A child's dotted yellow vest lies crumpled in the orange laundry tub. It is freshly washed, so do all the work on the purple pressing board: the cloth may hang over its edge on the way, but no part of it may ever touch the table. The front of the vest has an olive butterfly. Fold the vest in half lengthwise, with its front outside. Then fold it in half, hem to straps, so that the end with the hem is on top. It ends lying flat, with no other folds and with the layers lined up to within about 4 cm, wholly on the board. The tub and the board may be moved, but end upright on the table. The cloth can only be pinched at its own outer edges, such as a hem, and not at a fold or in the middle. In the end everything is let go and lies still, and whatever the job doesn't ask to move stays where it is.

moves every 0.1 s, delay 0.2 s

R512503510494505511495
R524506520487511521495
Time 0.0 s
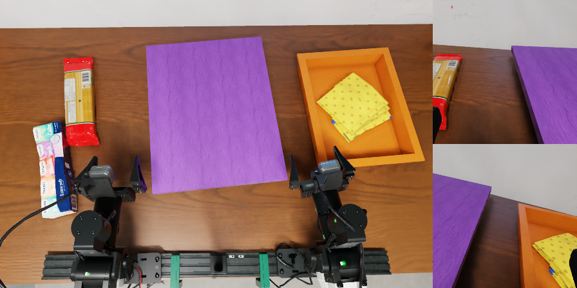C571 R559678308488509599597479514099 L442679304503512599600494498098

R531511527481514530492
R530502528482515535494
R530494530486516537492
R530492532487517537494
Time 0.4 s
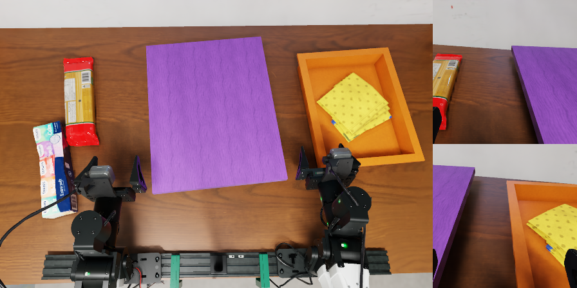C571 R568684314499526597600497502090 L442679304503512599600494498098

R530493532489521537492
R530494532491524535494
R532495532491526534492
R535496532490529533494
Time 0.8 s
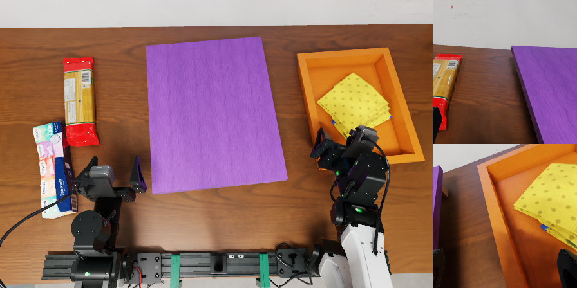C571 R578686324505546589593530479080 L442679304503512599600494498098

R538496532491531532492
R538494533492532531494
R539496532492534529492
R539496532493536527495
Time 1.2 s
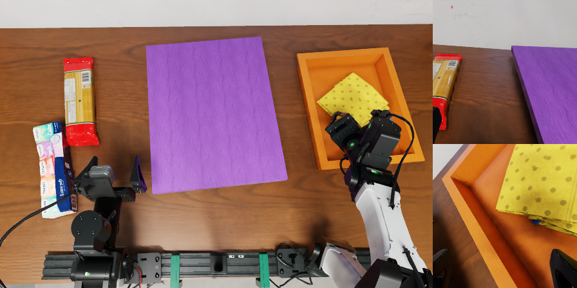C571 R588689334509564576569551449070 L442679304503512599600494498098

R539497532494538525493
R540498532493539524494
R540499532493540523492
R541499532493540522494
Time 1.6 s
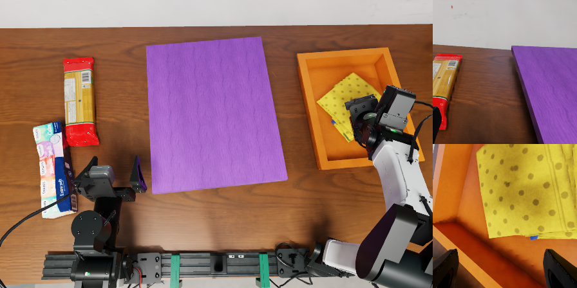C571 R598692343513578562532556423060 L442679304503512599600494498098

R541499532494542519492
R541500532494543517495
R541501532493544515493
R542502531493544514494
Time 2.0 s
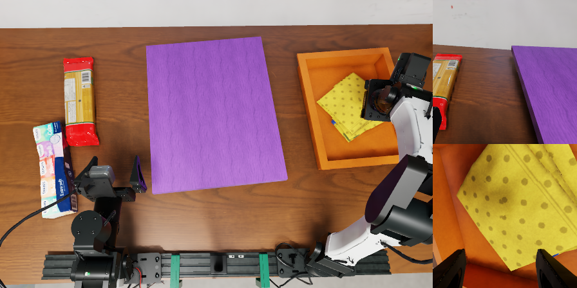C571 R609694352514589544487545412050 L442679304503512599600494498098

R542503531493545513492
R541504531493545512494
R531503523498533506500
R520504515503521501500
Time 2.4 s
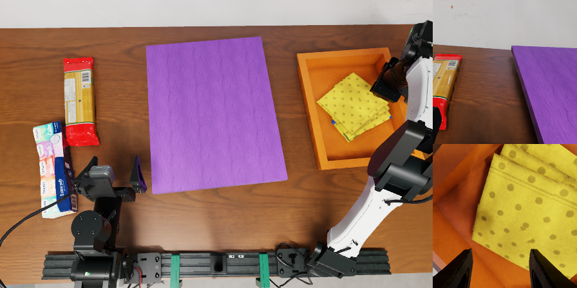C571 R620695361511597523445525420040 L442679304503512599600494498098

R510499503502511499500
R507496501501506499500
R506498500500504499500
R506501500499503498500
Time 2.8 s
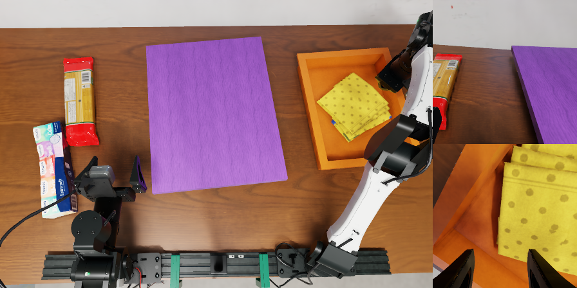C571 R625696366511597521429523433039 L442679304503512599600494498098

R506504499
R504505498
R502503499
hold
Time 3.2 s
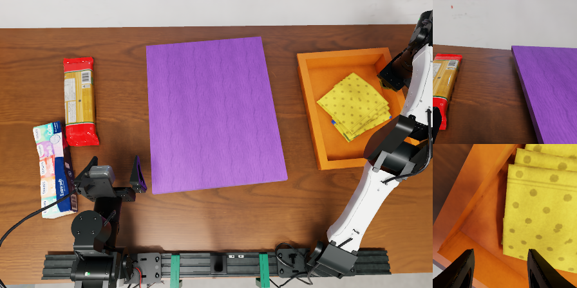C571 R626696366513597520428523435039 L442679304503512599600494498098

hold
hold
hold
R504513499501499501492
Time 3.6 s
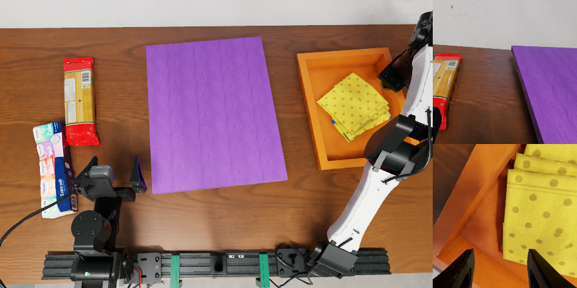C571 R626696366514597520427523435039 L442679304503512599600494498098

R507526498502499502492
R507531493500499503500
R504520492501498503495
R502509498504497501495
R499505499504496501500
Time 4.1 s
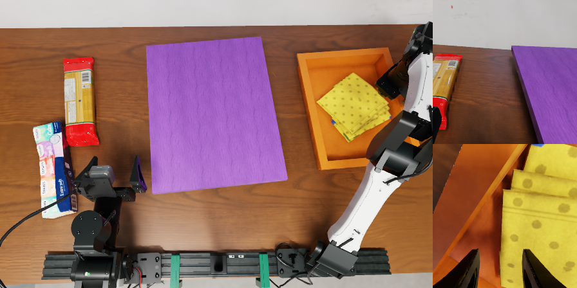C571 R629708365513597518426522437030 L442679304503512599600494498098

R498499499504496501500
R498491500504497501500
R498490500504497501500
R497492501504497500500
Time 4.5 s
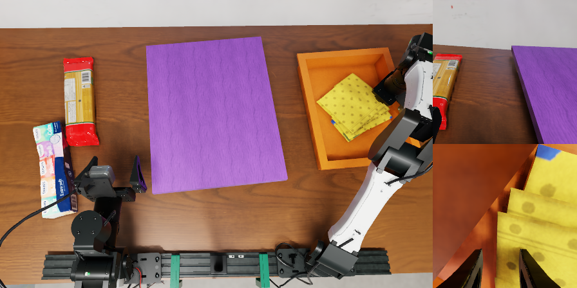C571 R631715365512598519426521436027 L442679304503512599600494498098

R497495501503497500500
R497497501502497501500
R497500501502498501500
R497501501502498501500
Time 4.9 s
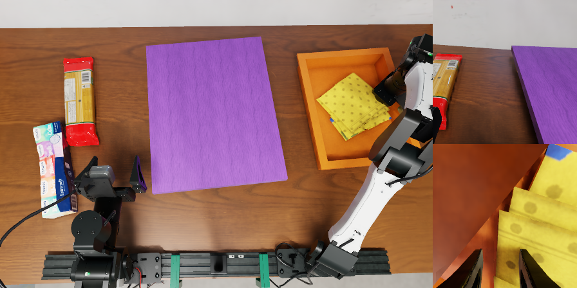C571 R631716365512597520426522436027 L442679304503512599600494498098

R497501500
R497501498
R497501498
R498500497
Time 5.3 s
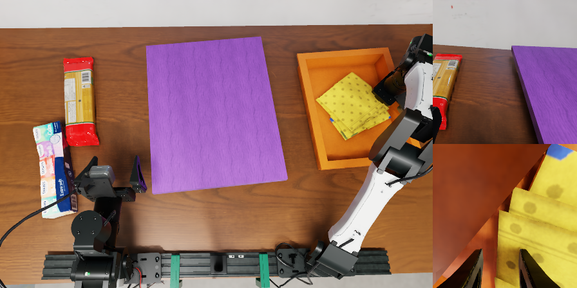C571 R631716366511597522426523436027 L442679304503512599600494498098

R498500497
R498499497
R498499498
hold
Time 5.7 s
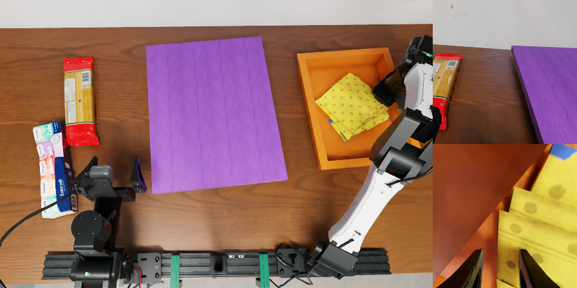C571 R630716366511597522427523436027 L442679304503512599600494498098

hold
hold
hold
R500499501500500500474
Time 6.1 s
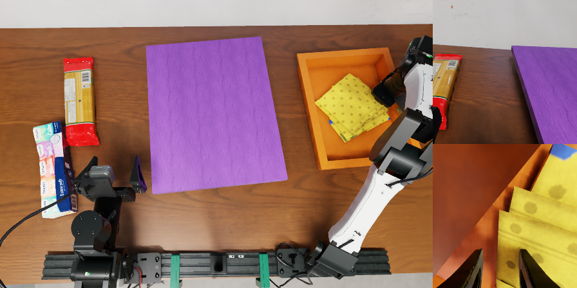C571 R630716365511597522427523435027 L442679304503512599600494498098

R500499501500500500474
R500499501500500500491
R501499502501500499491
R501499502501500499491
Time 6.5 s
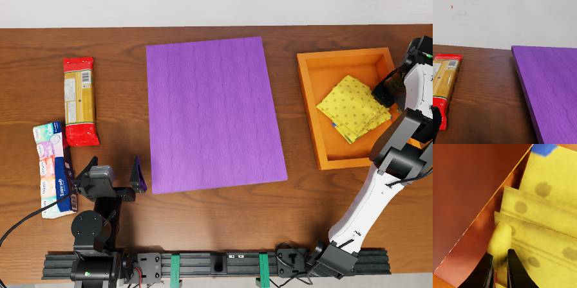C571 R630716365510597522427522435010 L442679304503512599600494498098

R501499501
R501498502
R501498502
R502498501
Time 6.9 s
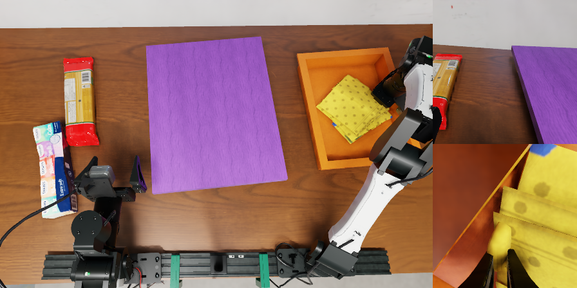C571 R630716365510597522427522435010 L442679304503512599600494498098

R502498501
R501498501
R501498501
hold
hold
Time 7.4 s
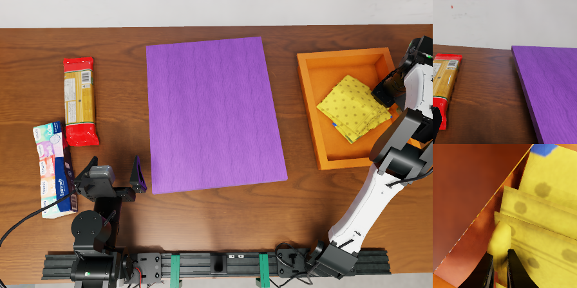C571 R630716365510597522427522435010 L442679304503512599600494498098

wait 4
R501500500499499503514
R501500500498499506511
R501501501497498509508
R499511502497498512500
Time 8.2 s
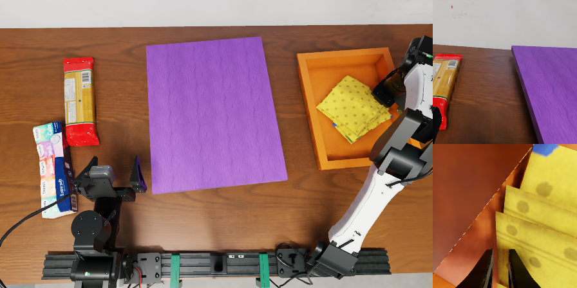C571 R630715365510597522427522435016 L442679304503512599600494498098

R496520500497498511500
R493520500497498508500
R493516499498499506480
R495513500498499505480
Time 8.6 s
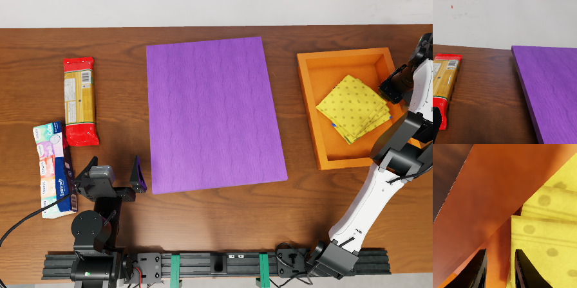C571 R632713366505598521427518434021 L442679304503512599600494498098

R494514499498499505495
R495513499498500504500
R497509498499500503500
R498504499
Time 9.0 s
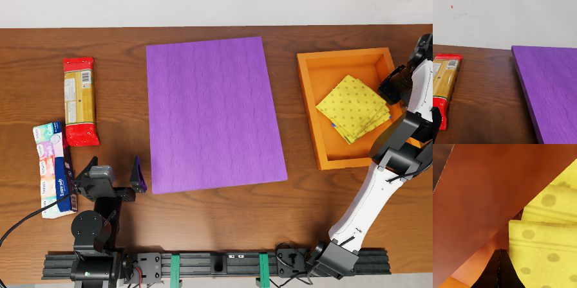C571 R631715366502598521427516433000 L442679304503512599600494498098

R499502498
R499502498
R499502498
R499502498
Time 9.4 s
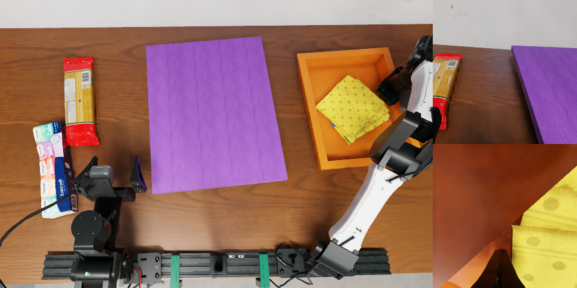C571 R630716366500598521427514433000 L442679304503512599600494498098

R499502498
R500502498
R499502498
R499501498
hold
R500498500
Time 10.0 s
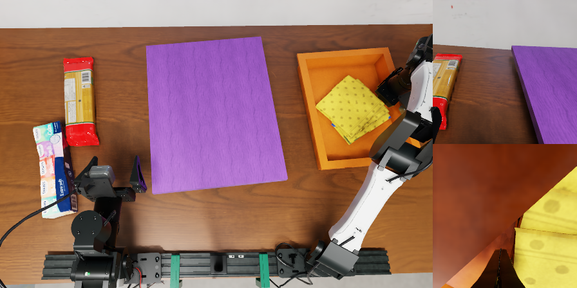C571 R630717366500598520427513433000 L442679304503512599600494498098

R501498501
hold
R501498501
R501498501
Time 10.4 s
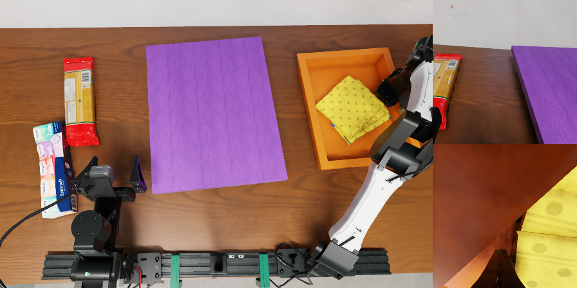C571 R630717365500598519427513433000 L442679304503512599600494498098

R501498501
R500498500
R501498501
R500498501
R500498501
R501498501
R500498501
R500498500
R501498501
hold
R500498501
R500491499
R500483497
R497479496501500500514
R495475497502500499514
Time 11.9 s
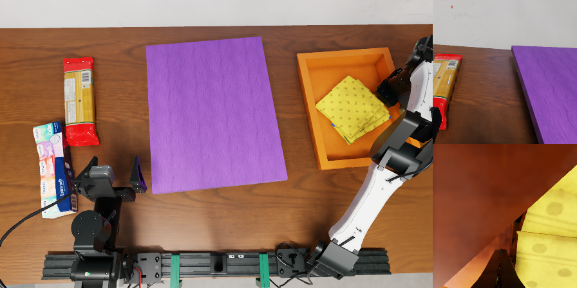C571 R630717365499598518427512433000 L442679304503512599600494498098

R493472498503500498524
R489473495503500498515
R491481495502500499507
R494488498
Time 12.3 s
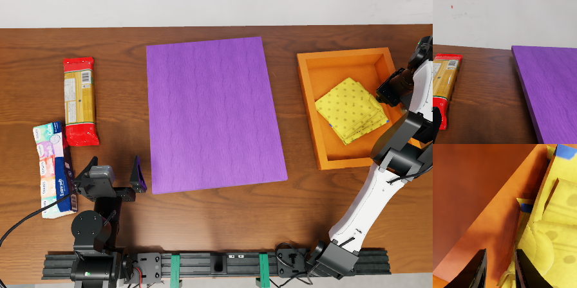C571 R629713363499598518427511433024 L442679304503512599600494498098

R496492502
R496494502
R496493502
R496493503
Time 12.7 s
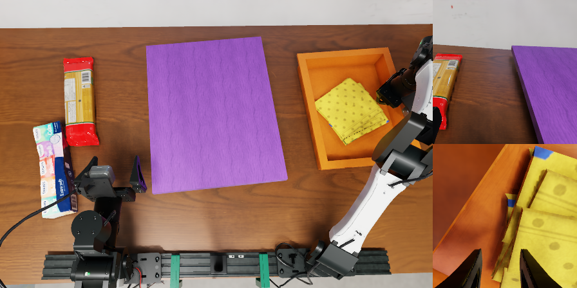C571 R628711361499598518427511433028 L442679304503512599600494498098

R497493503
R499495502
hold
hold
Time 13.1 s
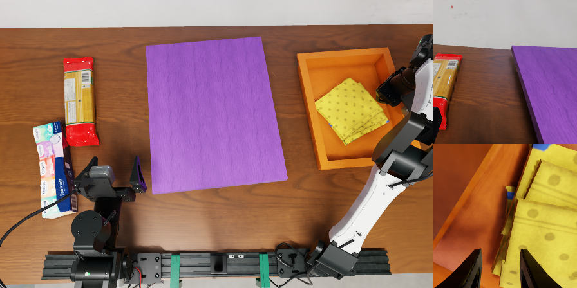C571 R627709362500598519427513433028 L442679304503512599600494498098

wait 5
R500507498500501501500
R499512497500502501500
R498513496500503502500
R499506497
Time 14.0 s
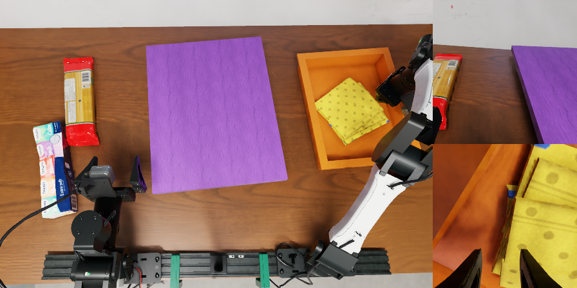C571 R627710362500598519427513433028 L442679304503512599600494498098

R500501499
R500500500502502501500
R499502499502502501500
R499505498502502502500
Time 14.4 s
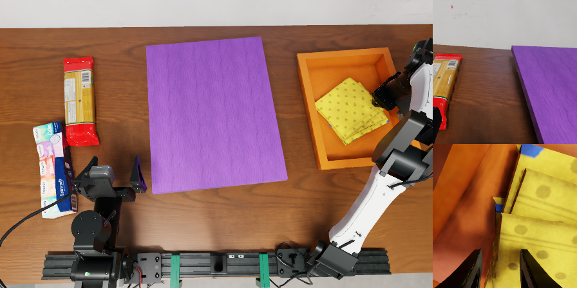C571 R626714360499598518425512435028 L442679304503512599600494498098

R499506497501502502500
R498506497
R498505498
R498505498
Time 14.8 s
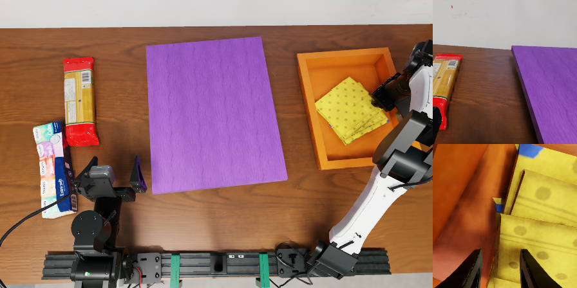C571 R626715361500598521424513436028 L442679304503512599600494498098

R499505498
R499505498
R499505498
R499505498
R499505498
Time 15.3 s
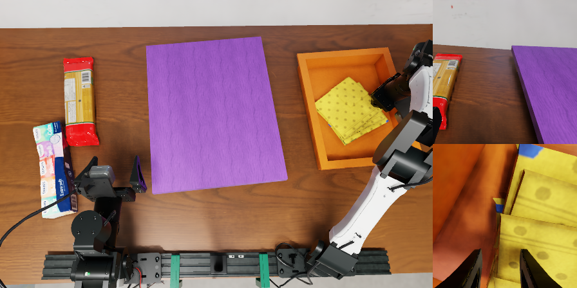C571 R626715361499598521424513436028 L442679304503512599600494498098

R500505498
R500504498
R501503499
R501503499
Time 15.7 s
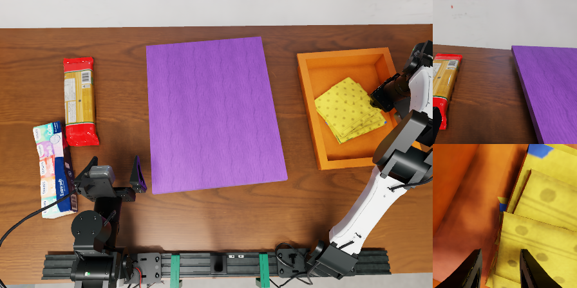C571 R625715360498598521424512436028 L442679304503512599600494498098

R501503499
R501503499
R500503499
R500503500
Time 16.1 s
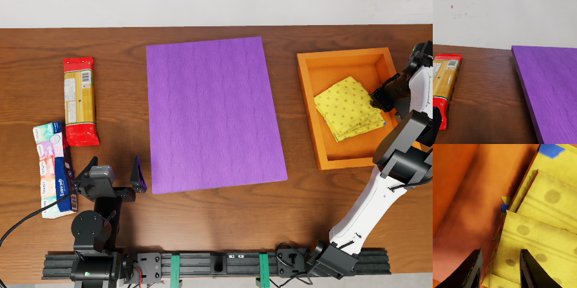C571 R625715360498598521424512436028 L442679304503512599600494498098

R500503500
R500503500
R500503500
R500503500
R500503500
R500503500
R500502500
R500502500
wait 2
R500501500500500500472
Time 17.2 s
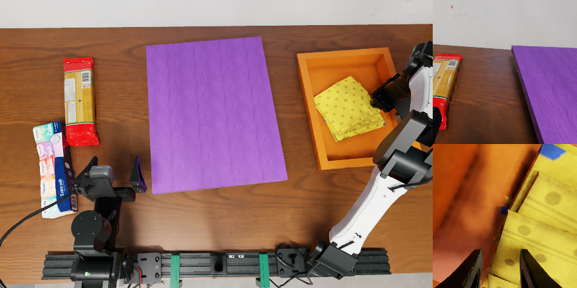C571 R625716360498598521424512436028 L442679304503512599600494498098

R500501500500500500472
R500501500500500500489
R500499500500500500489
R500499500500500500489
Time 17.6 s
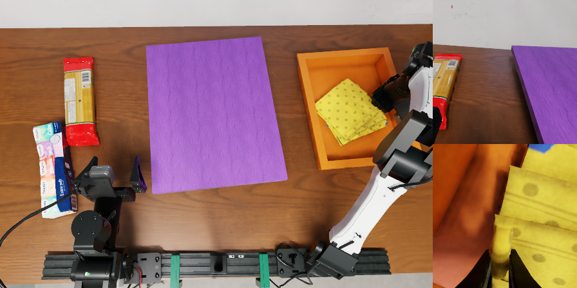C571 R625716360498598520424512436012 L442679304503512599600494498098

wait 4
R500495500500499499490
R499491500500499497490
R498484500501498495490
R497476499501498492490
R495465497501497489490
R492453499502496486490
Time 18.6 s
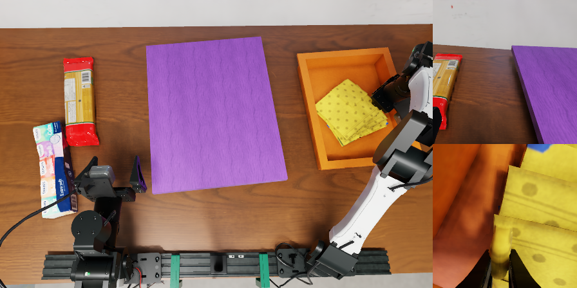C571 R626716360499598520424512437012 L442679304503512599600494498098

R491439500504494483490
R491428500505494481490
R490419497506491478490
R489415494506489476490
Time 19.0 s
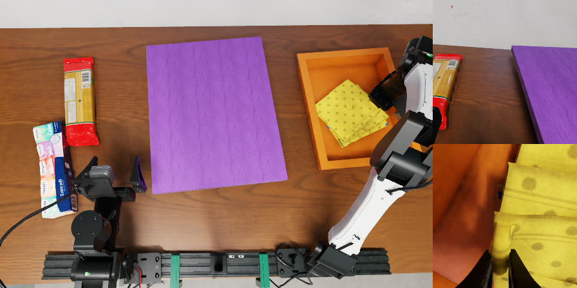C571 R623709359508598519427519434012 L442679304503512599600494498098

R487412490505487474490
R487411488504486473490
R486409486504484473490
R487408484505483473490
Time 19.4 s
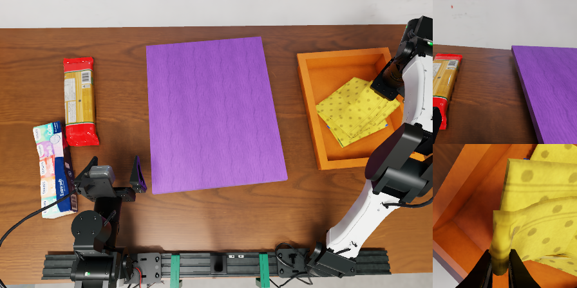C571 R618688359525594525440535428012 L442679304503512599600494498098

R486405482506482472490
R485402480508481472490
R484400477509481472490
R484400475509482472490
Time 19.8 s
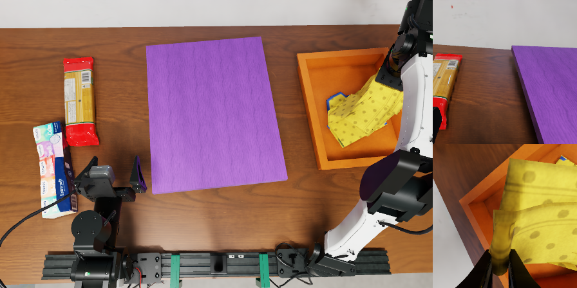C571 R613664356541584535463550422012 L442679304503512599600494498098

R483401475510483473490
R482399476512484473490
R480396476516485474490
R478394474518485475490
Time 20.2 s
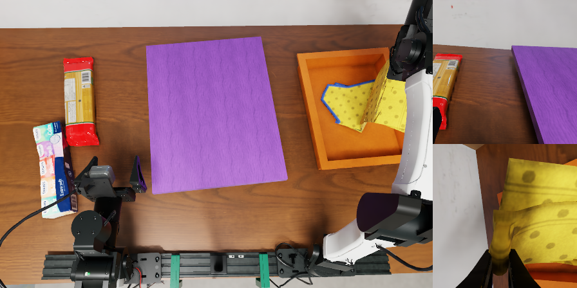C571 R607640351551571550490562422012 L442679304503512599600494498098

R473397472519485477490
R469402472520485479490
R462409473520484481490
R458415473519484483490
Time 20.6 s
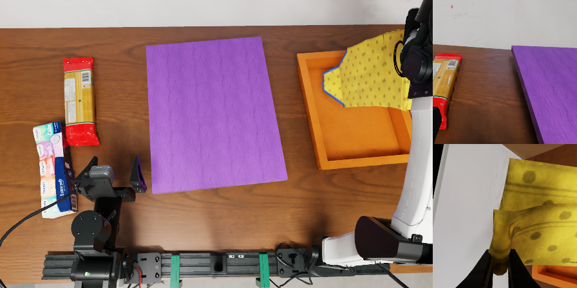C571 R599614348553551568516572433012 L442679304503512599600494498098

R452423473518482485490
R449428474518481487490
R444436474517480489490 L509491506503503507490
R440441474517479491490 L518482512505506514490
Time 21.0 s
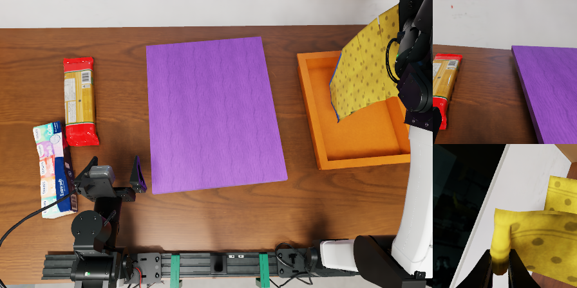C571 R584595345544532584538578451012 L442679304503512599600494498098

R437450474515478493490 L524479515505507519486
R437454474514478495490 L524476516506507523490
R441459474513479496490 L523466516510506524486
R446462475513481498490 L524462517511507525490
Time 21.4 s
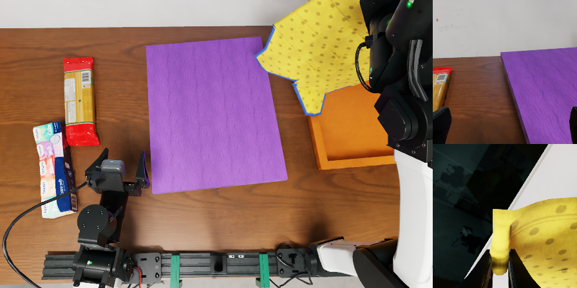C571 R561584344523519595554579471012 L449676308510509599599505490081

R454469477511483499490 L525463517511506525486
R460472479509484499490 L526462518512506525490
R467477481507486499490 L527461518514506524485
R471478484507488500490 L528461518514506524489
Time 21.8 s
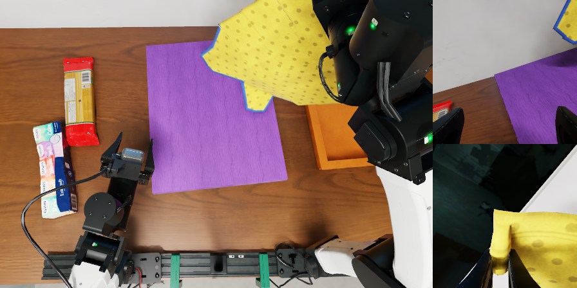C571 R542579341503512599560579489012 L457667314517503598594529483062

R477480485506490501490 L529461518514506524485
R483479485506491501490 L530460518515507524490
R492479485507494502490 L520469512512505517495
R498479484507495502490 L512478505508503511500
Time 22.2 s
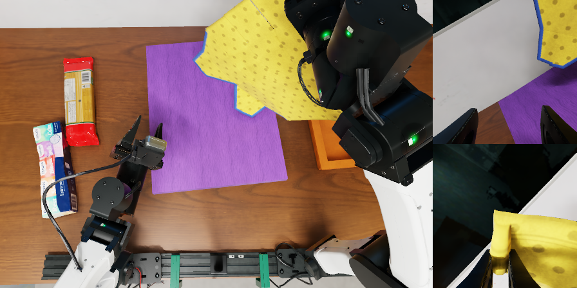C571 R532578340493512599562578495012 L465658321524497597584552481042

R501480485506497501490 L508485500505503506500
R501483485505497501490 L507485500505503503500
R502483485505497501490 L507486500504503501500
R502483485505497501490 L506487500503502500500
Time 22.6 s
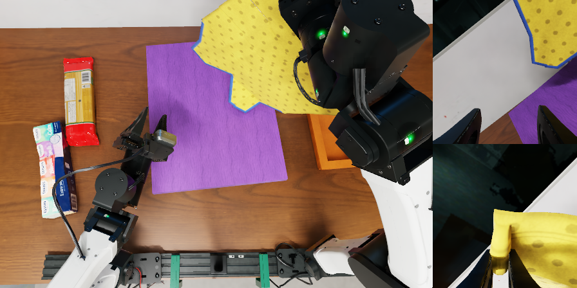C571 R530577340490510599561579498012 L467655324525496597577562483040

R503483485505498501490 L505488499503502500500
R504484487504498501490 L503493499
R504488491503499501490 L501497499
R503494495 L501498499
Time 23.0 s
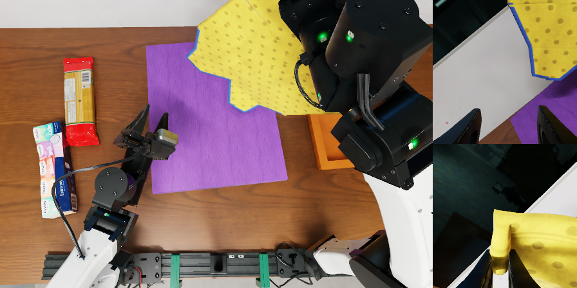C571 R530575338488508599562579501012 L469653324527494596576563483040

R501499499 L500498500
L500498500
R499502502 L500498500
R499502502
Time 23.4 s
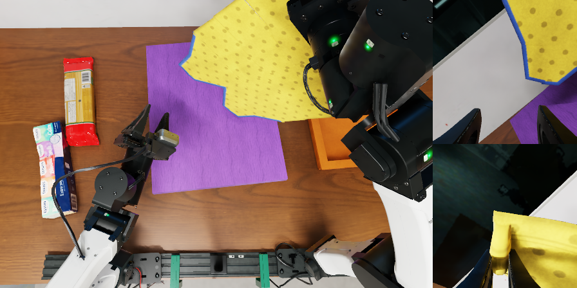C571 R531572336488505599561579503011 L469652324528493596575563482040

R499502502
R499502502
R499502502
R499502502
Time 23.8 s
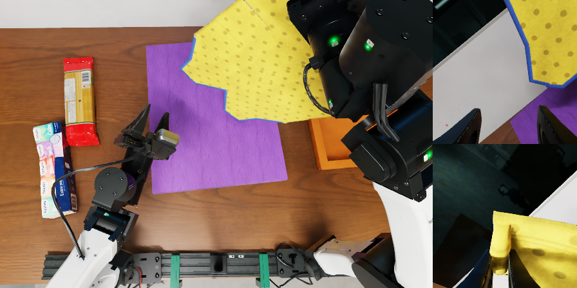C571 R531572336487505599561579503011 L469652324528493596575563483040

R499502502
R499502502
R499503502
R500502502
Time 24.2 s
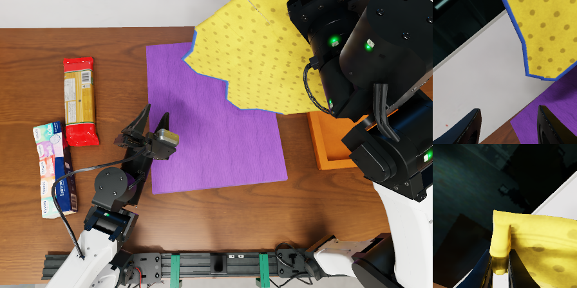C571 R531572336487505599561579503011 L469652324528493596575563483040

hold
hold
hold
hold
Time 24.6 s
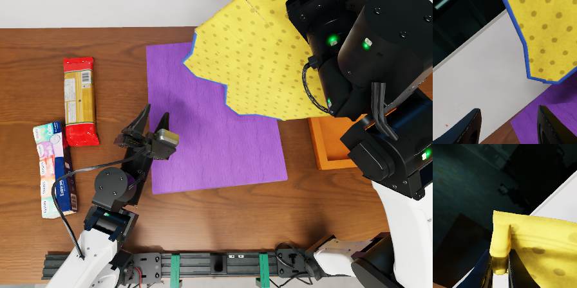C571 R530573336487506599561579503011 L469652324528493596575563483040

hold
hold
hold
hold
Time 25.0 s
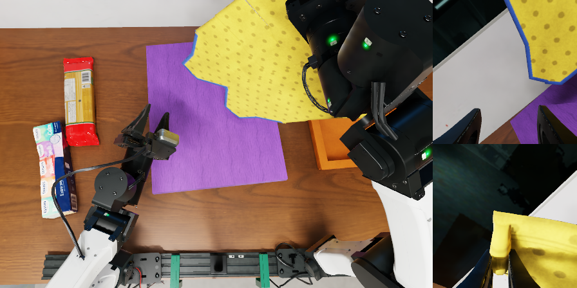C571 R530573336487506599561579503011 L469652324528493596575563483040

hold
hold
hold
hold
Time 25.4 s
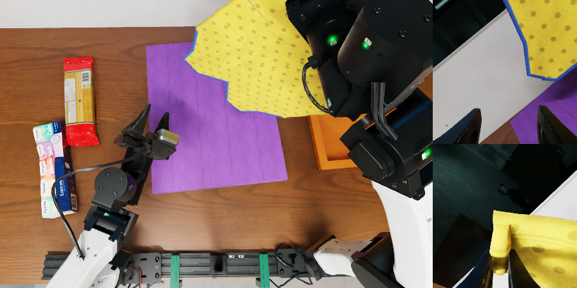C571 R530573336487506599561579503011 L469652324528493596575563483040

hold
hold
hold
hold
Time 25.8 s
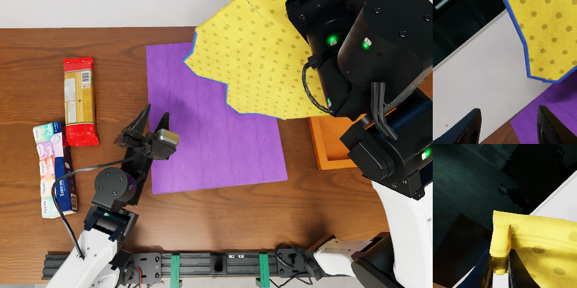C571 R530573336487506599561579503011 L469652324528493596575563483040

hold
hold
hold
hold
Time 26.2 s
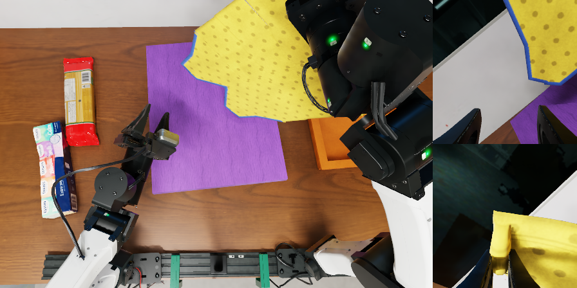C571 R530573336487506599561579503011 L469652324528493596575563483040

hold
hold
hold
hold
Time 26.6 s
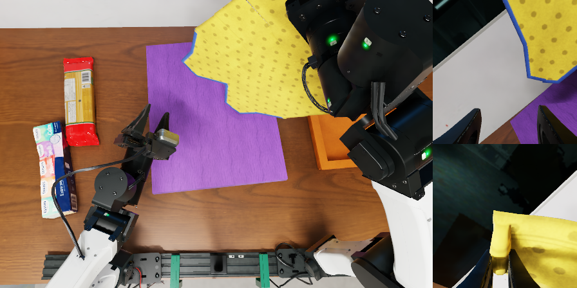C571 R530573336487506599561579503011 L469652324528493596575563483040

hold
hold
hold
hold
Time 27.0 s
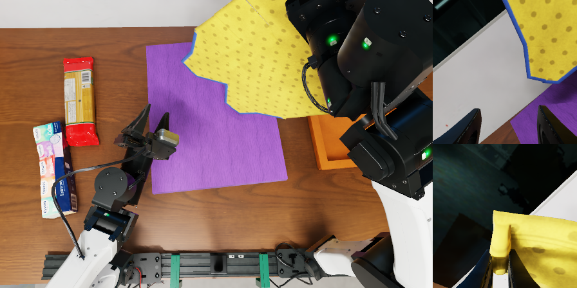C571 R530573336487506599561579503011 L469652324528493596575563483040

hold
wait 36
L505502514499502498500
L511505527498503496500
L510508526496503497500
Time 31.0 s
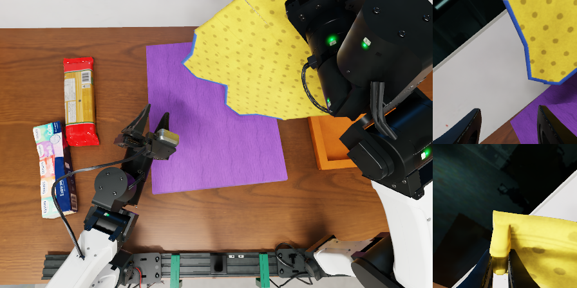C571 R530573336487506599561579503011 L469651324528492596576563483040

L511517529493504496494
L512509532496505494494
L510509528496505494500
L510513529494505494500
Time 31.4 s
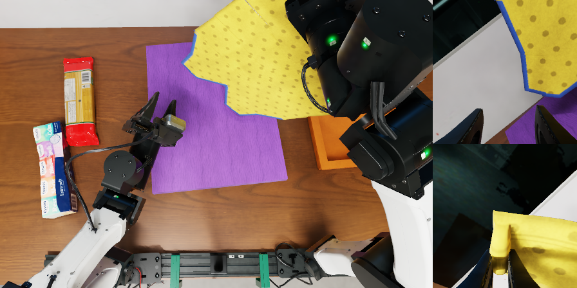C571 R530573336487506599561579503011 L474652333530492595577561481035

L512511532495506493500
L509510527496505494500
L509513527495505494495
L509512528495505494495
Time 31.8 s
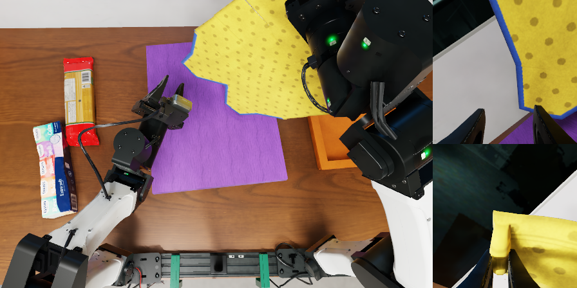C571 R530573336487506599561579503011 L478654343534492594579557476034

L509511529495504495500
L508512524495504496500
L506510520496503496500
L504509518496503496500
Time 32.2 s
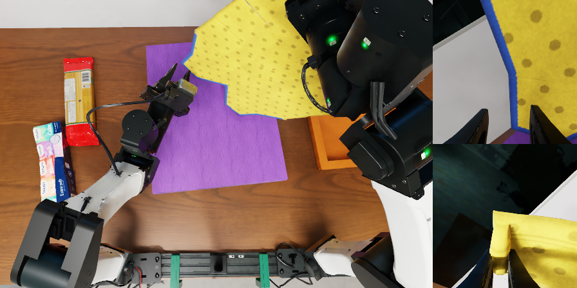C571 R530573336487506599561579503011 L482655352537493593580553472029

L503510515496502497500
L500510510496501498500
L500511509496501498500
L501511510497501499500
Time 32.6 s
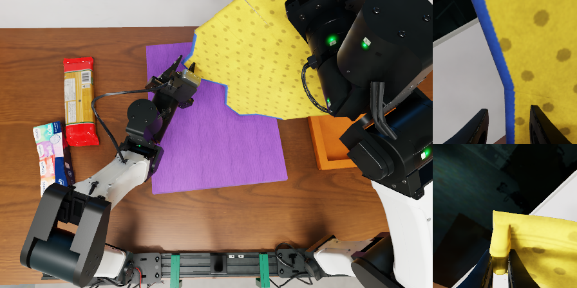C571 R530573336487506599561579503011 L484655357539492592581551470029

L501511511496501499500
L502511511496501499500
L502510511497501499500
L501512509496501499500
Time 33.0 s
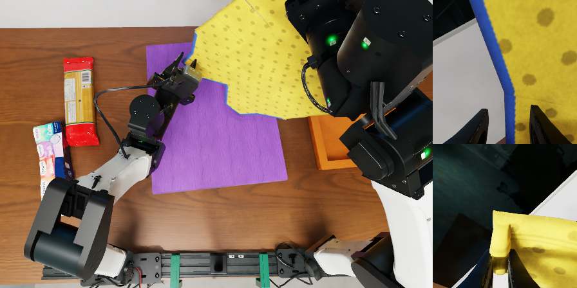C571 R530573336487506599561579503011 L485655359539492592581550470029

L500514505496501500500
L499512503496501499500
L499512503496501499500
L499512503496501499500
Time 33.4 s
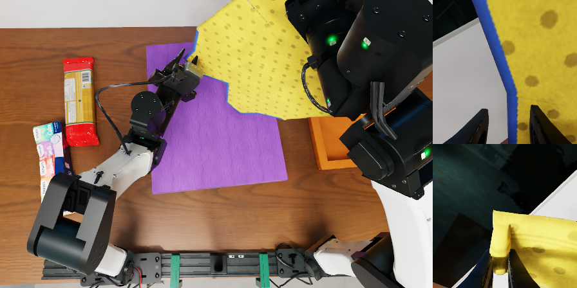C571 R530573336487506599561579503011 L485655361539492592581550470029

L499512503496501499500
L499510503497501500500
L498507502
L498504501
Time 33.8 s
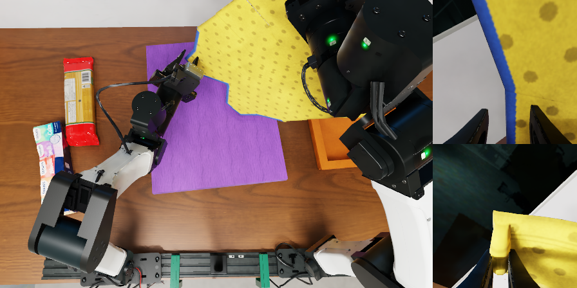C571 R530573336487506599561579503011 L486657361540493592581549469029

L499502501
hold
hold
L500500500500499500470
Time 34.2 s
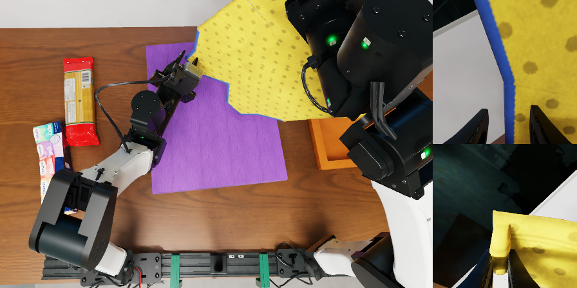C571 R530573336487506599561579503011 L485658361540494591581549468029

L500500500500499500470
L500500500500499500489
L500500500500499500488
L500500500500499500488
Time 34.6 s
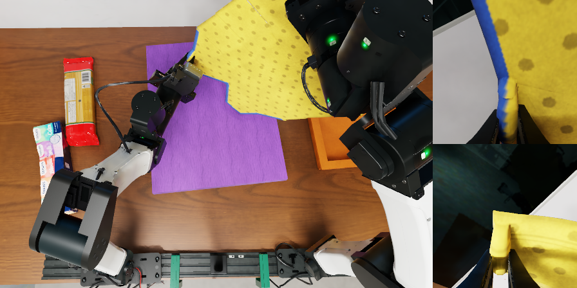C571 R530573336487506599561579503011 L485658362540494591581549468012

hold
hold
hold
hold
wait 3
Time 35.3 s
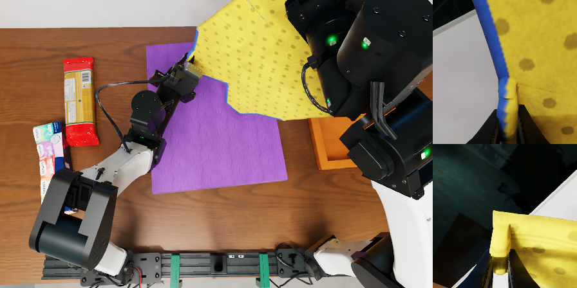C571 R530573336487506599561579503011 L485658362539494592581549468012

R503500497501501501490 L494494492500499504490
R506501494 L489487484500497507490
R510498490503502502490 L485475476502496510490
R514491484505503503490 L482466470506496511490
R518489480506504504490 L478467466505495514490
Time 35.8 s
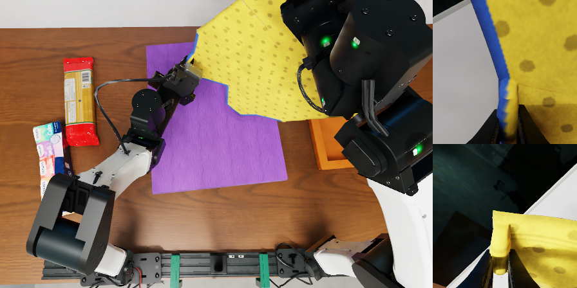C571 R530576337487508599562578502011 L484659360539501592580550466012

R520491479506505503490 L475474463503493517490
R521496479506506504490 L469468457503491521490
R521499478505506504490 L466462453505491523490
R520503477503503509490 L466458450503491524490
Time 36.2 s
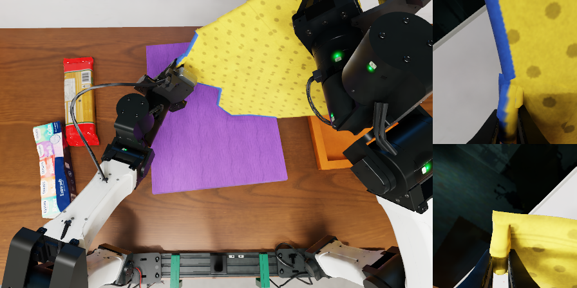C571 R534575333490503599560580503011 L478649350534506594573561469012

R518506476502500514490 L467455450501492525490
R516509476501498519490 L470447451501492524490
R514512477500496522490 L472439451503493523490
R511516478499494524490 L475442449501495523490
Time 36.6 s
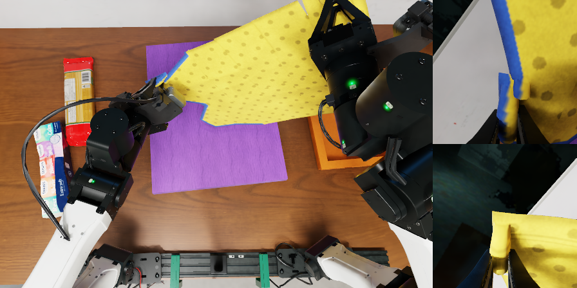C571 R539579327492502600554584503011 L468641333523523595558575468012

R507520478498493525490 L477447449498496523490
R502526477497491526490 L480450449495498523490
R500530477496490527490 L482451449493499522490
R498533477496490527490 L484454450491500521490
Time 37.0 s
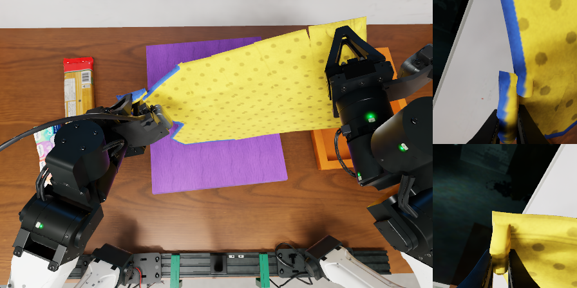C571 R543587320487503599534594502011 L461627315513537592539583461012

R496534477495490528490 L484456452490500521490
R497530480497491521490 L489479470493499514490
R499525483498493515490 L494498487496496505490
R495530513495496508490 L492523518498492502490
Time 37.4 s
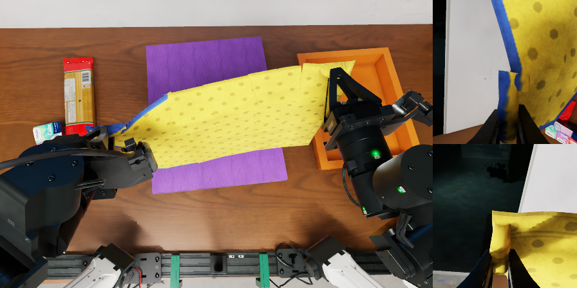C571 R544599312477503597510600499011 L456613295505555583516582445012

R493535541492499503490 L491535544500490501490
R490546550489499500490 L492553547498494504490
R487557546487497498490 L496563536495502505490
R490547531491497500490 L500556525495506504490
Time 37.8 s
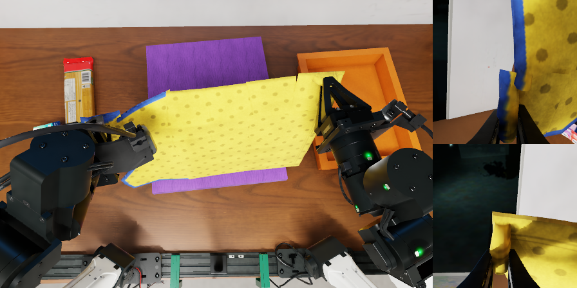C571 R543609317476506597501600494011 L453617303494553584521583449012

R494532522495497501490 L499543515499506502490
R496520524497498501490 L500530516501506501490
R496515529 L498525521500505501490
R493516545495498500490 L496525537499504501490
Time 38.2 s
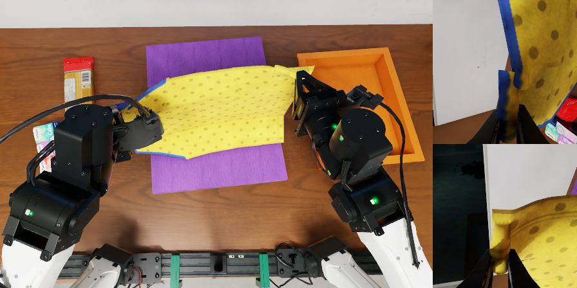C571 R540626330474519595503598482011 L452634315492555583519582447012

R492520557492498499490 L496530551498504502490
R491518564491499499490 L497542558496503502490
R490515565493499500490 L497550557494504502490
R491516564493499500490 L496555554493504501490
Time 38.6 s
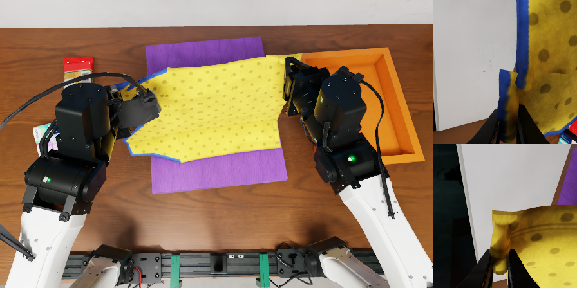C571 R537638346474530592506595470011 L449638330491552585520585451012

R492522564492500499490 L495558552493503501490
R492527562491500499490 L495559549493503501490
R491530560492500499490 L495559546494503501490
R492527557493500500490 L494554543494502500490
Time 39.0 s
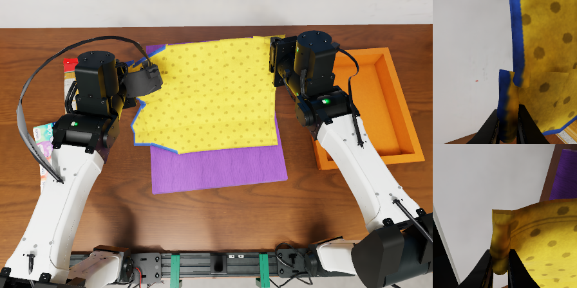C571 R534650367475543586508590457011 L447653351491554583519583448012

R493525555494500500490 L494548541494502500490
R494521552 L495537541497502499490
R495518551 L495524542
R497508534 L498510527503502499490
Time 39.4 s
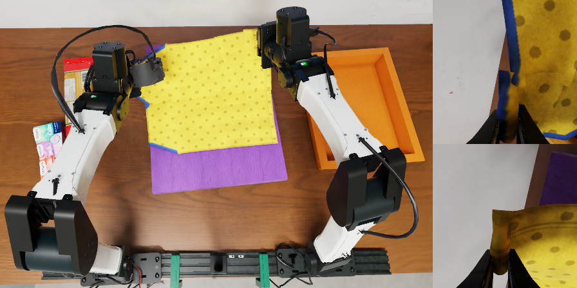C571 R530665385475554580510584446011 L444673366490561578519578441012

R500497519 L500502513502503500490
R502486510504501501490 L502494505502503500490
R502480509505501501490 L502492505503503500490
R502483508504501501490 L502493504503503500490
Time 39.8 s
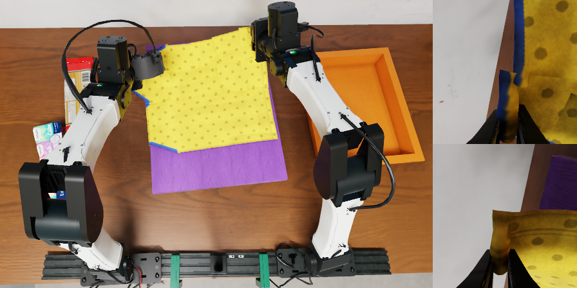C571 R528673394475557578511582444011 L442679373489562578520578441012

R502486507504501500490 L502494504502502499490
R503491506 L501496502
R502497504 L500497502
R502499503
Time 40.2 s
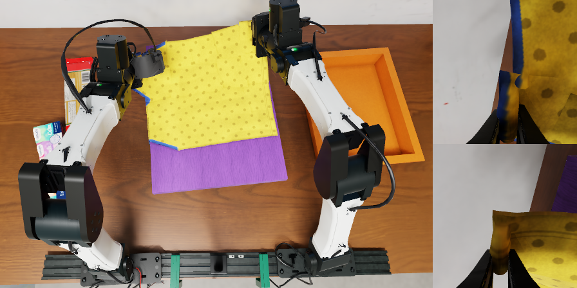C571 R528669395475554580510584447011 L443678374491560579519579442012

R501501501
hold
hold
hold
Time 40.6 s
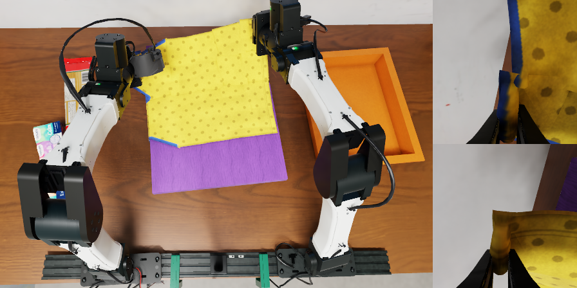C571 R528668396475553581509584447011 L443677374492560580519580442012

hold
hold
hold
hold
R499497486 L498498489501501500490
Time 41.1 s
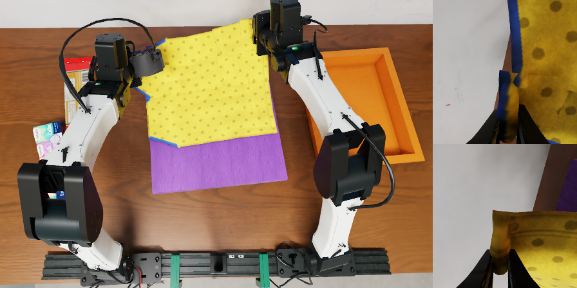C571 R529668396476553581509584447011 L443677375492560580519580442012

R498493471 L497495478502502500490
R498491459 L497494469502503500490
R498478453501501501490 L498489462503504501490
R495470451504501502490 L499484462505504500490
R495473451503501502490 L499487462504504500490
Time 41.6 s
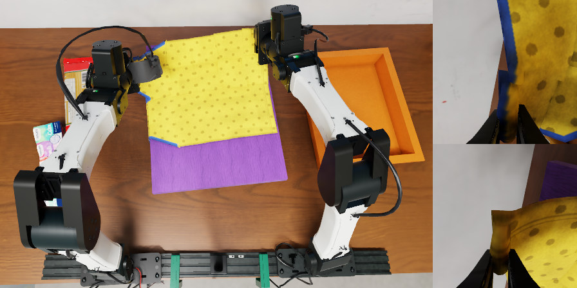C571 R530671389477556580510583445011 L442678370493560580518579442012

R498485451 L500494461503504500490
R500495450 L502500460502504501490
R501500452 L503503461501504501490
R502503452 L504506461501503501490
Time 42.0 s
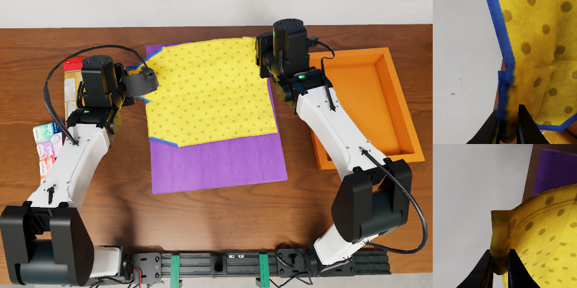C571 R530664376477553582510585448011 L441674359495556582517582445012

R503504452499500501490 L505509461501503501490
R504507452 L506512461501503501490
R504511453 L507515462500504501490
R504516454 L508517463500504501490
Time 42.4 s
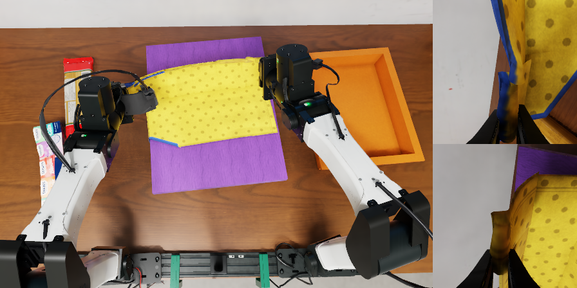C571 R531666362478554581510584447011 L442675349496556583515582445012

R504519456 L509518465500504501490
R503523458498500501490 L510521466499505501490
R504526459 L510523467499505501490
R503527461497500501490 L510524469499505501490
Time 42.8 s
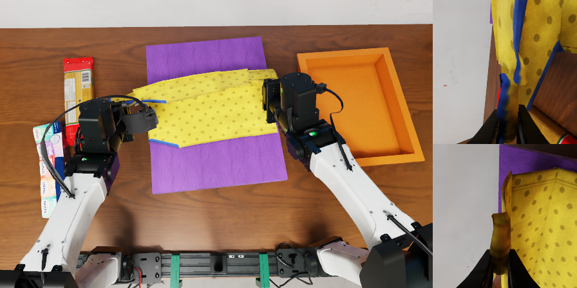C571 R533670349478554581510584447011 L442679339497555583513583445012

R504531463 L509527471498505501490
R503534466 L508530473498504502490
R503533470 L508528476498504502490
R503533474 L507527479498504503490
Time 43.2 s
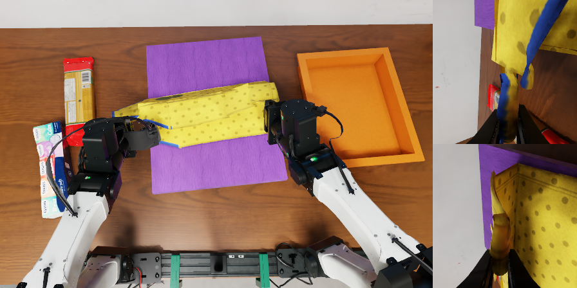C571 R535678339477554581510584446011 L444685331499556583511582444012

R502529478 L505523483499503503490
R502527480499500501490 L504521484499503503490
R501523482 L504519485498502503490
R501520485 L503517487499502503490
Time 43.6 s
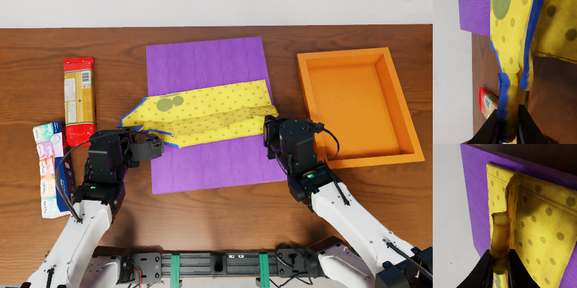C571 R536687333477554581510584446011 L445692328501557582508582443012

R500518487500500500490 L502515489500501503490
R500518488 L501516489499501504490
R501521487 L501517489498501504490
R502522487497500500490 L501517489498501503490
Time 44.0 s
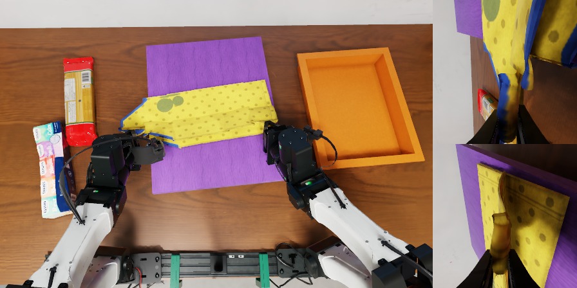C571 R536691331477552582509585449011 L446694327501556583506583444012

R501521488 L501518489498500503490
R501521488497499499490 L501519488498500503490
R500518488497499499490 L501518489497500503490
R500515489497499499490 L500516489497500503490
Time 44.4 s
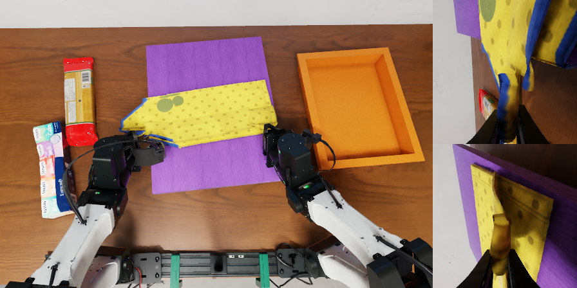C571 R536694331477551583509586449011 L446695326501555584504583445012

R500512490497499500490 L500514490497500502490
R500511490 L501513490498500502490
R500511490497499500490 L501513490
R500511490497499500490 L501513489497500502490
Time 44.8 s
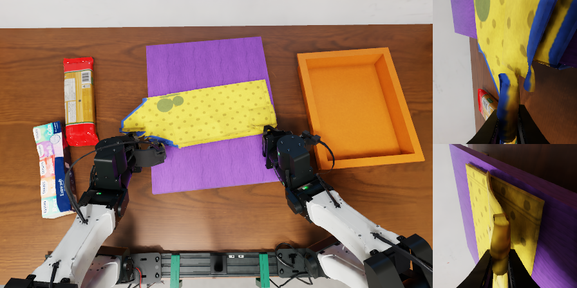C571 R536695330477551583509586449011 L446696326500555583503583445012

R500507492 L500510492
R499503495 L500504496
R499500497 L500502497
R499499499 L500501498
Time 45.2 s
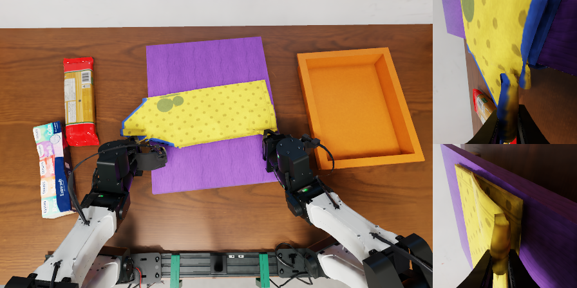C571 R537698328478554581510584447011 L446699324499557582502582443012

hold
hold
hold
hold
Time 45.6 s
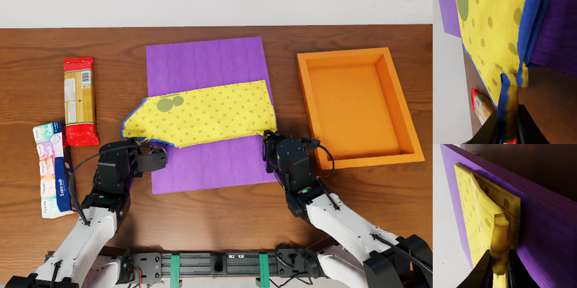C571 R536698328477553582509584447011 L446699324499558582502582442012

R499499499500500500526 L500499500500501499523
R500499499500500500526 L500499499500501499523
R500499499500500500520 L500498499500500499520
R501500498 L501498499
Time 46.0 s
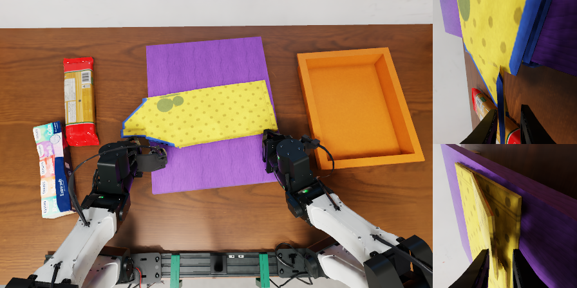C571 R536698328477553582509585448026 L446699324499557582502582443025

R503491491 L500490493
R505481484 L500480487
R504476493500495493500 L491471486500495493500
R502478505500489486500 L483466489499489488500
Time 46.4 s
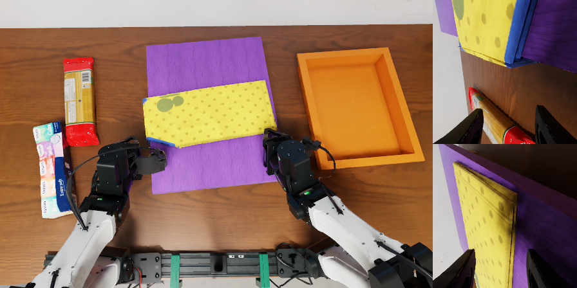C571 R537697325477555580510583446037 L446699321499560580502580440037

R500482518499482477500 L473463495496482480500
R499481527500476471500 L468459499495477474500
R498485529499473468500 L466461500495474470500
R498487530499471466500 L467463499495474469500
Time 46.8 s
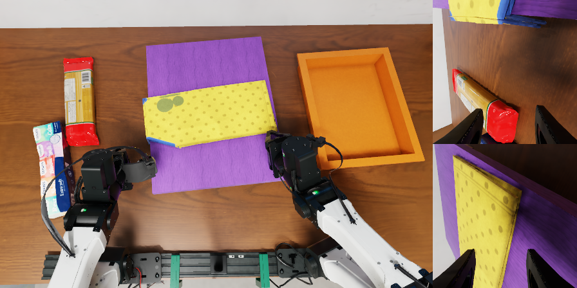C571 R538694324477563575527578443037 L438695312494569572517572433037

R499487530500470466500 L468466498496474468500
R500487531500469465500 L469468499497475467500
R501488531499469465500 L471469499499475467500
R502488532499469465500 L471470500501474467500
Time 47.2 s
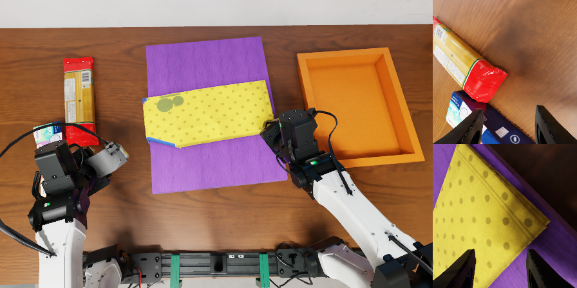C571 R538692331481574564565559451037 L425688307494579561556553437037

R504488532500470465500 L471470500502474468500
R507488533500471464500 L470471500503473468500
R508489533499471463500 L469471500503473469500
R508489533499471463500 L468471500503472469500
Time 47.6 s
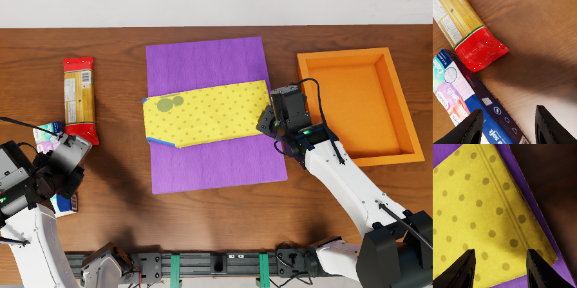C571 R537691337488583554591530473037 L414683302501583556586527458037

R508490533499471463500 L478476505504481479500
R507491532499471463500 L488482509505490488500
R505492525500479473500 L496486508505496494500
R505493517501487482500 L495488507504497496500
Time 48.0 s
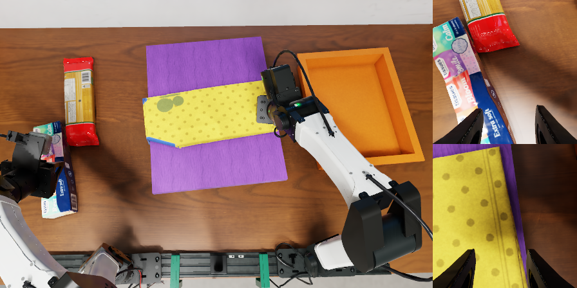C571 R538690345503587549600496500037 L407678299508583555598502482037

R504494511501494490500 L494489507504498497500
R502495509501497494500 L494489506504498498500
R501496509501498496500 L496492505503499498500
R500496508501499497500 L498496503
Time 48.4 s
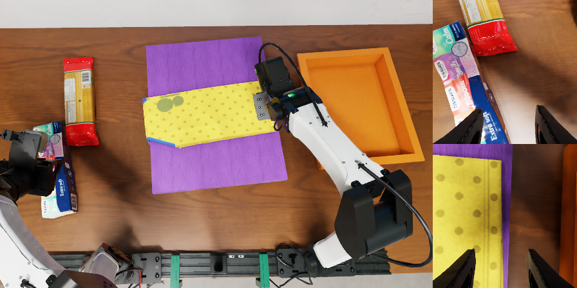C571 R539689348510586550597480514037 L406677300510581557599499484037

R500497506 L499498502
R500498504
R500500502
hold
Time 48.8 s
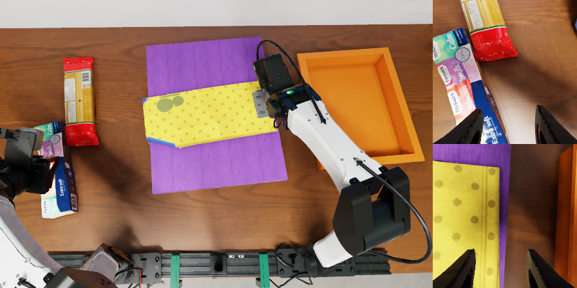C571 R540688350512585551596477515037 L406675301511580559599498484037

hold
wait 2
R499510500500500500493
R498518500500501500493
R498524499
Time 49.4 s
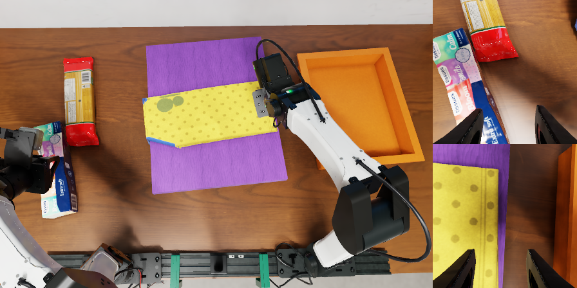C571 R540689350513585551596477515036 L406675301511580559599498484037

R501530495
R503528494497501500500
R504524495
R504519494
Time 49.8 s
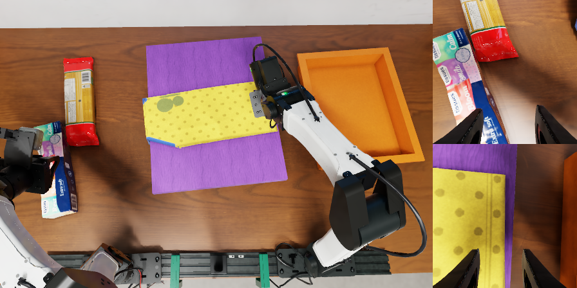C571 R538693352512584553596477515031 L406675301511580559599498484037

R504519495
R505520495
R505521495
R505521495497501500500
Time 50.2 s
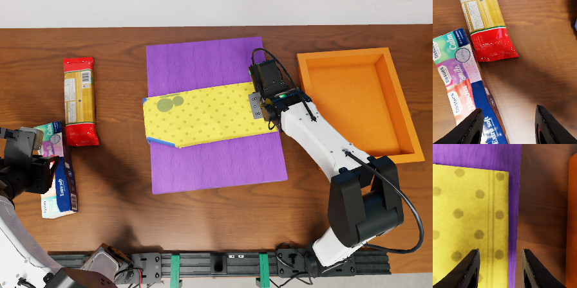C571 R538695353512584553596477515031 L406675301511580559599498484037

R505518494497501500500
R505515494
R505513493
R505512493
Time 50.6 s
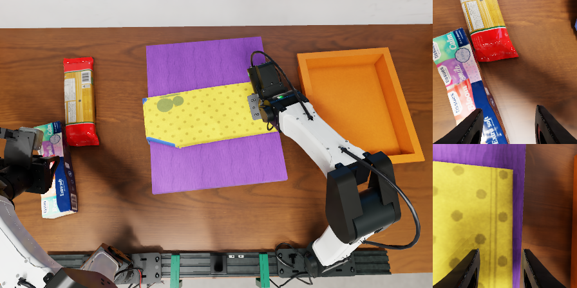C571 R538698353512584553596477515031 L406675301511580559599498484037

R505512493
R505511493
R503508495
R502505497
R502505497
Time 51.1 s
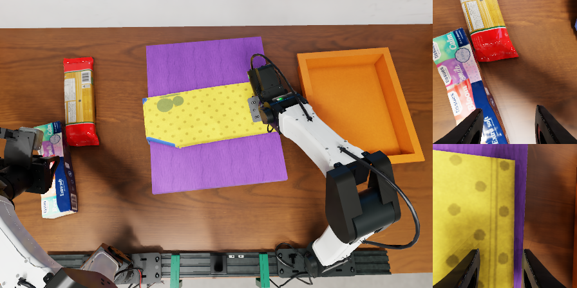C571 R538700352512585552596477515031 L406675301511580559599498484037

R502504497
R502504496
R501504496
R501504496
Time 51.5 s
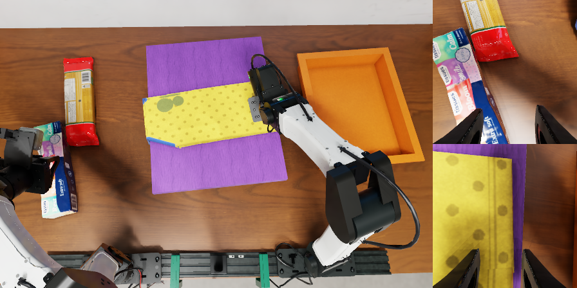C571 R538700353512584552596477515031 L406675301511580559599498484037

R501504496498500500470
R501504496499500500470
R501503497499500500490
R500501498499500500490
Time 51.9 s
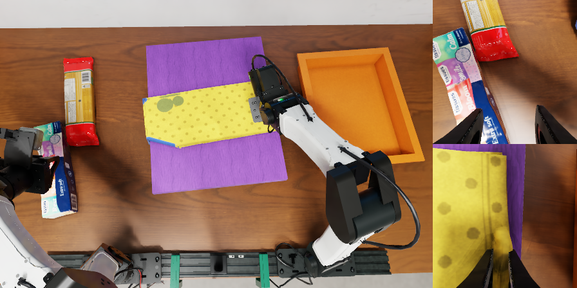C571 R539701352512585552596477515011 L406675301511580559599498484037

R500501498499500500490
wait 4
R503492501
R506484503
R508476506
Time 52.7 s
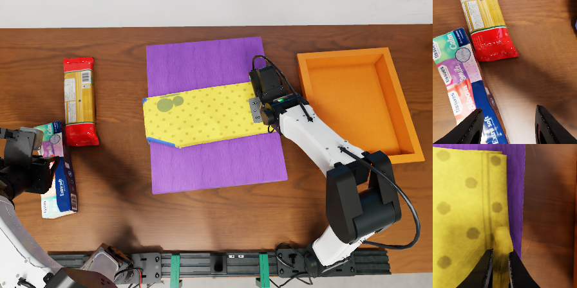C571 R539701352513585552596477515011 L406675301511580559599498484037

R508469510
R504471513505499501490
R500472515507498501490
R497473515508498501490
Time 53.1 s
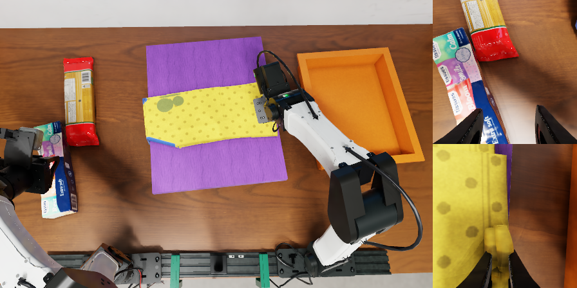C571 R542700350514588545596477514011 L406675301511580559599498484037

R497473514508498501490
R497474514508498501490
R497473515508498501490
R497475513507499501490
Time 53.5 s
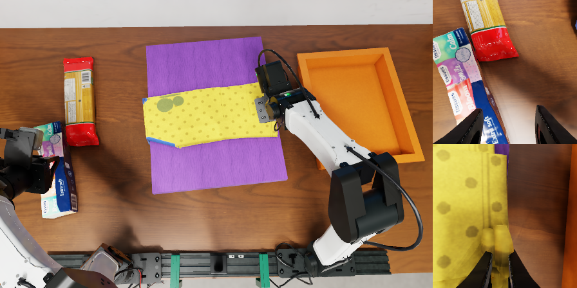C571 R543700350514588545596477515011 L406675301511580559599498484037

R498480510506500501490
R499489505503500500490
R500497502
hold
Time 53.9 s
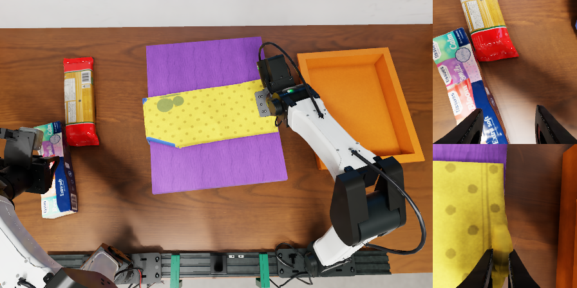C571 R542694353512586550596478515011 L406675301511580559599498484037

hold
hold
hold
hold
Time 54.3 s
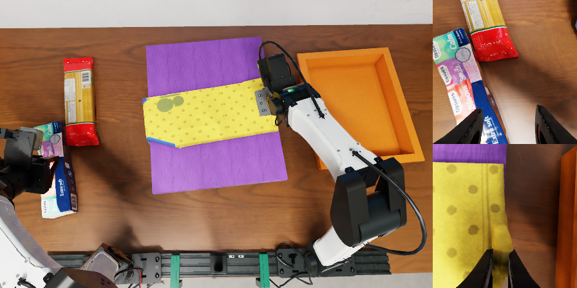C571 R542693353512585551596478515011 L406675301511580559599498484037

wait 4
R496506498
R493510496
R493512496
R494512496499501500514
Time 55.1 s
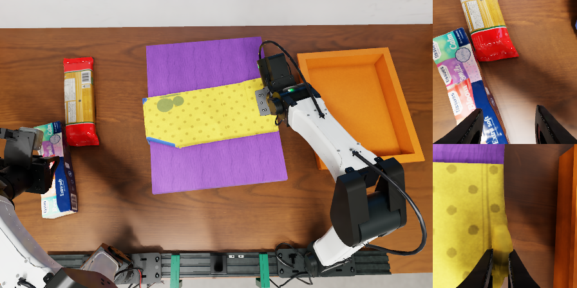C571 R542693353513585551596477515011 L406675301511580559599498484037

R497513494499501500514
R499513494498501500511
R499514493
R498515493497500500500
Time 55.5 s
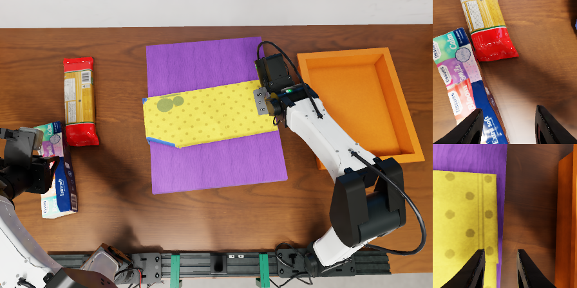C571 R541692354513584553596476514024 L406675301511580559599498484037

R498515492497500500500
R498512495497500500507
R498509498498500500506
R499505503
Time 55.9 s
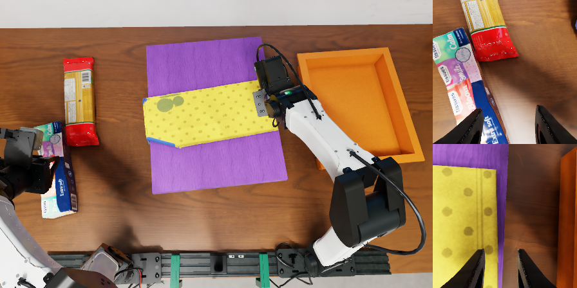C571 R541694353513584552596476514025 L406675301511580559599498484037

R498503505
R498500508
R497495511
R497492513
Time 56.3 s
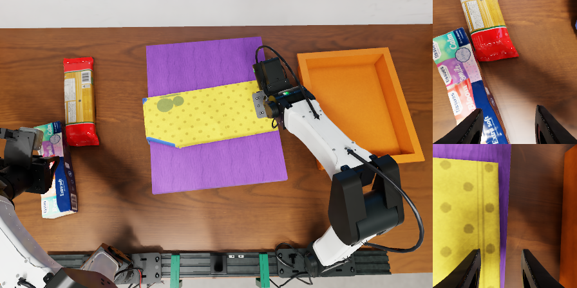C571 R541696353513585550596476515030 L406675301511580559599498484037

R498492511
R499494508
R499495506
R499495506
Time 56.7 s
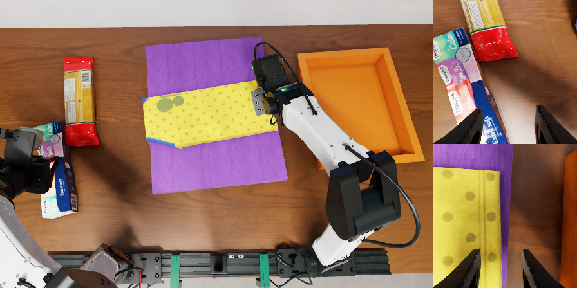C571 R540695355513585551596476515030 L406675301511580559599498484037

R499495506
R499496506
R500496505
R500498502
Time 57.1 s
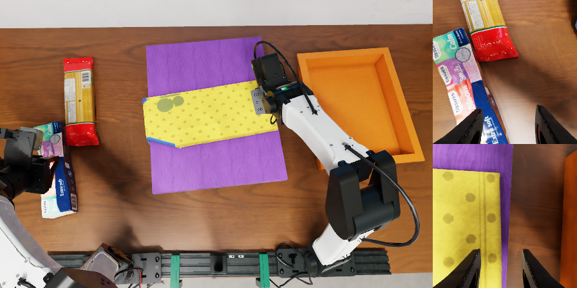C571 R540695355513585551596476515030 L406675301511580559599498484037

hold
hold
hold
R500506501500500502500
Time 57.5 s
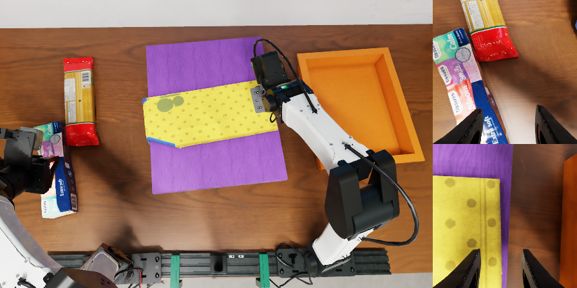C571 R539694356513585551596476515030 L406675301511580559599498484037

R500511501
R501514501499500502500
R503514498
R504516496
R503516497499500501500
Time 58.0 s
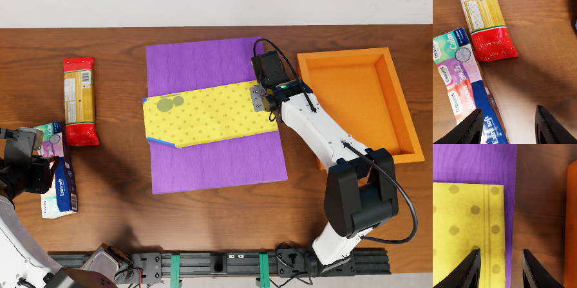C571 R539695357511585552596478515030 L406675301511580559599498484037

R504518496
R505521493497500501500
R505521493496499501500
R504518493497499500500
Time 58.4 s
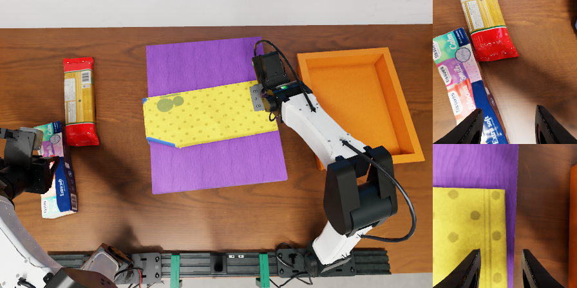C571 R538696358510584553597480514030 L406675301511580559599498484037

R504515493497499500500
R503513492497500499500
R504512493
R504512493
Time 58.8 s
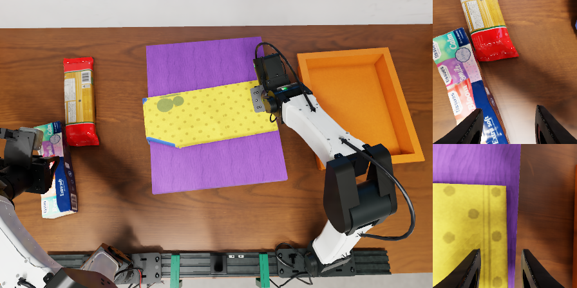C571 R539698358509585552597481515030 L406675301511580559599498484037

R504511493
R503509494
R502505497
R502505497
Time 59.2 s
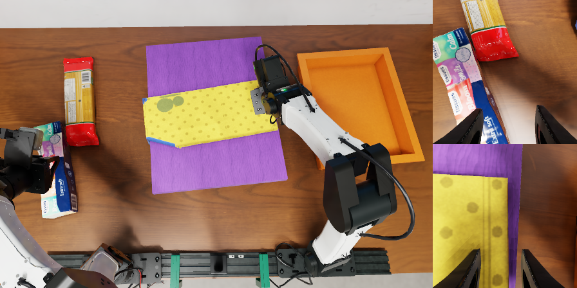C571 R539700357509585551597481515030 L406675301511580559599498484037

R502505496
R502504496
R501504496
R501504496498500500471
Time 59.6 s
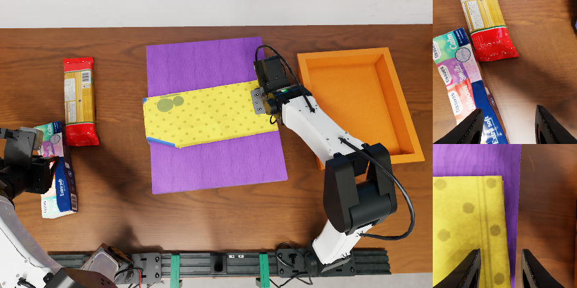C571 R539700358509585552597480515030 L406675301511580559599498484037

R501504496498500500471
R501504496498500500489
R500503497499500500489
R500503497499499500489
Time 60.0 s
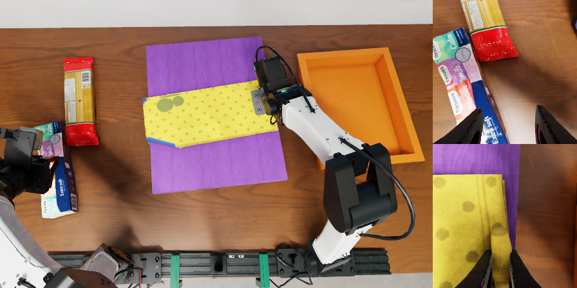C571 R540701358509585552597480515012 L406675301511580559599498484037

R500503497
R500502497
R500502497
R501502497
R501502498
R501502498
R501502498
R501502498
R513491506499498499490
R526480514499496498490
R536470524501494497490
R539462534504493496490
R533461540507490495490
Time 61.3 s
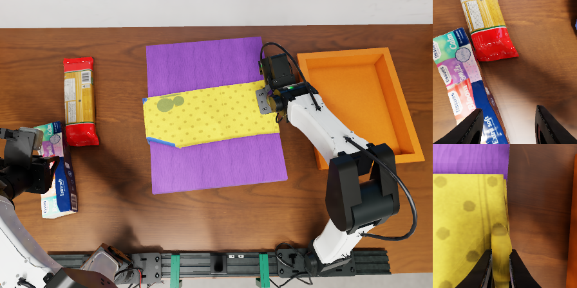C571 R545700357509587548597481517012 L406675301511580559599498484037

R530463542509490493490
R528469538508490492490
R531473537508491491490
R540472538508493490490
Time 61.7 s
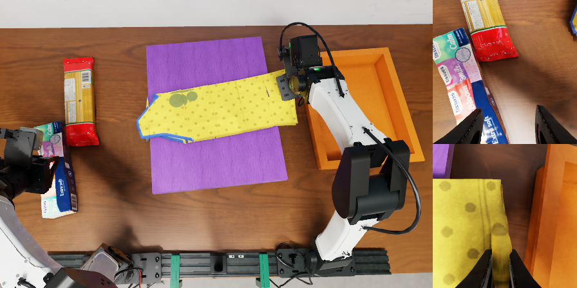C571 R556695366509587548594477524012 L406675301511580559599498484037

R538472538508493490490
R534472539508492490490
R532472538508491490490
R531472536508491491490
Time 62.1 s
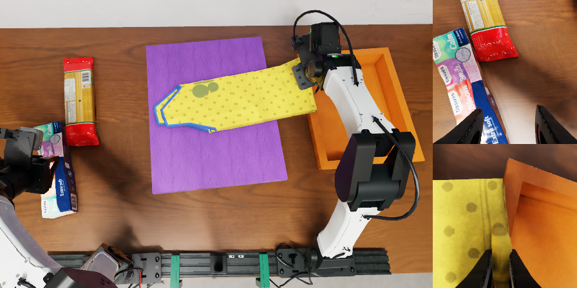C571 R568693374513585551591469529012 L406675301511580559599498484037

R515458526508492492490
R499443518508492493490
R478428509510494492490
R463419504512496490490
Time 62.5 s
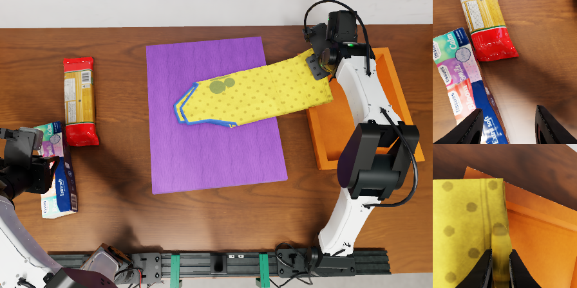C571 R577690381516584552586463534012 L406675301511580559599498484037

R469432502512497492490
R469420500516499490490
R484429501516502493490
R479420497517503491490
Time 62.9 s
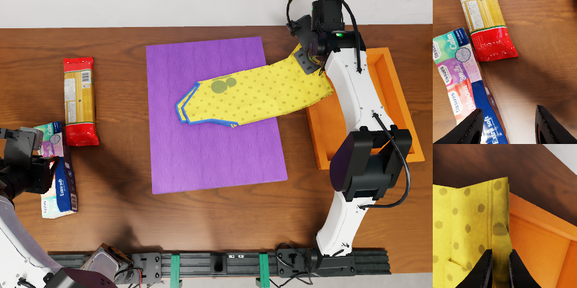C571 R566681379517584552580457542012 L406675301511580559599498484037

R465419491517503490490
R471428494516503492490
R466427492518503492490
R469435489517505493490
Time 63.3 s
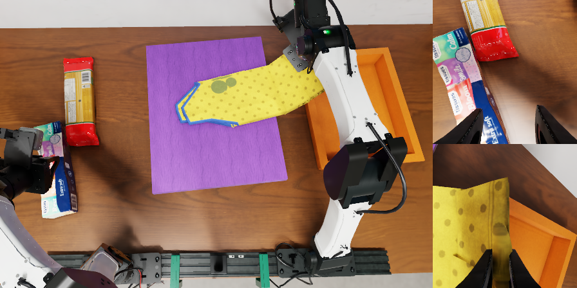C571 R557670376524580556575448542012 L406675301511580559599498484037

R467439487516505493490
R463440486517504494490
R475444491517505497490
R476449490516505497490
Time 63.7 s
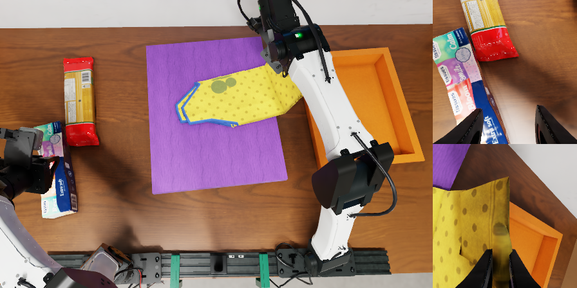C571 R545663372531575559569440541012 L406675301511580559599498484037

R473452488516505497490
R466454487516504496490
R472460491514504498490
R473468493514504498490
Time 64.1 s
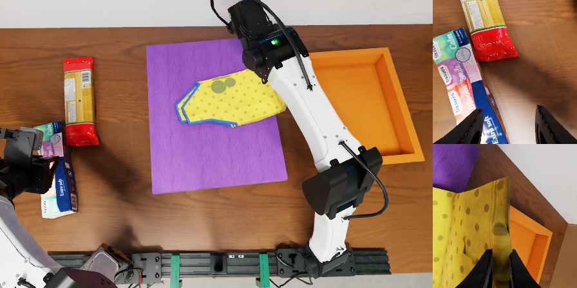C571 R535658367535570563564433538012 L406675301511580559599498484037

R471479492513504497490
R465486489512503495490
R470485491511503497490
R471486492512504497490
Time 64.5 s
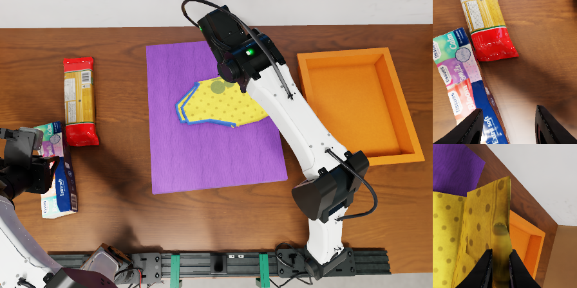C571 R524654362538564567560428534012 L406675301511580559599498484037

R470484492513504497490
R464485489514503497490
R469484492513502499490
R470487492512503503490
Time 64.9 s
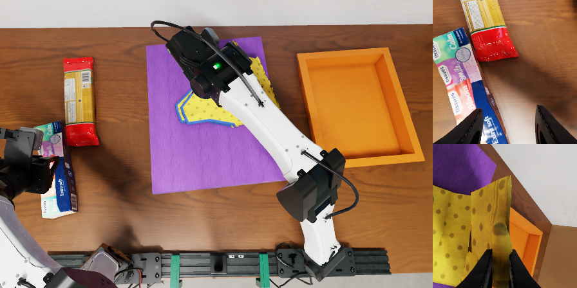C571 R514658358542560568554423534012 L406675301511580559599498484037

R470490492511503507490
R465494491510503510490
R471493492509502509490
R470496493509502510490
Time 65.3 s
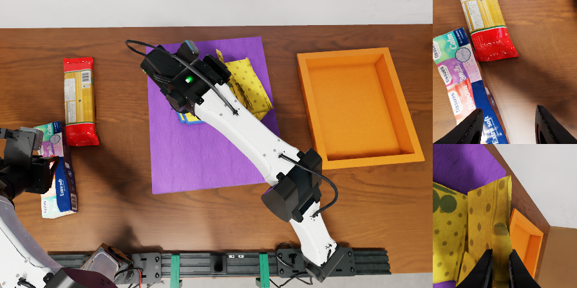C571 R504662353543557570552421532012 L406675301511580559599498484037

R469499492508502511490
R463504489507502512490
R470500492506501511490
R471503493507501508490
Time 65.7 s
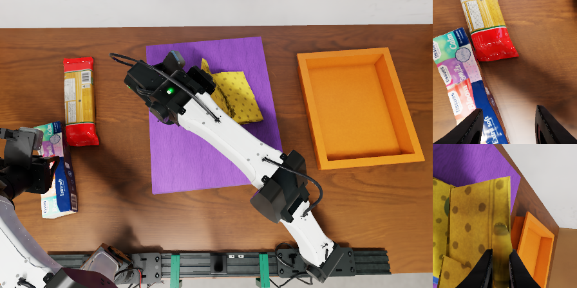C571 R496666350541558571556423531012 L406675301511580559599498484037

R472505493508501506490
R470507493509501504490
R470510493509500502490
R475506495510501502490
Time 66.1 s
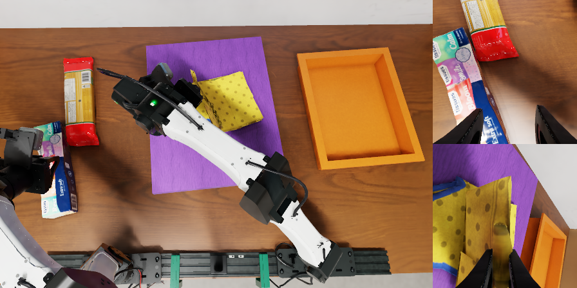C571 R488674346539560570557425532012 L406675301511580559599498484037

R479501498511501502490
R483495500511501503490
R484492501511501503490
R485491501510501503490
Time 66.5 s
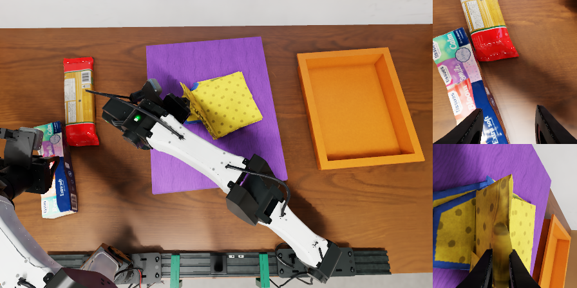C571 R482683343541558571554422532012 L405675301511580559599498484037

R486492501510500503490
R487493500509500503490
R488494500507500502490
R489497499507500501490
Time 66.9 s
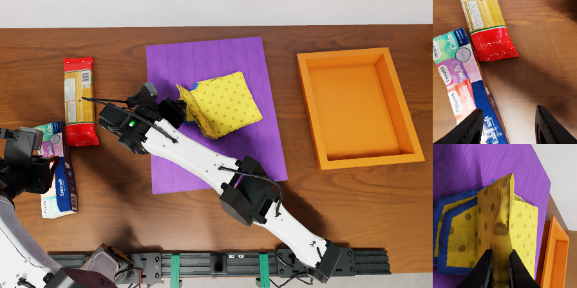C571 R480685343541554573553420529012 L405675301511580559599498484037

R488498500507500501490
R488497499506500502490
R489495499505500503490
R490494499505500504490
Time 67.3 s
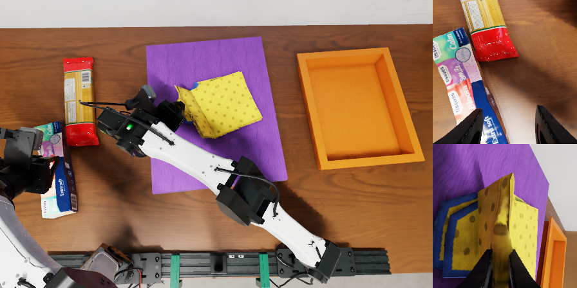C571 R479687343542551575551418527012 L405675301511580559599498484037

R490493500504500505490
R491493499504500504490
R491493499504500504490
R490493499504500505490
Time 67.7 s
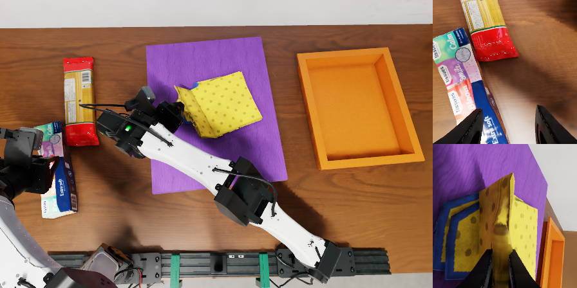C571 R479687343543550575551418526012 L405675301511580559599498484037

R491493499503500504490
R495494500503500503490
R497495501
R500496501
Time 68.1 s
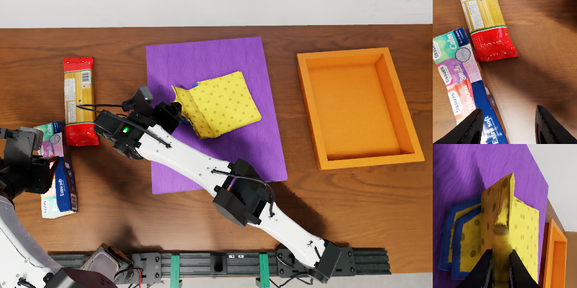C571 R477687342542550576553419525012 L405675301511580559599498484037

R500496501
R500496501
R500497500
R500497500
R501497500
R501497500
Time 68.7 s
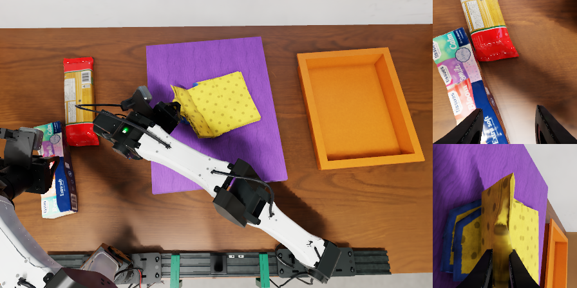C571 R476686343541550576554419524012 L405675301511580559599498484037

R501498499
R501498499
R501498499
R501497500
R500497500
R500496500
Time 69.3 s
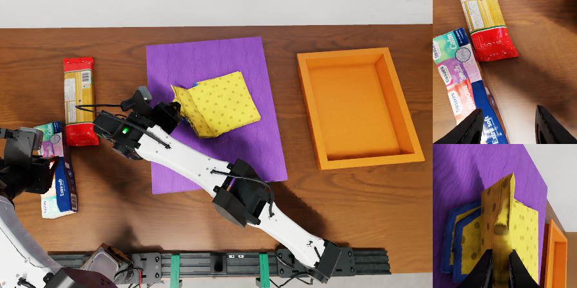C571 R476687343542549577553419523012 L405675301511580559599498484037

R500496500
R500496500
R500496500
R500497500
R500497500
R500498500
hold
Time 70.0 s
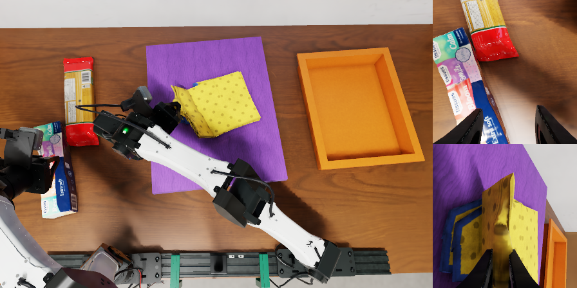C571 R476686343542549577553419523012 L405675301511580559599498484037

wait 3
R498500499
R495500498
R493502498500499500514
R490509498501500501512
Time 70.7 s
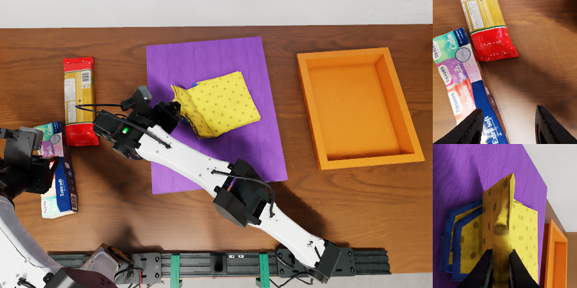C571 R476685342541549576553419524012 L405675301511580559599498484037

R489520497500499499514
R487526497500499498505
R479529493501496499505
R470529490503494501500
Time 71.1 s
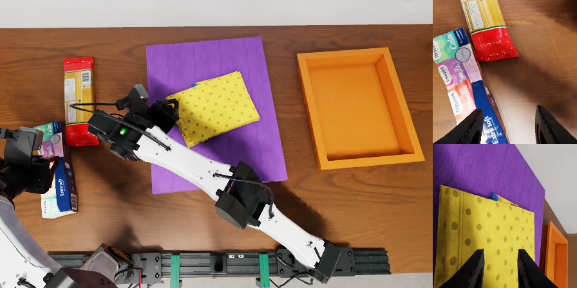C571 R474682341539550578555420523026 L405675301511580559599498484037

R473516488503493499507
R480502488502492496506
R495483497502495495505
R508466503501496495500
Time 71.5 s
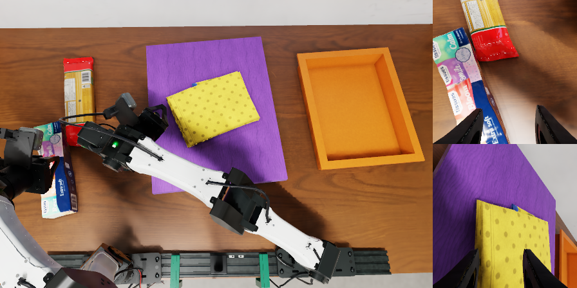C571 R465684337530549582559423524033 L405675301511580559599498484037

R530460502499501501500
R546459498498505507500
R567477493493511513500
R576497489489515516500
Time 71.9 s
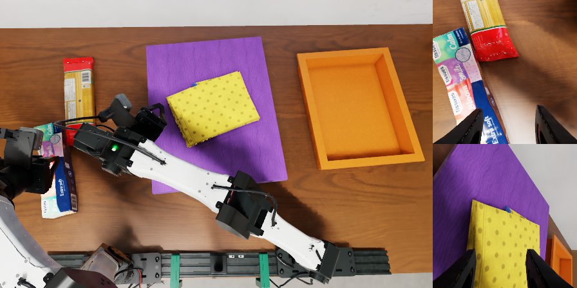C571 R467676335527549582557422528037 L405675301511580559599498484037

R579514485486517518500
R577519482486517520500
R575518481488516522500
R575515480491515523500
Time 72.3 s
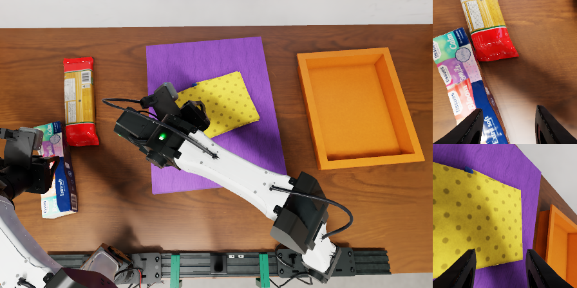C571 R493669331530561573572435525037 L405675301511580559599498484037

R575514479492514523500
R575516478492513522500
R573517479494512521500
R572518479495510520500
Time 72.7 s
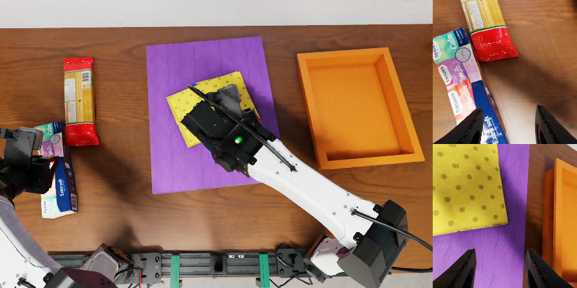C571 R521669326523573565589458515037 L405675301511580559599498484037

R571518479497507519500
R569518479498505518500
R567518479499502517500
R564518480499500517500
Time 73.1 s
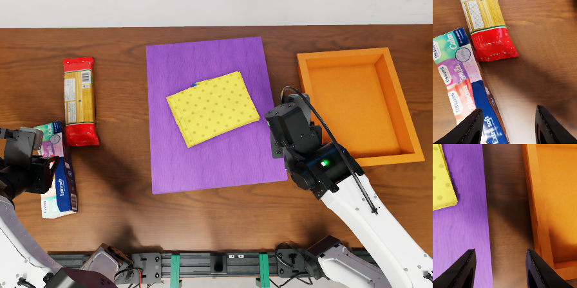C571 R550669319516576563598482497037 L405675301511580559599498484037

R534518487497495512500
R503516496496490507500
R487515502495488505500
R491515503495493503500
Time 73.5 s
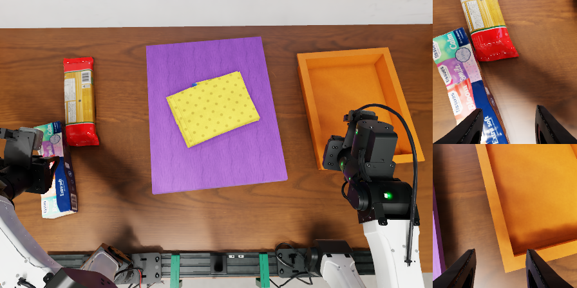C571 R572669313512574566599497486037 L405675301511580559599498484037

R496515502495496502500
R498514502495498501500
R500512501496499501500
R500507501
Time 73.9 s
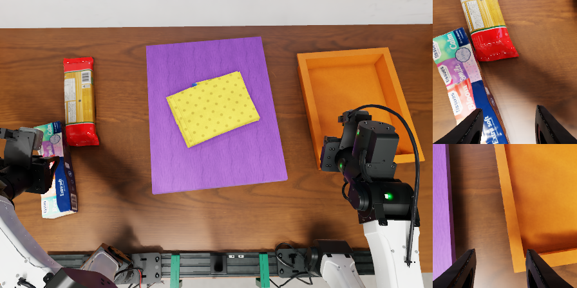C571 R570671313505575566600499494037 L405675301511580559599498484037

R500503501
hold
hold
hold
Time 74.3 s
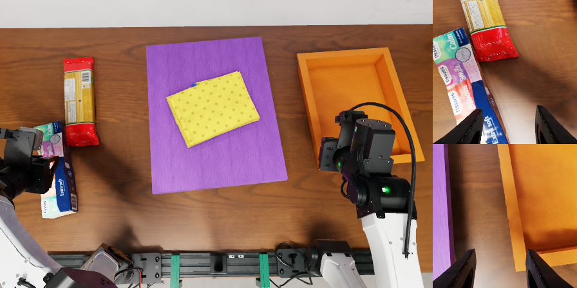C571 R569673314504577563600500494037 L405675301511580559599498484037

hold
hold
hold
hold
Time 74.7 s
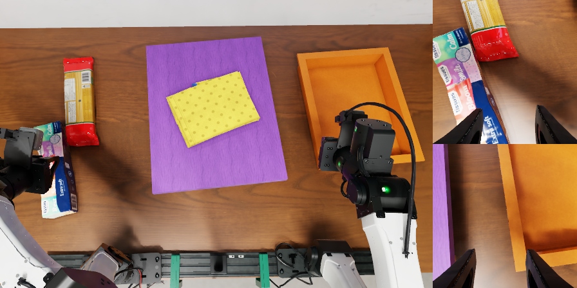C571 R569673314504577563600500494037 L405675301511580559599498484037

hold
hold
hold
hold
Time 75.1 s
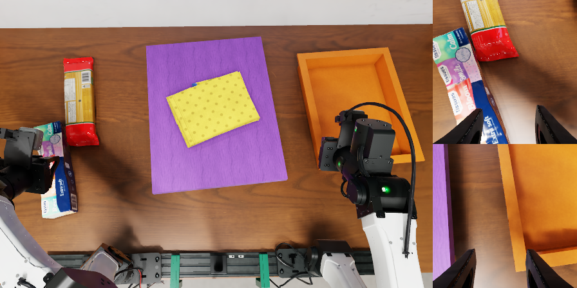C571 R569673314504577563600500494037 L405675301511580559599498484037

hold
hold
hold
hold
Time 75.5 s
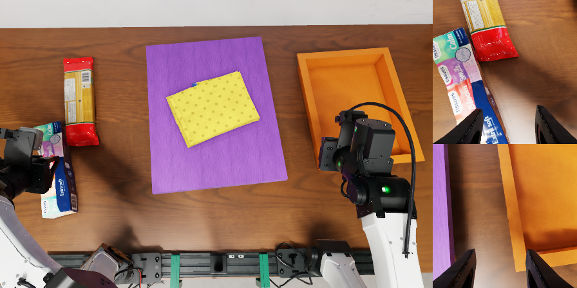C571 R569673314504577563600500494037 L405675301511580559599498484037

done
